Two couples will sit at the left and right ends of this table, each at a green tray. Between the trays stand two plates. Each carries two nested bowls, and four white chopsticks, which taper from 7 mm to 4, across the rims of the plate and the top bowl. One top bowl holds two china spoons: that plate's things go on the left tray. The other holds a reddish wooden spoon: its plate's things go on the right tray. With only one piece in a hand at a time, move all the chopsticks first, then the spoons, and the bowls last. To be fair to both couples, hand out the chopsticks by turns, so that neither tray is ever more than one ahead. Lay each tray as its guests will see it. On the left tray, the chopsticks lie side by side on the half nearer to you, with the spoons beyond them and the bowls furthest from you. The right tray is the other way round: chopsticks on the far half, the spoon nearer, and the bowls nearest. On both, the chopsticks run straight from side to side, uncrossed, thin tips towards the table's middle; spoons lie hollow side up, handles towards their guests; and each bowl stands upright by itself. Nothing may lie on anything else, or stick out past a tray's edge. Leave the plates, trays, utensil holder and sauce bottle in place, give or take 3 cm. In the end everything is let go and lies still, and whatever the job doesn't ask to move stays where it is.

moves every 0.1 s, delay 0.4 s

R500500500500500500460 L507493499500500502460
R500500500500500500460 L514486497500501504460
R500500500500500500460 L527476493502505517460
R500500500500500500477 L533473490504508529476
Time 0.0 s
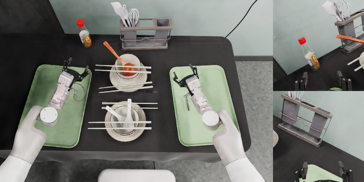C567 R552703363469516594587465534070e593671227 L439696366530510595589532469070e397671228

R496497501500500500488 L535472489506512537488
R493493502 L532479488506514543500
R485486503499498499500 L528486486506517544500
R478481504497497498500 L526489486507518543500
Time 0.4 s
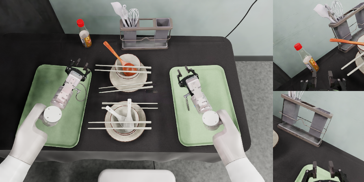C567 R552703363469516594587465534020e593671227 L448689363532516593577553465020e394668230

R469476505494493495500 L522493486507519543500
R464474506492489493500 L522495485507521542500
R459473506490486491500 L519497485507523541500
R456477504488484489500 L519500484506525541500
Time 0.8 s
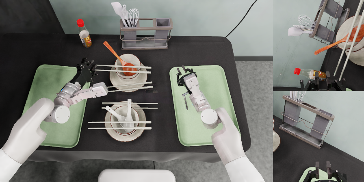C567 R547699364468520593586464537016e593671229 L459684358538530588522589460017e386658237

R453480503487482488500 L517501483506526540500
R454483502487482488500 L517500483506528538500
R453487501488482488500 L516502482506530536500
R453490500488481489500 L515502482505531535500
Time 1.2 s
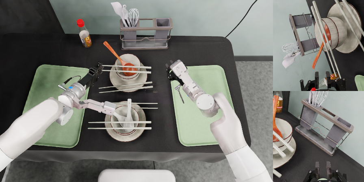C567 R531693365456540580572463558016e594666240 L468685350542548577455585472017e382648245

R453493498487481489500 L515504480504533533500
R454494497487482489500 L516502481504534531500
R452496495488483491500 L514504480503536529500
R453497494488483492500 L514504479502537528500
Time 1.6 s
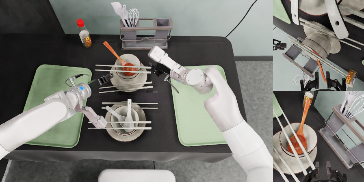C567 R512689363445562556547468582016e589656258 L473688342542565563413548508017e382640253

R456499492489485493500 L511505477501538526500
R460499493491487493500 L512504476500539524500
R467502493494490495500 L509504476498536520500
R472502494496493497500 L508503476498533517500e516453525
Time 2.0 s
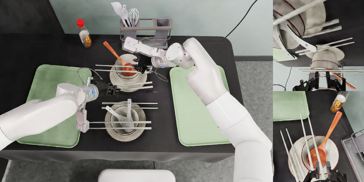C567 R493689360443578527520481596016e575644275 L479691333538581545417508556017e386633262

R483504495497497499500 L505502472497534515500e517442522
R489504497 L502500470497536515500
R496503499e500494502 L498496463498526511500
R497502499e502493502 L497492456498516507500
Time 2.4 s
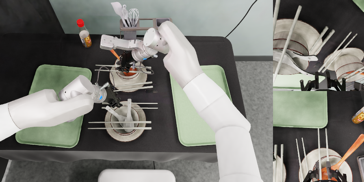C567 R479689356445583510504490599016e560636283 L484693321532592523458492590017e393622271

R502501501 L496494462498508503500e496480495
R502500501 L494495477e494483494
L495497492
L498499497
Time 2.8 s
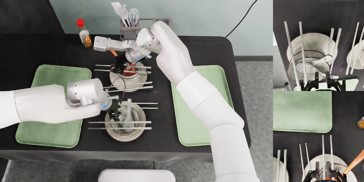C567 R475690355445583509503492600016e556635284 L484692305524597508496492600017e397606276

hold
hold
hold
hold
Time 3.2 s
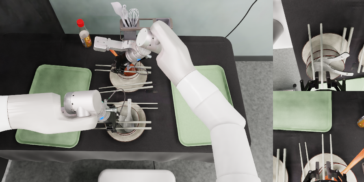C567 R476691355445583509503492600016e556634284 L483691300523597507499493600017e396602274

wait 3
R499506502 L500505501
R498511504 L501511502
R496516502 L502516502
R495519501 L503518501e508499505
R495517500 L503516501e508496505
R496514499 L501512502
R497509499 L501507501
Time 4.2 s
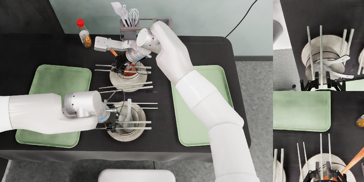C567 R475693357445583510504491600016e554634284 L483694300523597508498492600017e397603275

R498506499 L501505500
R498503499500500499484 L501502501500501500483
R499503499500500499484e501495502 L501501501501501500483e504492501
R499502499500500500492e501495502 L502500500500500500492e504490501
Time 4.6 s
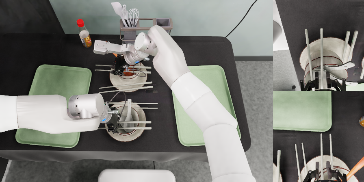C567 R474698357445583509504491600016e552636284 L483699301523597507498493600017e399603276

R502501500
R502498500 L501497501
R501495500 L501494501
R500487500 L501486501
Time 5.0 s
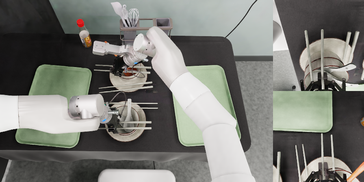C567 R473699357445583509504492600004e551635284 L483700300523597507498493600005e399602277

R499480500 L501480500
R499480501 L501480502e500481496
R499483501 L501483501e501481496
R500491500 L501490501
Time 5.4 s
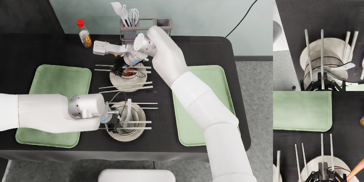C567 R474697357446584509504492600004e552634284 L483697300522597507499493600005e400599276

R499496500 L502496500
hold
hold
hold
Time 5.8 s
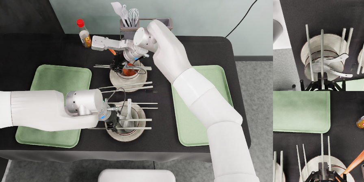C567 R474691357446584510504491600004e554631285 L483691301523597508498492600005e399594275

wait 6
R510499498 L491496502500497499496
R520498497 L483491505500494498496
R540499497501500501497 L471491507499480496496
R552500495502499502497 L464494508498468495496
R565504494504498503497 L461501507496461493496e463516469
R568508492505496504497 L462506506495457492496e468514469
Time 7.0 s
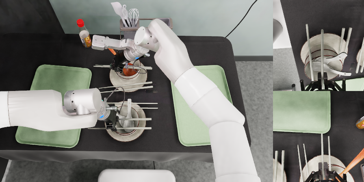C567 R477690357446583510504491600004e559632284 L481689302524597508495493600005e396595272

R571514492505496504497 L459512507493455493496
R570518493506497504497 L459516505492454493496
R569523495506498503497 L457519505491453494496
R568527496505499501497e530501477 L457521504490453494496
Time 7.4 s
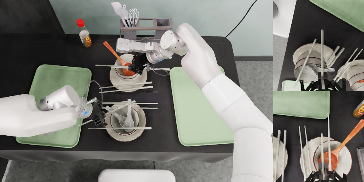C567 R500690355441580512500485599004e578634278 L467688306526595517444500583005e383600262

R567530500504500499497e521499483 L457523504490452496496
R568533502503500497497 L457524504489451497496
R566534505502502495497 L458524503490452499496e494515490
R564534507501503494497 L458524503490452501496e497515495
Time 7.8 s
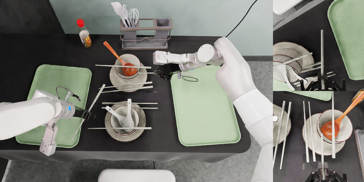C567 R527697353437576516496476597004e594637268 L451694308522595522405516529005e375605252

R549530508500503495497 L463523500491452502496
R535527507499502496497 L463522502492453504496
R518522504 L466522501493454506496
R512519503 L466521501494454508496
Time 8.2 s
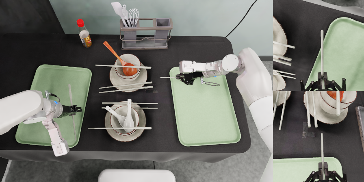C567 R552709355441578520495472596004e597637266 L434703310509598519411517458005e373609249

R506515501 L472520499495457510496
R503513499 L475520499497461511496
R502508498499500499514 L485520499498477507496
R501505498500500499511 L492520498499491503496
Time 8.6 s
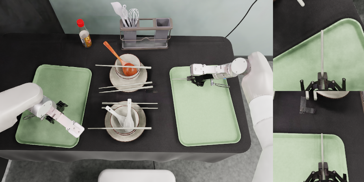C567 R562717357443580521496472596004e593639268 L420712311491599510459505409005e375613253

R501503499500500500508 L497516498499497501496
R502503498 L499512497e504500505
R502502498 L500506499500500500514e503496504
L498502499500501501511
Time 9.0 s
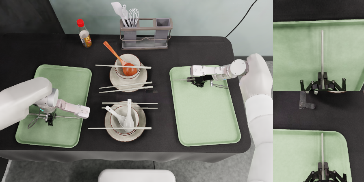C567 R562720358444580521496472596014e590640270 L412719312478598502494501400005e379616259

L499500499500500500509
R502502499
R501502499
hold
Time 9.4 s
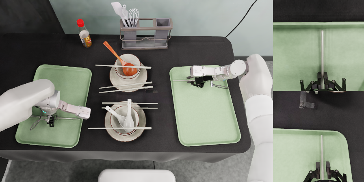C567 R562720357443580521496472596014e590641270 L412722311478598502495501400014e380617260

hold
hold
hold
hold
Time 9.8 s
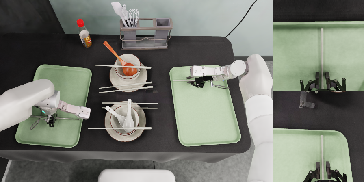C567 R562721357444580520496473596014e590640269 L412722311478598501495500400015e380616260

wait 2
R501496499 L502494500
R502492498 L503488501
R501486498 L512481502500509498500
R498482498 L520477503500518496500
R485476501500500499500 L526479501501531493506
R475473503498501498500 L528483500502540491506
R463472504498500498506 L528486497502543493500e493486489
R459474504498500497506 L528486497503544495500e495487492
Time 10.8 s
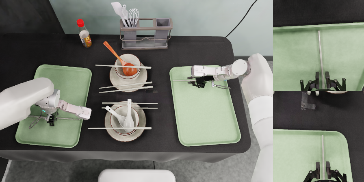C567 R562717356444580520497473596014e594639268 L417716311482598503482500402015e379613259

R456476503497500496500 L528485496504545497500
R453476504497500496500 L528486495505545497500
R453476504497501496500 L529486493505545499500
R453477504497501496500e481483517 L529485492505545501500
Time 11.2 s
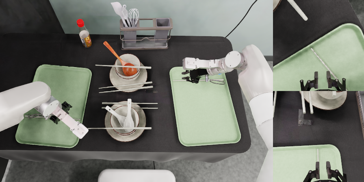C567 R551707357447583519499477597019e595635268 L430709310498599513428508431020e376609255

R453479503498501495500e478482519 L531484492505545503500
R454480504498501494500 L531484492506545504500e506498509
R452482503498501494500 L532484491505546504500e508500511
R452483503498501494500 L533485489504546504500
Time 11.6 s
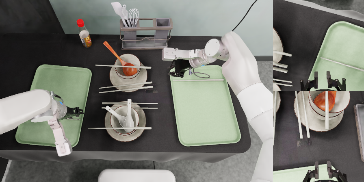C567 R532699358452586515501483599019e589631274 L441704308510598517401512491020e376606255

R454487503498501494500 L532486488504545506500
R456490504498502493500 L531486487503544506500
R464495503499502494500 L530486487502542506500
R471498503500501496500 L528488487501540506500
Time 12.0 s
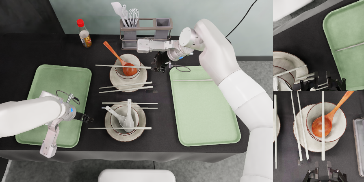C567 R513692360460591513502487599019e577626281 L454697304516598515417505555020e380604259

R484503503500501497500 L525491486500535505500e530470521
R490505502e485493503 L521492488500531505500e534459518
R496503501e493492502 L512496494501522505500
R501500502 L508500497500514503500
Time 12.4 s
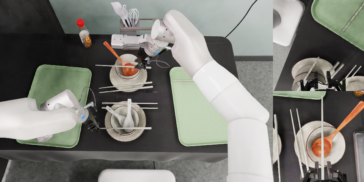C567 R498690361467594512504489599019e563623285 L465692298515599508464497593020e387599266

R501498502 L504502499500507501500
Le506492501
Le504493500
L499500502
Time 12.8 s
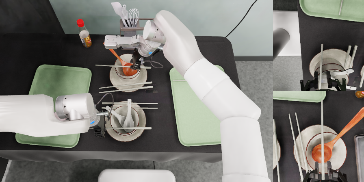C567 R496691361468594512504489599019e559621286 L472691294512599503497498600020e396590271

hold
hold
hold
hold
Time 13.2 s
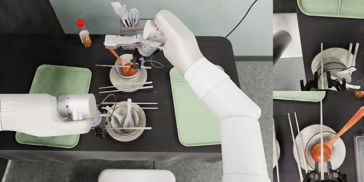C567 R496691361468594512504489599019e559621286 L472691294512599503499498600020e398588272

R499505500 L500505502
R498511500 L500510502
R498517501 L500515500
R498519501 L501518500
R498516501 L501516500
R499514501 L500513500
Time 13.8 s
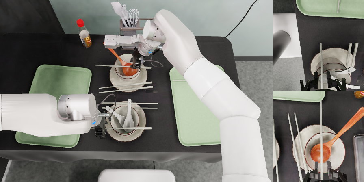C567 R495692361468594512504488599019e558622286 L472693295512599503499497600020e399589273

R500509501 L500508500
R501506500 L500505500
R500503500500500499480 L500502500500500500480
R500503500500500499480 L500501500500500500480
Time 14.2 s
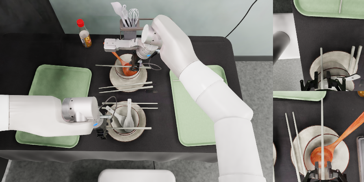C567 R494698362468594512504489599019e555624286 L473698295512599503499497600020e400591274

R500502500500500500490 L500501500500500500489
R501501500500500500495
R502498500500501500495e500494501 L500497500
R502495500500501500495e501492501 L500494500
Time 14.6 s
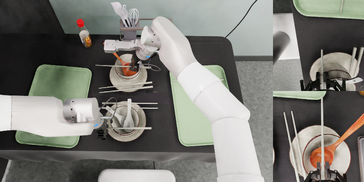C567 R494699362469594512504489599006e554625286 L473699294512599503499497600004e400592275

R504488502 L500486500
R502481502 L501480500
R501481501 L501480501e500483494
R501483501 L500483501e501484494
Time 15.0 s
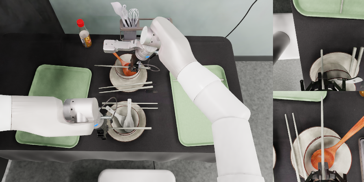C567 R494699362468594512504489599006e554623286 L472699295512599503499497600004e400591274

R501491501 L499490501
R501496501 L500496500
hold
hold
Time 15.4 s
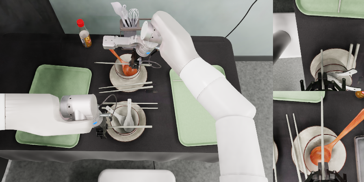C567 R494692362469594512504489599006e556620287 L473692295512599503499497600004e400588273

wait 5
R509501499 L492497502500496499497
R518502499 L484493504501493499497
R537505498500499504495 L476495507502480496497
R548507496500499508495 L474498507502469493497
R562513495499500511495 L472504505500461491497
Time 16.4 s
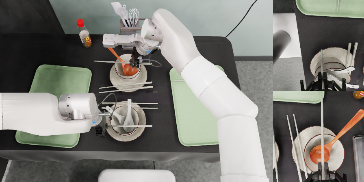C567 R495691362469594512504489599006e560619286 L472691294512599503498497600004e397587270

R564516493500498513495 L473508505499458490497e464524468
R568521492500499511495 L472513505497456490497e470522468
R568522491500499508495 L471516505496454490497
R566523491500498503495 L470519504494452490497
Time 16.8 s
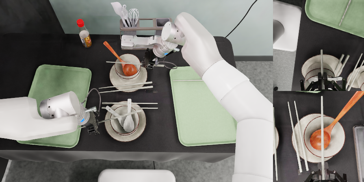C567 R513693361459590512503489599006e574622282 L462689298517598511458497591004e385592262

R568523492500499499495 L470521503492452491497
R568524492501499494495 L470522504490453493497e487524479
R569525492501499491495 L470523504490453494497e490523483
R565524491501498489495 L472523504490452495497
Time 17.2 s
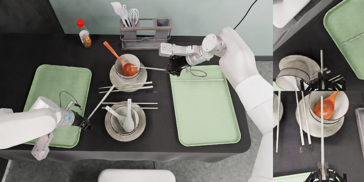C567 R539701357448585511501488599006e590626275 L452695300522596519412511546004e375602251

R564524491500498487495 L472523503489452497497
R550522493500499490495 L473521504489453499497
R537521495500500493495 L473521504489453501497
R522519496500500496495 L475519504490454504497
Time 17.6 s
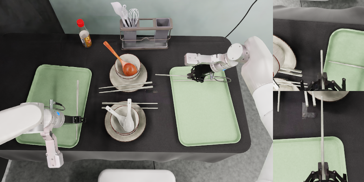C567 R566709354457589511497486599006e595628271 L441703302518597519405522477004e371608245

R512518497 L476518503491455507497
R503514498 L480517502492459509497
R502512498 L482516502493462509497e513515521
R500507499500500500514 L488516501496476506497e509515514
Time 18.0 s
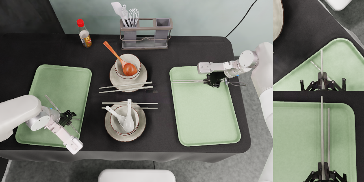C567 R582717352466593512495486599006e595629270 L430711303505599512444513418004e372611248

R500504499500500500511 L494518499498489503497
R500502500500499500508e497496503 L497515499499496502497
Re497496504 L499511500
R502501500 L499506500500500500514
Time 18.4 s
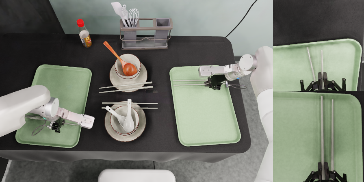C567 R583721352466593512495486599007e594631271 L423717304491600502490501400004e376615255

L499503500500500500511
L499501501500500500509
hold
hold
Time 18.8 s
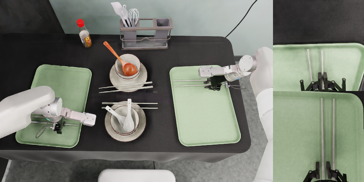C567 R583722352466593511494486599016e593631272 L422722303489599501493500400005e378617257

hold
hold
hold
hold
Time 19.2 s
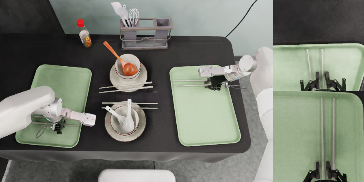C567 R583722352466593511494486599016e594630271 L422722304489599501493500400014e378617257

R500493498 L500498500
R499486496 L500495500
R482481492 L500491500
R463481488 L500489500
R440481485498498500500 L500485500
R432482485497498500500 L500483500
R427482487497497500500 L500478500
R425482489497496500500 L500474500501499502500
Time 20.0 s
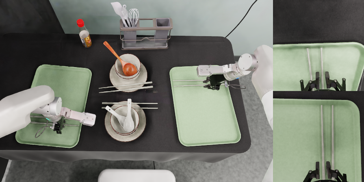C567 R575716349467594512496486599016e598626269 L423720304489599501493500400014e377616256

R424481491498496501500 L500474501
R424482492498497501500 L501476501500500499500
R425485494498497501500 L500480501
R424486495499496502500 L500483501e499484498
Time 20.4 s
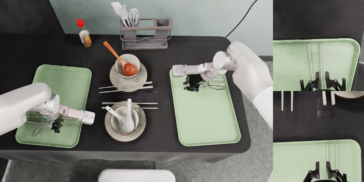C567 R548709344468594506494491599016e597621270 L423711303488599501494500400014e376613255

R424488496500497502500 L500490501e501484500
R425490498500498503500 L498495502
R424496500501498504500
R425502502503499504500
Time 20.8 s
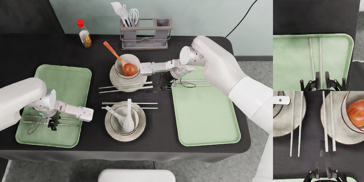C567 R518703341466594502490494599016e585621278 L423704303489599500494499400014e375610254

R432511502503499504500
R439516503503498505500 Le502491502
R461519504503499504500 Le502490502
R478518504
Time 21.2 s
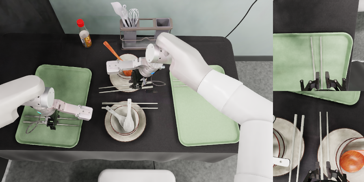C567 R487701342462592504488491599016e568623284 L423702304489599501494500400014e376606254

R494511503
R498505501e498507498
R501502501
hold
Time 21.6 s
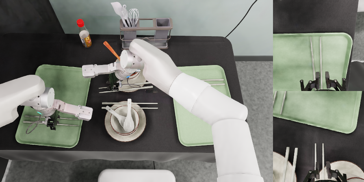C567 R470707344457590507486486598016e554628285 L423702304489599501494500400014e376604254

hold
hold
R499505500
R498510501
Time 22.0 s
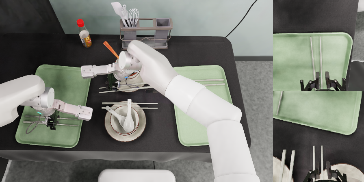C567 R469708344457590507487486598016e552630285 L423702304489599501494500400014e376604254

R496515501
R497518502
R498516502
R498513502
R499508501
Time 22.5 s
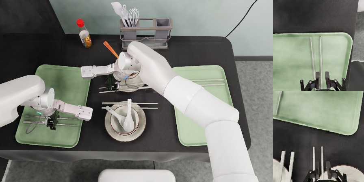C567 R468711344457590507487486598016e550632285 L423702304489599501494500400014e376604254

R500505500
R501502501501501500485
R500501500501500500485
R500501499500500500492
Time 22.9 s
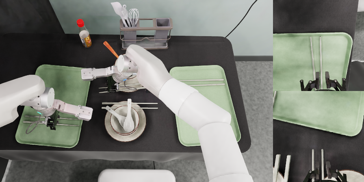C567 R467716345457590507487487598016e547634284 L423702304489599501494500400014e376604254

hold
R501498501
R501495501
R501486501
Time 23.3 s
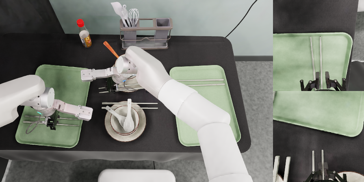C567 R467716345457590507487486598004e547634284 L423702304489599501494500400014e376604254

R501479501
R501479502
R500482501
R501490501
R501495501
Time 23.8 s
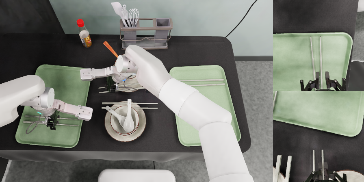C567 R467712345458590507487486598004e548633284 L423702304489599501494500400014e376604254

hold
hold
hold
hold
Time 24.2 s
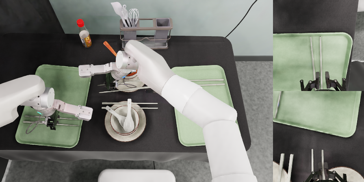C567 R467708345457590507487486598004e550630285 L423702304489599501494500400014e376604254

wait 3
R511495499
R522490497
R541483496
R553479492
R566487497502500501497
R571498501504499501497
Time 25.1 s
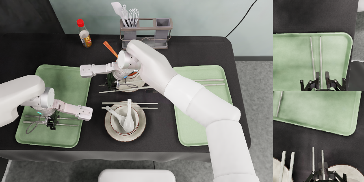C567 R471706344457590507487486598004e557629285 L423702304489599501494500400014e376604254

R575511503503500501497
R574518501502501501497
R574522500499503500497
R574523500496503499497
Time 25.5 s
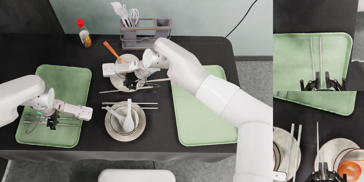C567 R496701343456589509487483598004e578626280 L423702304489599501494500400014e376604254

R574522501493504498497e519509484
R575522502491505497497e511509489
R560520503492505499497
R548520504494505499497
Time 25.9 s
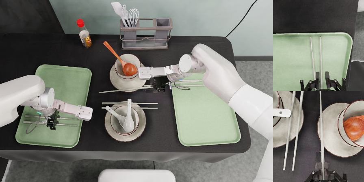C567 R524707343455589510489484598004e593627272 L423702304489599501494500400014e376604254

R529520502496503499497
R514520501
R504516499
R502513499
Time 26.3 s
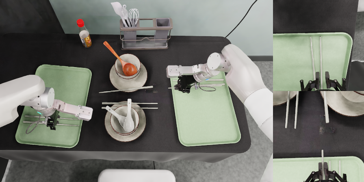C567 R550715344457590503494494600004e596629269 L423702304489599501494500400014e376604254

R500508499500499499514
R499505499500499499511
R499503499500500500508
R499502499e499496502
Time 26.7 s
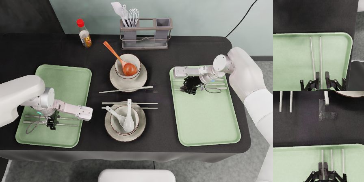C567 R554720344458591502496496600004e595632270 L423702304489599501494500400014e376604254

R499502499e499496502
hold
hold
hold
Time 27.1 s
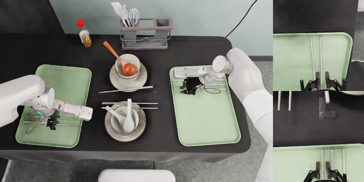C567 R553721344457590502496496600014e594632270 L423702304489599501494500400014e376604254

R499494500
R499486500
R482483500500499497506
R464483501501498495506
R441483500503496491505
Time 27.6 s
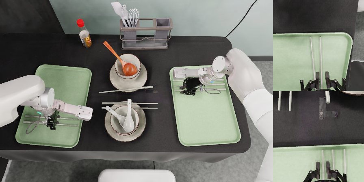C567 R553721344458591502495496600014e594630271 L423702304489599501494500400014e376604254

R432483500503495487500
R432480498504494489500
R440479499505495490500
R461488500504497493500
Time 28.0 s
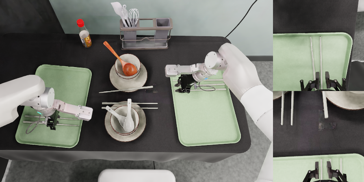C567 R542715345466594503495495600019e591626274 L423702304489599501494500400014e376604254

R471496500503497497500
R491501501
R497501500
hold
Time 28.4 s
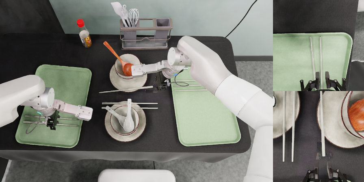C567 R518707344478597506488491599020e582623280 L423702304489599501494500400014e376604254

hold
hold
hold
hold
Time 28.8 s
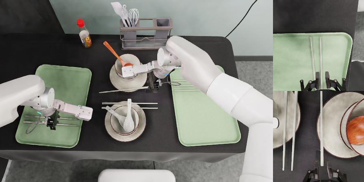C567 R515708345479598507487490599020e578622282 L423702304489599501494500400014e376604254

hold
R500506500
R500511501
R499516500
R498518500
R498516500
R498513500
R499508500
R499505499
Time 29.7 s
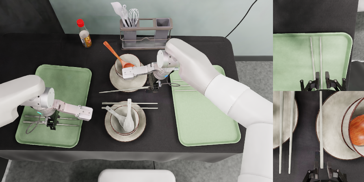C567 R515713345480598507487490599020e577624282 L423702304489599501494500400014e376604254

R499502500500500500480
R499501500500500500480
R499500500500500500489
R499500499500500500494
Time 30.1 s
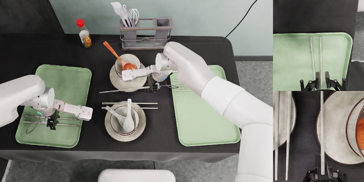C567 R515716345480598507487490599020e575626282 L423702304489599501494500400014e376604254

R499497499500500500494
R500494499500500500494
R500486500
R501480501
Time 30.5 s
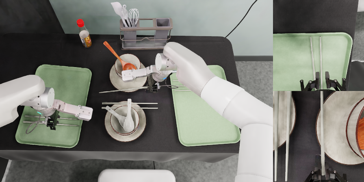C567 R515716346480598507487490599007e575626282 L423702304489599501494500400014e376604254

R499479501
R499482501
R499490500
R500495501
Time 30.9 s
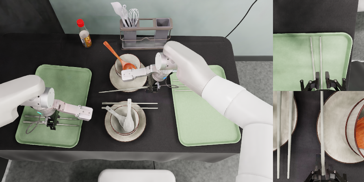C567 R515713345480598507487490599007e576625282 L423702304489599501494500400014e376604254

hold
hold
hold
hold
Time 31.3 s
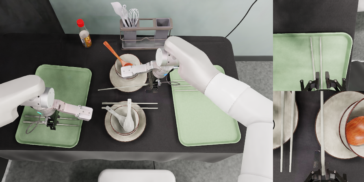C567 R515708345480598507487490599007e577622282 L423702304489599501494500400014e376604255

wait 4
R505500499 L507500503500500499500
R510500499 L514500507500500498500
R520499499 L528502514500499491500
R527499499501500501494 L538504520499498484500
R539499500 L548505526498498477500
R545499500502500501494 L554506529499497472500
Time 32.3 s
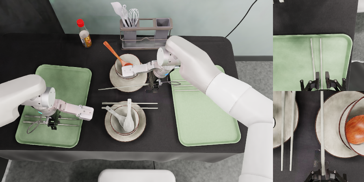C567 R517708345480598507488490599007e580622281 L426702305490600501493500400014e377605256

R547497501 L555507530499496470500
R547496501 L554508529499496471500
R540495501499500498494 L548508525500497476500
R533495501498500497494 L542508520500497480500
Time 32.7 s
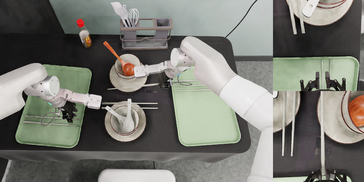C567 R530707345478597509488488599007e588621277 L446703314522598499496500400014e380611260

R521499501 L528508513500498486500
R514502501 L516509508500499492500
R507504499e499495501 L507506504500499497500
R503503499e498495502 L502502502
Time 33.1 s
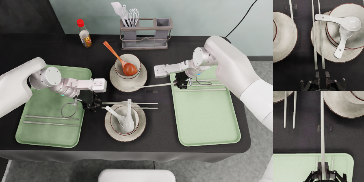C567 R546705345479597507487490599007e595619272 L466705324556583500500500400014e384619264

R502501500
hold
hold
hold
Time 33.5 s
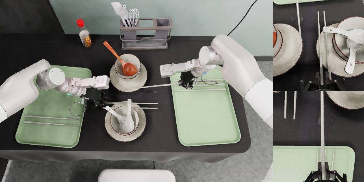C567 R550705345480598507488490599007e596618272 L471707326561579501500501400014e387623266

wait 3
L502506500
L503511500
L505515499
L506517499
L505516498
L504513498
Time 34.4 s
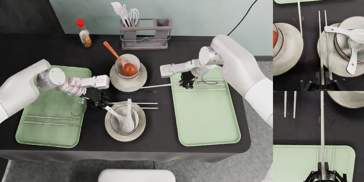C567 R550706345480598507487490599007e596617272 L471709326562579501501501400014e387624266

L502508499
L502505499
L501503500500501500486
L501502499500501500486
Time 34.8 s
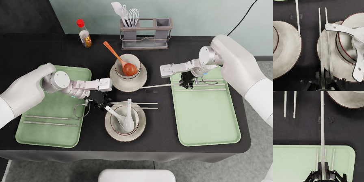C567 R550706345480598507487490599007e596617272 L473714326562579501501500400014e389627268

L500501499500500500493
L500501499500500500495
L500498498500500500495
L500495499500500500495
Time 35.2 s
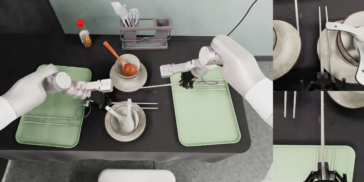C567 R550706345480598507487490599007e596617272 L473716327562579501501500400006e390627268

L500487499
L500480500
L501479501
L500482501
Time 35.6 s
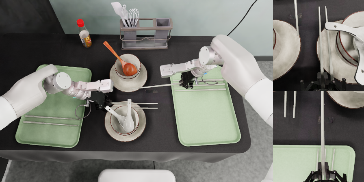C567 R550706345480598507487490599007e596617272 L473715326562579501501500400006e389627268

L500490500
L500496500
hold
hold
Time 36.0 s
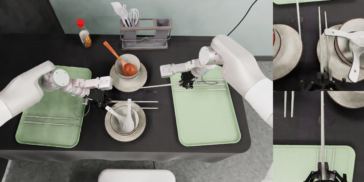C567 R550706345480598507487490599007e596617272 L473708326562579501501500400006e388625267

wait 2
L488499499
L476499498
L457501498
L446502496
L434503497
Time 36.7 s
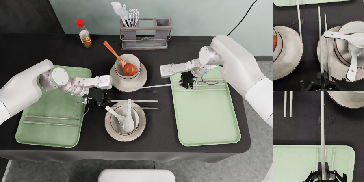C567 R550706345480598507487490599007e596617272 L472707326562578501501500400006e386623265

L430502497
L427503497
L427503496
L428502490
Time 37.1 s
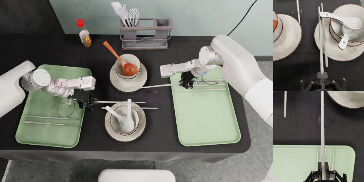C567 R550706345480598507487490599007e596617272 L453707324562578500500500400006e380622259

L429501485
L437505472508499500495
L445508462517499499495
L447514457515502499495
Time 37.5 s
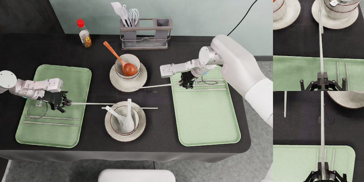C567 R550706345480598507487490599007e596617272 L425707322562578500500501400006e373620248

L446516462510504500495
L456519473505503501495
L466520478501502502495
L483519486
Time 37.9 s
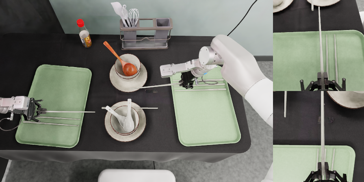C567 R550706345480598507487490599007e596617272 L402709309564576513499519402006e367619235

L492518493
L498515496
L499512497e502508502
L500507498500500500514e501507500
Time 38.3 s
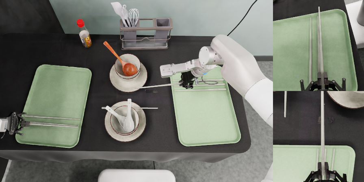C567 R550706345480598507487490599007e596617272 L388716301563576515495523403006e366619230

L501504499500500499511
L500502499500500500509
hold
hold
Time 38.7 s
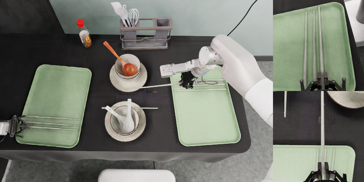C567 R550706345480598507487490599007e596617272 L388720300563576515495523403007e367621232

hold
hold
R510503500 L500493500
R521506500 L500487499
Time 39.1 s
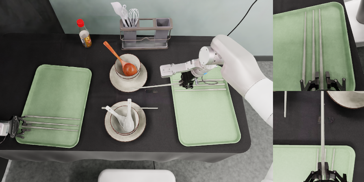C567 R550706345480598507487490599007e596617272 L388720300563576515495523403016e367621231

R542511498 L518486506497501500500
R555515496 L537488512493501500500
R566518493500503499494 L559489519489502500506
R569519490500504499494 L569492522486502501506
R570517490499505500494 L575491523486503502505
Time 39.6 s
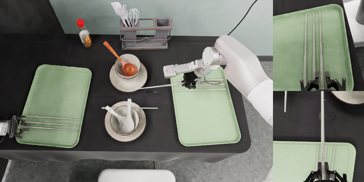C567 R556707345479598507486489598007e599618270 L389718300562577513495520402016e367621232

R569515492497506501494 L574490522486502503500
R556511494496506501494 L573488522488501504500
R544510496497505500494 L573487521489501505500
R523512498 L573486520490501507500
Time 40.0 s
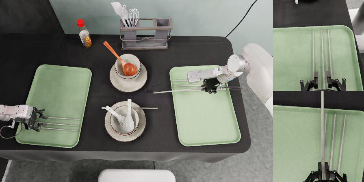C567 R582714342479598508489489599007e604620265 L413715307560580497495501400021e370621240

R513515498 L573486520491501509500
R504513499 L566488519494500509500
R502510499 L560490517496499509500
R500506500499500501514 L541496513498499507500
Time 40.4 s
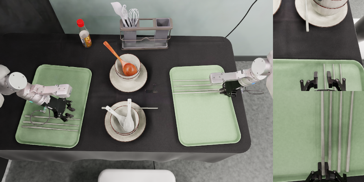C567 R600718341479598506495493600007e604623264 L441711315553583484497483402022e380623257

R500503499499500501511 L528500509499501504500
R500501500500500500508 L512502505
L505501501
hold
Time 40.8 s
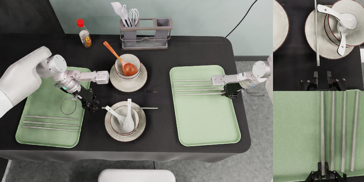C567 R601722340479598505494493600008e602625265 L464707321543588478501475403022e393622272

R502500499
R502500499
hold
hold
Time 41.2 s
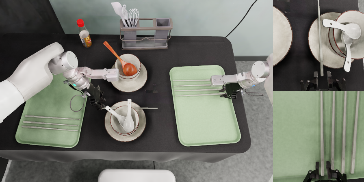C567 R601722341478597505494493600016e602626266 L467708323541588478501475403022e397622275

R500493500 L501505498
R498486500 L502510497
R478482507504492501500 L503515495
R460482513509483502500 L504517495
R442483518514471503512 L504515496
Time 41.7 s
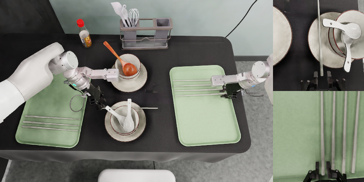C567 R601721340479598505494493600016e602625265 L467708322541588478501475403022e398623275

R436484519518465502512 L503512496
R432483519520463501508 L502508498e501497501
R429482518520463500500 L501505499e501495502
R430481518521465499500 L499502501501500501478
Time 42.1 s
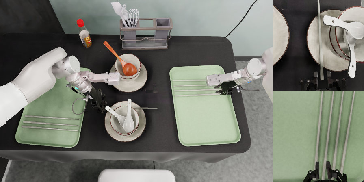C567 R588715345475596512472481594020e604621264 L468714321541588477501475403022e398625275

R430480517521465498500 L500500501501500500478
R431480516522466497500 L501499500501500500487
R430480517523468496500 L500499500500500500493
R430480515523469495500 L500496500500500500493
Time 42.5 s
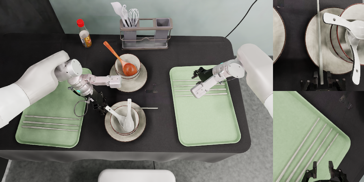C567 R561708354466591526431458558028e602619267 L469716320541588478501475403013e399625276

R429480515523470494500e478502516 L500494501500500500493
R429481515524471493500e474503517 L500486500
R427481515525472493500 L500480500
R427483513525472491500 L500480501
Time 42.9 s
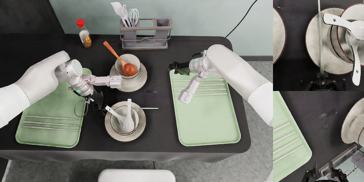C567 R534700362458583537412453505028e595617272 L469716320541589478501475403008e399624276

R428484514526473490500 L500482502
R434488513525477490500 L500490501e498488500
R440492511523480490500 L501495501e500490501
R458498507516486493500
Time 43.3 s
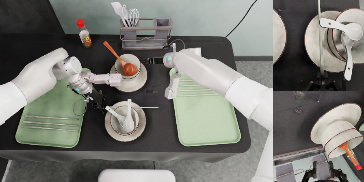C567 R506692369450573547416472454028e584617279 L469710320540589477501475403008e398621275

R473502504510491495500
R490504503504497497500
R495503499
hold
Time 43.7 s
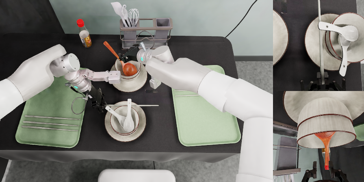C567 R482688374444564553432501427028e571616285 L469707320541589478502475403008e397619276

hold
hold
L489502502
L479503504
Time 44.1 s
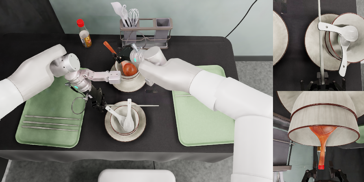C567 R479688375444563554434506425028e566616286 L469707320541589478501475403008e397618275

L458507507
L446509509
L435507504503493499493
L431503496507489498493
L429504484509489498493
L433504478511491497493
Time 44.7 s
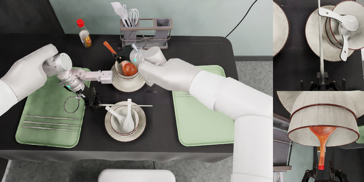C567 R479689375444563554434506425028e566616286 L456709322541588477500475403008e391618271

L434506472510495498493
L434507470509499500493
L436507469507504502493
L436506468506507503493
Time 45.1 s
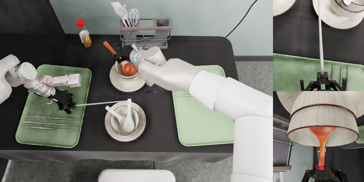C567 R479689374444563554434506425028e566616286 L430711319546588495512488401008e377617255

L439506468505510503493
L439506468504510504493
L452509474502506503493
L463511479501503502493
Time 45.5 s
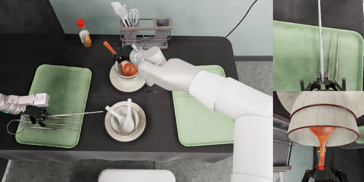C567 R479689374444563554434506425028e566616286 L405713307545589502505500400008e368616236

L478513486
L486514491
L493512495
L496510497
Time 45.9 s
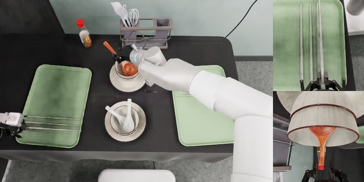C567 R479689374444563554434506425028e566616286 L386716297543590501493505400008e365616228

L498506498499500501514
L499504499500500500509
L499502499500499500507
L498501498
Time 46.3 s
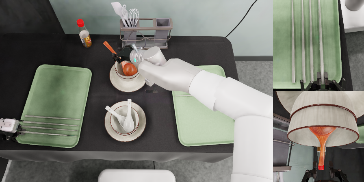C567 R479689374444563554434506425028e566616286 L383721295542591502493505400008e365616228

L498501499
L498501499
L498501499
L498501498
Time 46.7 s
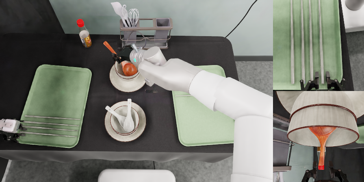C567 R479689374444563554434506425028e566616286 L383721295542591502493505400016e366616228

L498501498
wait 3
L499494499
L499487500
L514478505502503501500
L528474507504506502500
L549472511508513503512
L560472513511518505512
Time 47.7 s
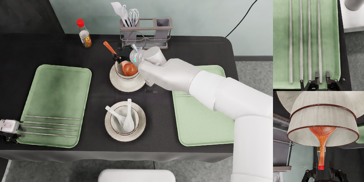C567 R479689374444563554434506425028e566616286 L382720294542591501494504400016e365616227

L568473516513521505508
L568474516514522506500
L568475515514523506500
L569475515513523506500
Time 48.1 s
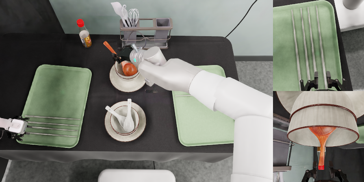C567 R479689374444563554434506425028e566616286 L398710296536593502478511403026e365615224

L569477515513523507500
L569477515514524507500
L569479515514524507500e516502547
L569480516514524508500e523502551
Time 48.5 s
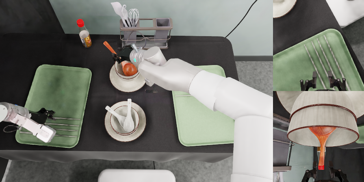C567 R479689374444563554434506425028e566616286 L424701302529595510449524418027e366614231

L571483514514524508500
L571484514514524509500
L570487515515525510500
L570489517516525510500
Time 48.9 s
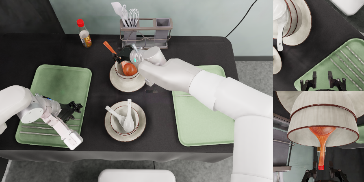C567 R479689374444563554434506425028e566616286 L449693309523595521423531444027e373613248

L562495516515523510500
L554500514514520510500
L536505509510514508500
L523508505506509505500e527490515
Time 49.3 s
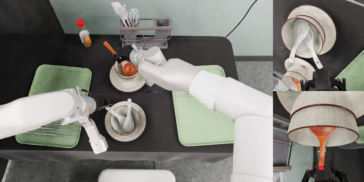C567 R479689374444563554434506425028e566616286 L473689314519593532407528475027e386612267

L510506502502504502500e514490507
L503501502
hold
hold
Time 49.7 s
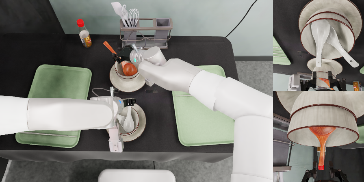C567 R479689374444563554434506425028e566616286 L492690319518588543402518504027e403610279

hold
hold
R498505503497499501500 L502504501
R496510505493499502500 L503510502500500501500
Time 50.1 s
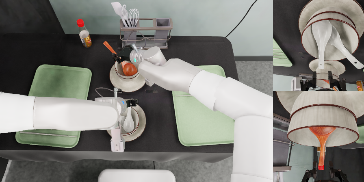C567 R479689374444563554434506425028e565617286 L493690320518588544402517505027e406608281

R496514507495501502500 L503515503
R495515507 L503518503
R495514504 L502516503
R496511503 L501513502e506500503
R499507503 L501508501e505497502
R499504501 L500504501
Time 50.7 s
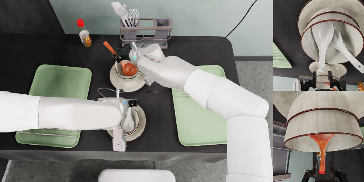C567 R477694376443565550434499425028e561619286 L494695321517588544402517505027e408609282

R500501501500499500472 L501501501500500500472
R500501501500499500472 L500500501500500500473
R501500501500500499483 L500500500500500500483
R500500500500500499490 L500500500500500500486
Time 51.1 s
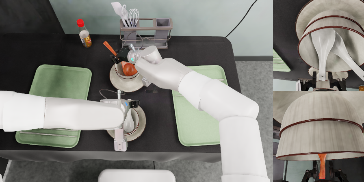C567 R476697377443565550434499425028e558622286 L495699322517588544401516505027e410610282

R500496500500500500490 L500496500500500500486
R500492500500500500490 L500492500500500500486
R501481501 L501482500
R502472503 L500474500
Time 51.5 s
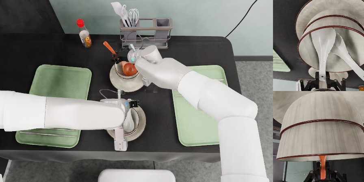C567 R476697377443566549434499425011e558622286 L495699322517588544401516505015e410610283

R501471503e510490500 L501473502
R500476502e509493499 L501477502
R500486501 L500487501
R501493502 L500495500e500492499
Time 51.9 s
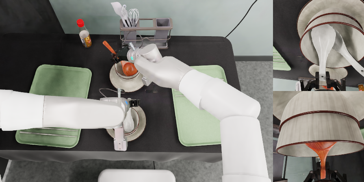C567 R476692377443566549434499425011e559620286 L495693321517589543401516505015e409608282

R502498502 Le501494500
R501498502
R501498502
R501498501
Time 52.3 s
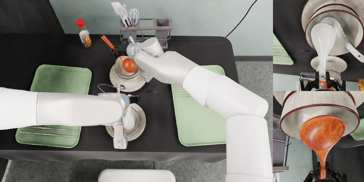C567 R476686377443566549434499425011e561617286 L495688322517589543401517504015e409604282

R501498501
R501498501
R501498502
R501498502
R501498501
R501498501
R501498501
R501498502
R501498501
R509494499499502501490 L492498500
R517490496498504501490 L485495500
R534491492491514503490 L469494501498496498490
R544494485485522506490 L458493501495493496490
R554502479482527507490 L445498502491485494490
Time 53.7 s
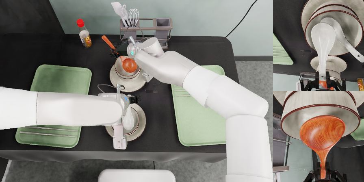C567 R477686376443566549434498425011e564617286 L494688321517588544402517505015e406603280

R558510476481530507490 L439503505488478492490
R559517473482531507490 L437510507486474492490
R559518473484531506490 L438513510486472493490
R560521472485532505490 L439518510488471494490
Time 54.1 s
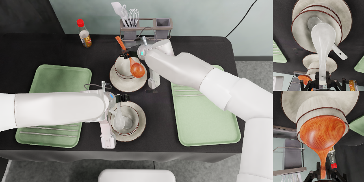C567 R494685371453572551416481450011e577617282 L479686321517591539403522493015e395603273

R560521472486533505490 L439520511489471495490
R560522471487533504490 L439523510489470496490
R561522472488534503490 L439525511490469497490
R560522472490535502490e522514476 L440526511492470497490
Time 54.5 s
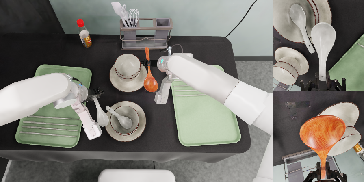C567 R519693360471581550406467499011e593620273 L456691324515595527415526454015e383606263

R560522472491536501490e519513477 L440527511493470498490
R558522470492537501490 L440528511495469499490
R558521471493537500490 L441528511496469500490
R557520471495538498490 L446527509497473500490
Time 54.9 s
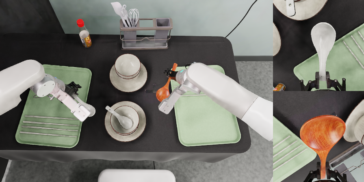C567 R544702349492589545420467550011e603624264 L433700329511598519444522420015e378610257

R557519472497540496490 L450526509499477500490
R546517476499533496490 L463523507500484500490
R537515480499526496490 L473521504499491501490
R523514487499515497490 L486517502499496500490
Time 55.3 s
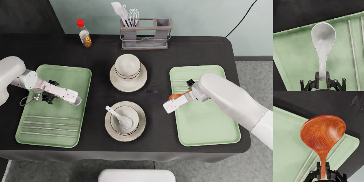C567 R568710337515593535459474587011e608627257 L411710334505598517482517403015e377614256

R513515493500506498490e500498501 L493514501
R505512497e499496502 L496511500
R504508500 L498509500
R501503502501500500514 L499506499500500500514
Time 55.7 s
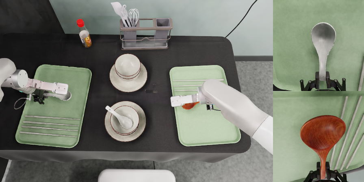C567 R583717329531592524493476597011e610629255 L400718336502599517497517402015e377617256

R501502501500500500514 L500503499500500500513
R500500500500500500512 L500501499500500500511
hold
hold
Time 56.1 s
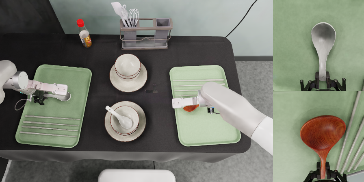C567 R584721328532592524494476597012e609629256 L399721336502598517497517402016e378619257

hold
hold
R498494500 L500495498
R496488499 L501489497
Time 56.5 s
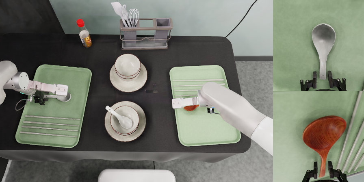C567 R584721328532592524494476597024e609629256 L399722336502598517497517402026e378619256

R481481503500500502500 L512482494500502500500
R468478507500500504500 L523479492
R447478515498498509500 L542479488500507500500
R437480519497497513500e478491527 L554480485499512500500
R433481523497497514500e474491529 L561479483499515500500
R436481524497497514500 L562479484500515500500
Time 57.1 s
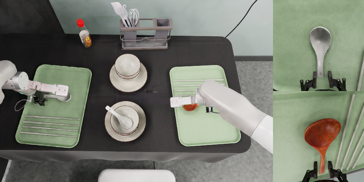C567 R577715328529593523495478597024e607627259 L403716333502599517496517401026e377617255

R434481522497498515500 L562478484501515500500
R434481521497498515500 L561477484501515500500
R432481520497497515500e467495523 L561476484501516500500
R433481519496498515500e464493522 L560475484502516500500
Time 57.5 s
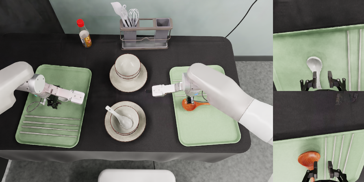C567 R550708335509598518495483598024e598626268 L425709327504599515479515403026e378614258

R436478521498498513500 L560474483503516501500
R435479520498498513500 L559473483503516501500
R440481517497498512500 L552476485503515501500
R447484516497499511500 L545480487503513501500
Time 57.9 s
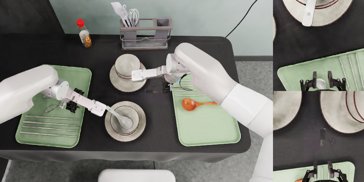C567 R523701342487598512495488599024e585626277 L449700319507599515459517410026e383611264

R464491512499500507500 L531489490502509501500
R476496508500500504500e480492506 L521495493502506501500
R489499504e490492503 L509499497e508490505
R499499504 L504499499e504491502
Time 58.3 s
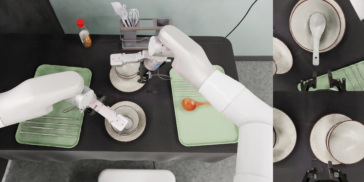C567 R499694349470595507494491599024e571625283 L469691313509598517442519421026e391607271

R501500502 L499499501
hold
hold
hold
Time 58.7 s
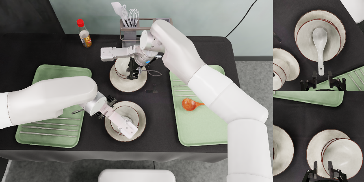C567 R492693350467594507495491599024e565624285 L475690311509598518438520424026e396605275

hold
L501505501500499501500
L502510502499499502500
L502516503
L501518503
L501516502e505502504
L501513501e505500503
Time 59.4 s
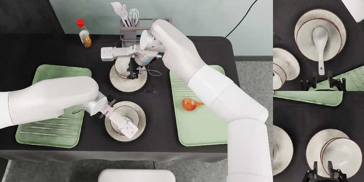C567 R493693351467594507495491599024e565624285 L475691311508598518438519423026e397605275

L500507502
L500504501
L500503500500500500473
L500502500500500500473
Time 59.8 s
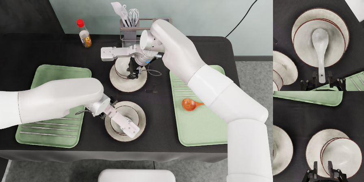C567 R493693351467594507495490599024e565624285 L476697312507598518439518423026e399606277

L500501500500500500484
L500500500500500500486
L500496500500500500486
L500493500500500500486
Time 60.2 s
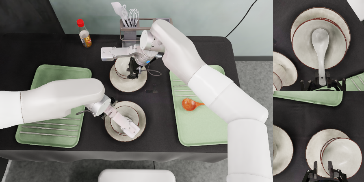C567 R493693351467594507495490599024e565624285 L476698313507598518438518423015e400606277

L501483500
L501474501
L501474503
L500478502e499481497
L500488500e500486498
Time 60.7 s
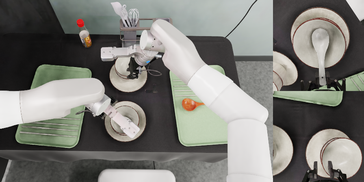C567 R493693351467594507495490599024e565624285 L475696312506598517438517423015e399604277

L500495502
hold
hold
hold
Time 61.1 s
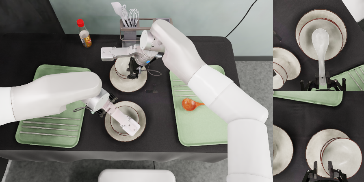C567 R493693351467594507495490599024e565624285 L475687313507598518439518423015e399600276

hold
L492497503499499498490
L483493505498498496490
L464495509493493488490
L450499510488489480490
L435510514487484478490
L429519513486482479490
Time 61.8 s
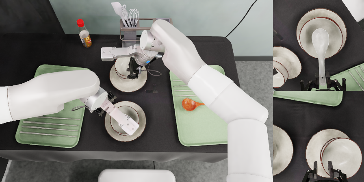C567 R493693351467594507495490599024e565624285 L473686313509598517439519423015e394600272

L427527509487482483490
L426531508488482487490
L429533505490482490490
L428535505492483493490
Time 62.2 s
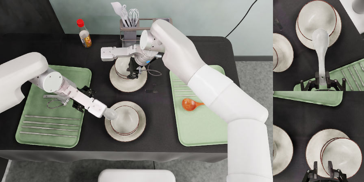C567 R493693351467594507495490599024e565624285 L452689317537593502458519411015e379607258

L430537502493485495490
L432539502494486497490
L446536500496491499490
L459533498498496500490
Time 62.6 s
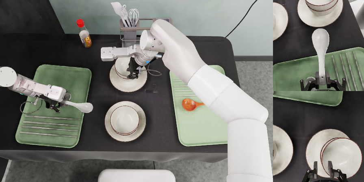C567 R493693351467594507495490599024e565624285 L425701320551586500482511402015e373614249

L477526498
L486522498
L495515499
L497511499
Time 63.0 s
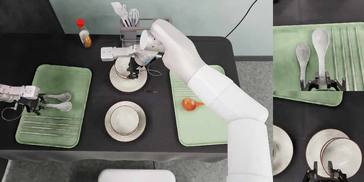C567 R493693351467594507495490599024e565624285 L403714321554584503495507400015e374619250

L498506500500500500514
L499503500500500500513
L500501500500500500510
hold
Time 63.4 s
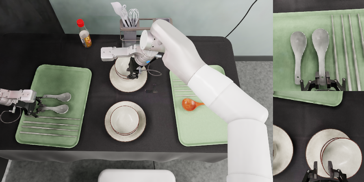C567 R493693351467594507495490599024e565624285 L400720321554584502495506400015e376622253

hold
hold
L499493499
L499487498
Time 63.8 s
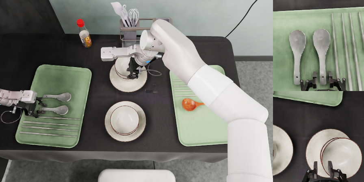C567 R493693351467594507495490599024e565624285 L400721321554584502495506400026e376622253

L514481493
L531479489499500501500
L552478483499502502500
L562480480499503503500
L569480477499504503500
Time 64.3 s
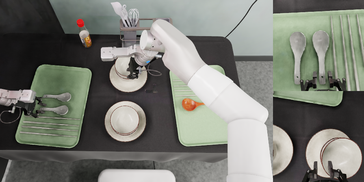C567 R493693351467594507495490599024e565624285 L401718319553585502496505400026e374620250

L568481477500504503500
L567480476501504503500
L567479476501504504500
L568478477502504504500
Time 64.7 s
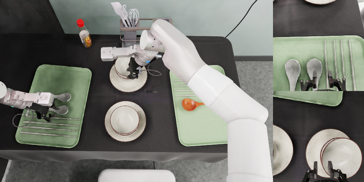C567 R493693351467594507495490599024e565624285 L424710312549587499493502400026e371616245

L569477477503504504500e512502522
L568478476503504505500e517505528
L569478475503504505500
L563481476504503504500
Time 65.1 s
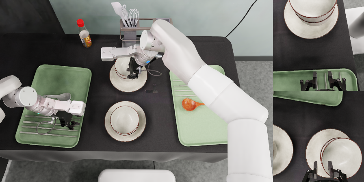C567 R493693351467594507495490599024e565624285 L446704303544590498491502400026e372614247

L556484479505503504500
L539491484503503503500
L527497489502503502500
L512500496
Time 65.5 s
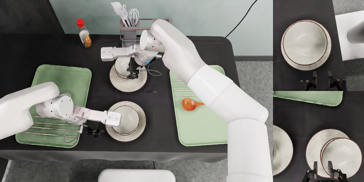C567 R493693351467594507495490599024e565624285 L475695294536593502488507401026e380615260

L505500497
hold
hold
R500506501 L501505501
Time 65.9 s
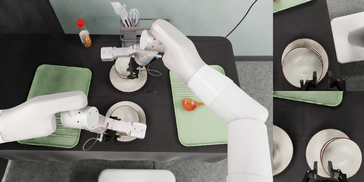C567 R493693351467594507495490599024e565624285 L487693289533594504485510402026e388617269

R499512502 L502511501
R498519501 L503518502
R497522500 L503521501
R497520500 L503519500
R498517500 L502515500
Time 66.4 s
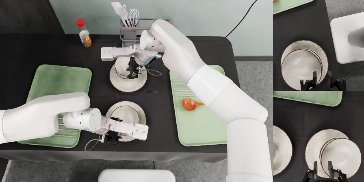C567 R492695351467594508495490599024e564625285 L487695289533594505485510402026e390618270

R499510500e495499501 L501509501e503496503
R500507499e497496501 L500505501e503493503
R502502501500500499476 L500502502501500500474
R501501500500500499476 L500501501500500500474
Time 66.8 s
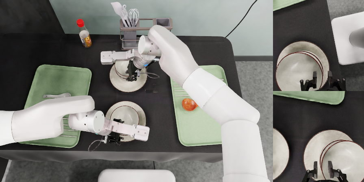C567 R491702352467594508495490599024e561627285 L489702290533594504485510402026e391621271

R500500500500500500486 L500500500500500500484
R499499500
R499497500 L500497500
R500494500 L500495500e501489502
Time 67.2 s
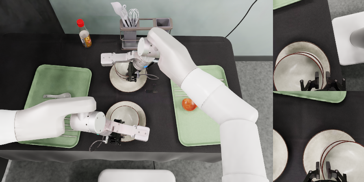C567 R491704352468594507495490599004e561627285 L489704290533594505485510402004e392620271

R500487500 L500487500e500485502
R500481500 L500480502
R500474501 L500475502
R500471501 L500472503
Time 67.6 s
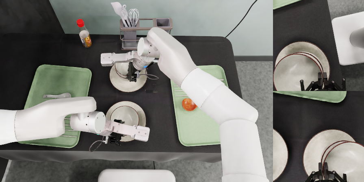C567 R491703352468594507494490599003e561626285 L489703289533594504485509402004e392619272

R500475502 L501476503
R500481502e501484501 L501481503
R500490501e500488501 L500489502e500487500
R502495502 L500495502e500490500
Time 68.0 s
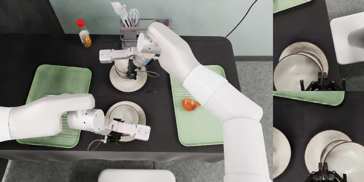C567 R491695351468594507494491599003e562622286 L488695289532595504485509402004e392614272

L499498503
hold
hold
hold
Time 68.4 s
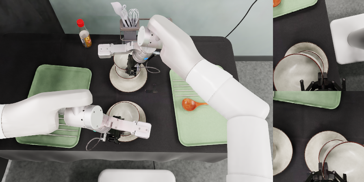C567 R491690352468594507494490599003e562618286 L488690290533594504485510402004e391610272

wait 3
R508498495 L494498505
R515496489 L487497509
R529495477499499500498 L474497520501499498497
R538495467 L465497527502498497497
R548501458499498500498 L455501536503496496497
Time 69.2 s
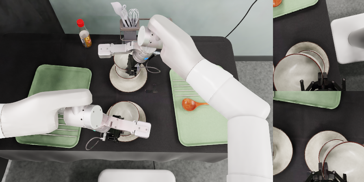C567 R492690351467594507494490599003e566618285 L488690290533594504484510402004e390609270

R551505452 L451505540503497495497
R552512449498499500498 L448512542502497496497
R552516448 L449516542501497497497
R551519448 L450519542500497500497
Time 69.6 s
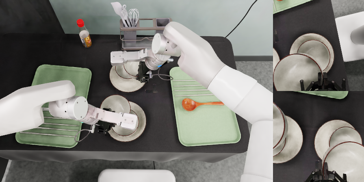C567 R507688339467594506493491599003e583617279 L477689299537593507484513402004e383607263

R551519448 L451521542
R551520448 L452521542499499504497
R551520448500500499498 L453521541498500506497
R550519449 L457520539497500506497
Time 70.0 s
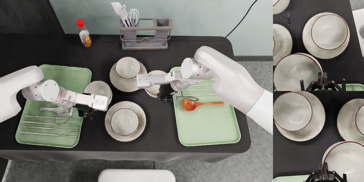C567 R527693320467594505493492599003e605617262 L457694316541591509487516402004e378608257

R550518449500501499498 L460518536497500506497
R541517460 L470517527498500505497e515512516
R532517468499502499498 L478516520e511513512
R519516481 L489514511
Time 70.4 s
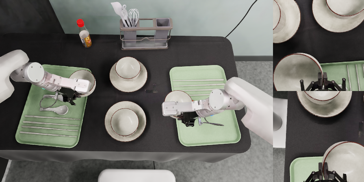C567 R548700300468595506492491599003e619617240 L439702332536593507485513402004e381610262

R512517487 L494513507
R505514494 L499511503
R504512496 L500509501
R501507498 L500505500
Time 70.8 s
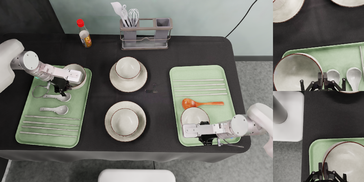C567 R561707287469595507495491599003e624615223 L429708341531595505484510402004e386613267

R500504498 L500503500
R500502499500499500515 L501501501500500500514
R500502499500499500515 L501501501500500500514
R500502499500500500511 L501501500500499500512
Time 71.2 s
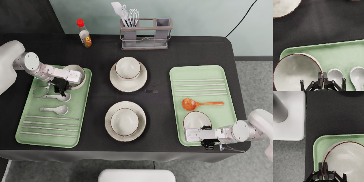C567 R563711286469595507495491599003e624615221 L428711341531595505485510402004e388615268

R500502499
R500502498
R501502497
R500502497
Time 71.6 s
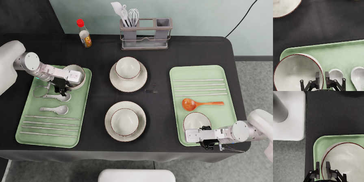C567 R563711286469595507494491599017e624615221 L428711342531595505485511402016e388615268

R500502498
R500502498
R500502498
R500502498
R500502498
R500502498
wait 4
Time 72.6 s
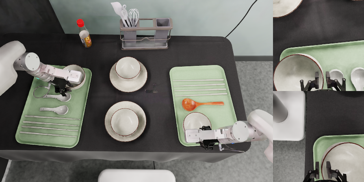C567 R563711286469595507494491599017e624615221 L429711342531595505485510402016e388615268

R501493499 L499495499
R501485499 L499489498
R488475507500500499500 L505480493
R475470515499500499500 L512476487501501499500
R456477531499498500507 L529482475502501496507
R447488543498498500507 L540489466503500494507
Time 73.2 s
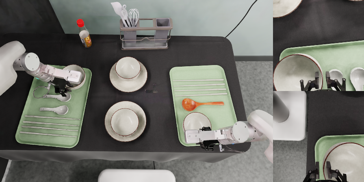C567 R563709285469595506494492600017e624615223 L428710341531595505485510402016e386614267

R443495550498498500505 L548494459503501494505
R446496552 L548495458503501495500
R447497554 L549495456502501496500
R448497555 L548495456501501497500
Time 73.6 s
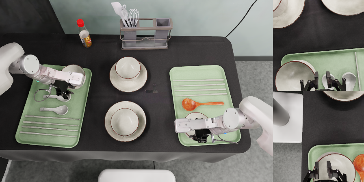C567 R548701295470596502494496600022e619617237 L438704332535593507487513402022e381611262

R448497555 L549495455500502499500
R449496555 L548495455499502501500
R448495555502501502500e443508537 L550493456498502503500e513510516
R448494555503501503500e441507530 L550493457497502504500e519512523
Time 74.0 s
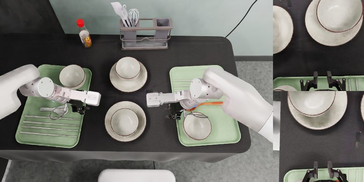C567 R527701316471596501493497600023e604620263 L457702315540591511488517402023e378612258

R452497547503501503500 L546494462497502504500
R457498542503501502500 L539496467497503505500
R470500529 L528499479498502503500
R481502518501500501500 L519502487499502502500
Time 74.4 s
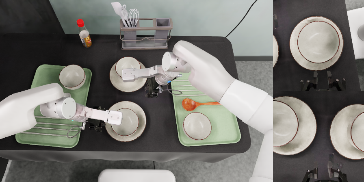C567 R507700338469595503494494600023e582622279 L475700298535593508488514402023e382614262

R493502509 L509502495
R498501502 L505500498
hold
hold
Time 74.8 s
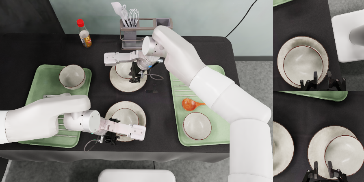C567 R493700351467594507494491599023e566624285 L486700289530595505485510402023e390617270

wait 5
R500506501 L500506502
R499513502 L501513502
R497519502 L502519501
R496521501 L503522500
R497518500 L503519500
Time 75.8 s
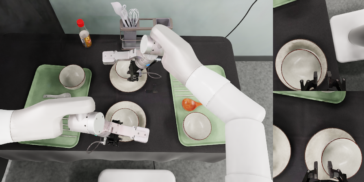C567 R493700351467594506494491599023e563625285 L487700289530595505485510402023e392619271

R497515500 L502515499
R497509501 L501509500e504497503
R498506500 L500506500e503494503
R499503501501500500477 L499503501501500500477
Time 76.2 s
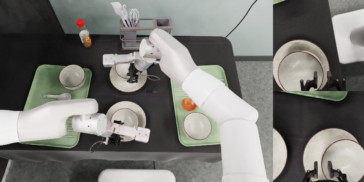C567 R492708352466594506494491599023e560628285 L488708289530595505485510402023e393621272

R499502500501500500477 L500502500500500500477
R500500499500500500487 L500500499500501500487
hold
R500497501 L500497500
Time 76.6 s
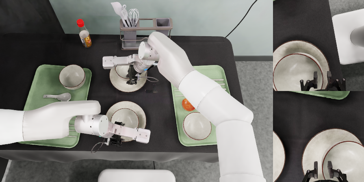C567 R491710352466594507494491599014e559629285 L488710290530595505485510402014e395622273

R500495501 L501494499
R500487501 L501487500e500486502
R500480501 L500481500e499482501
R499473502 L500475503
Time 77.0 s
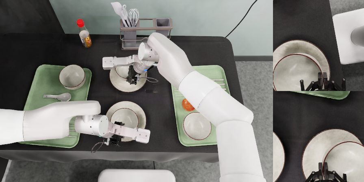C567 R491710352467594507494491599003e559629285 L488711290530595505485510402004e395620273

R498470502 L500472501
R498474503 L501475502
R499480503 L501481502
R499489501 L500490501
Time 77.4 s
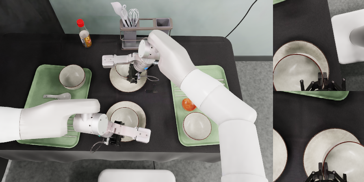C567 R492705351467594506494491599003e560626285 L488705289530595504485509402004e394616274

R499494501 L500496501e500492500
R499497501 Le500493500
R499497501
R499497501
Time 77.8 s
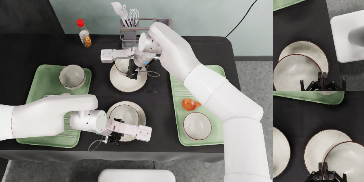C567 R492697352467594507494491599003e562623286 L488697289530595505484510402004e394613273

R499497501
R499497502
R499497502
R499498501
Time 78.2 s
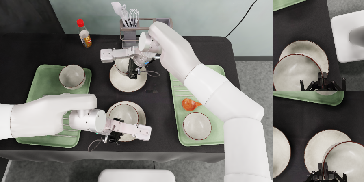C567 R492697352467594507494491599003e562623286 L488697289530595505485510402004e394611273

R499498500
R499498500
R499498501
R499498501
R499498501
R499499501
R499499501
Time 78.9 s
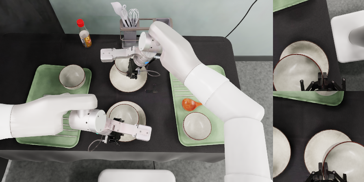C567 R492697352467594507494491599003e562623286 L488697289530595505485510402004e393611273

R499498500
R498498500
R499499500
R499499501
R499498501
R508498496 L492499504
R517497492 L484498508
R535497485501502500498 L467496517501498500497
R546496478501503500498 L455495523
R558496472501504501498 L444493529502498499497
R561495470501505501498 L439491533504497498497
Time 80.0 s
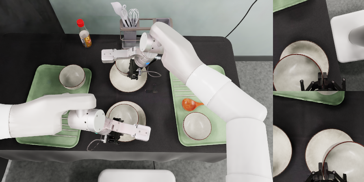C567 R495697350467594506494491599003e569622284 L486697290530595505484510402004e391609271

R565495469501506500498 L436490536504496499497
R564494469501505500498 L437490535503497499497
R564494470501504501498 L438490536503497499497
R564494470501503501498 L438491536502497500497
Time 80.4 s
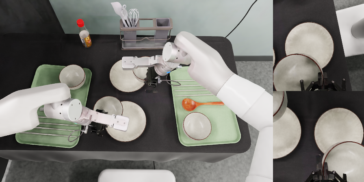C567 R517696340467594510501490599003e590621274 L467694300532594508484514402004e380605260

R565496469 L438493536501497500497
R565496468500502499498 L438494537e496506492
R564498467 L437498538500498501497e500506501
R563499466500500500498 L439501538500498502497
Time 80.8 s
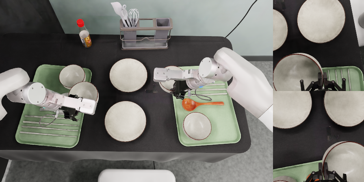C567 R543693327467594513507489599003e610619256 L443691314533594511485517403004e373604249

R561504462499498500498 L442508537498498503497
R561507460499498499498 L444512537497499503497
R553516456498497499498 L452525533497500503497
R547524454498496500498 L459536529496499504497
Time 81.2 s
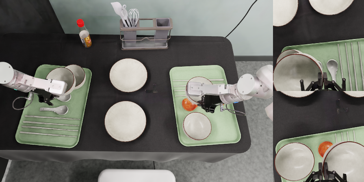C567 R569693314468594513507489599003e621616234 L419689328533594512486517403004e373606249

R530529461498497500498 L476539517496499503497
R518531471 L487536509
R504526482 L495527504
R501521488 L497521501
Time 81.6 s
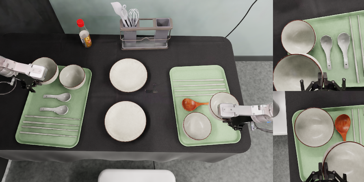C567 R590698297467594510501490599003e624613217 L400697342529595508484513402004e380608259

R499514495 L499514501
R499511497 L499510500
R499506499 L499505500
R500503500 L500502500
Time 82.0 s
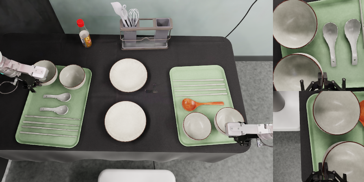C567 R594708289468594509501491600003e624613211 L397709345527596507485511402004e386614267

R500502501500499500515 L500501501500500500514
R499502500500499500515 L500501500500500500514
R499502500500499500511 L499500500500499500511
hold
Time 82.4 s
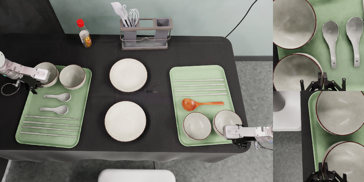C567 R594710288468594509501491600003e624613211 L397711344527596506485511402004e387616267

hold
hold
hold
hold
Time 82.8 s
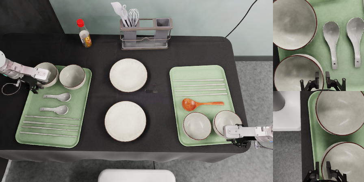C567 R594711288468594509500491600017e624613212 L397711345527596506484511402016e387616268

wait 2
R501493499 L499494499
R503486498 L498487499
R506469497 L496472499
R507457495 L495461499502500500500
R504451499504501500533 L495452500504500499534
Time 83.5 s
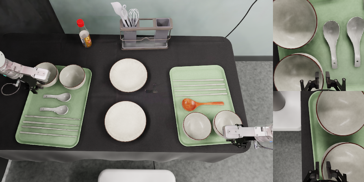C567 R594711288468594508499492600017e624613211 L397711344527596506485511402016e386615267

R500451502507502500533 L495450499504500499534
R501464503503501500523 L497463499501500500524
R503478504497500500506 L499477500497501501506
R502490504497500500500e502496510 L500491500
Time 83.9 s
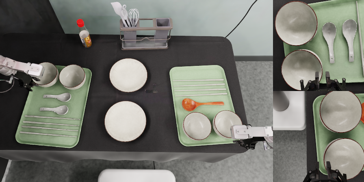C567 R596696285468594508499491600026e623612205 L395697343528596508485512402026e383610263

R500496504e501496505 L500496503e504493504
Le501494501
hold
hold
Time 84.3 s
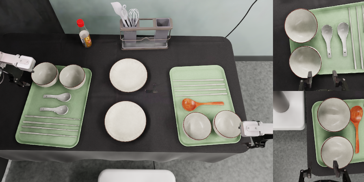C567 R597686287468594509500491600049e623611202 L394687343527596506485511402049e381605261

hold
hold
hold
hold
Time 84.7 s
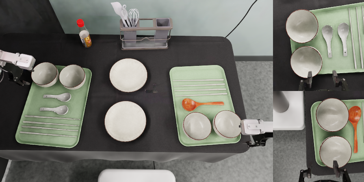C567 R597686286468594509500491600049e623610203 L395687343528596506485511402049e381604262

hold
hold
hold
hold
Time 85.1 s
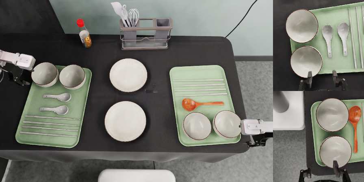C567 R597686286468594509500491600049e623610203 L394687343527596506485511402049e382604262

hold
hold
hold
hold
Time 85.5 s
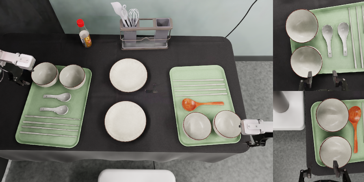C567 R597686286468594509500491600049e623610203 L394687343527596506485511402049e382604262

done
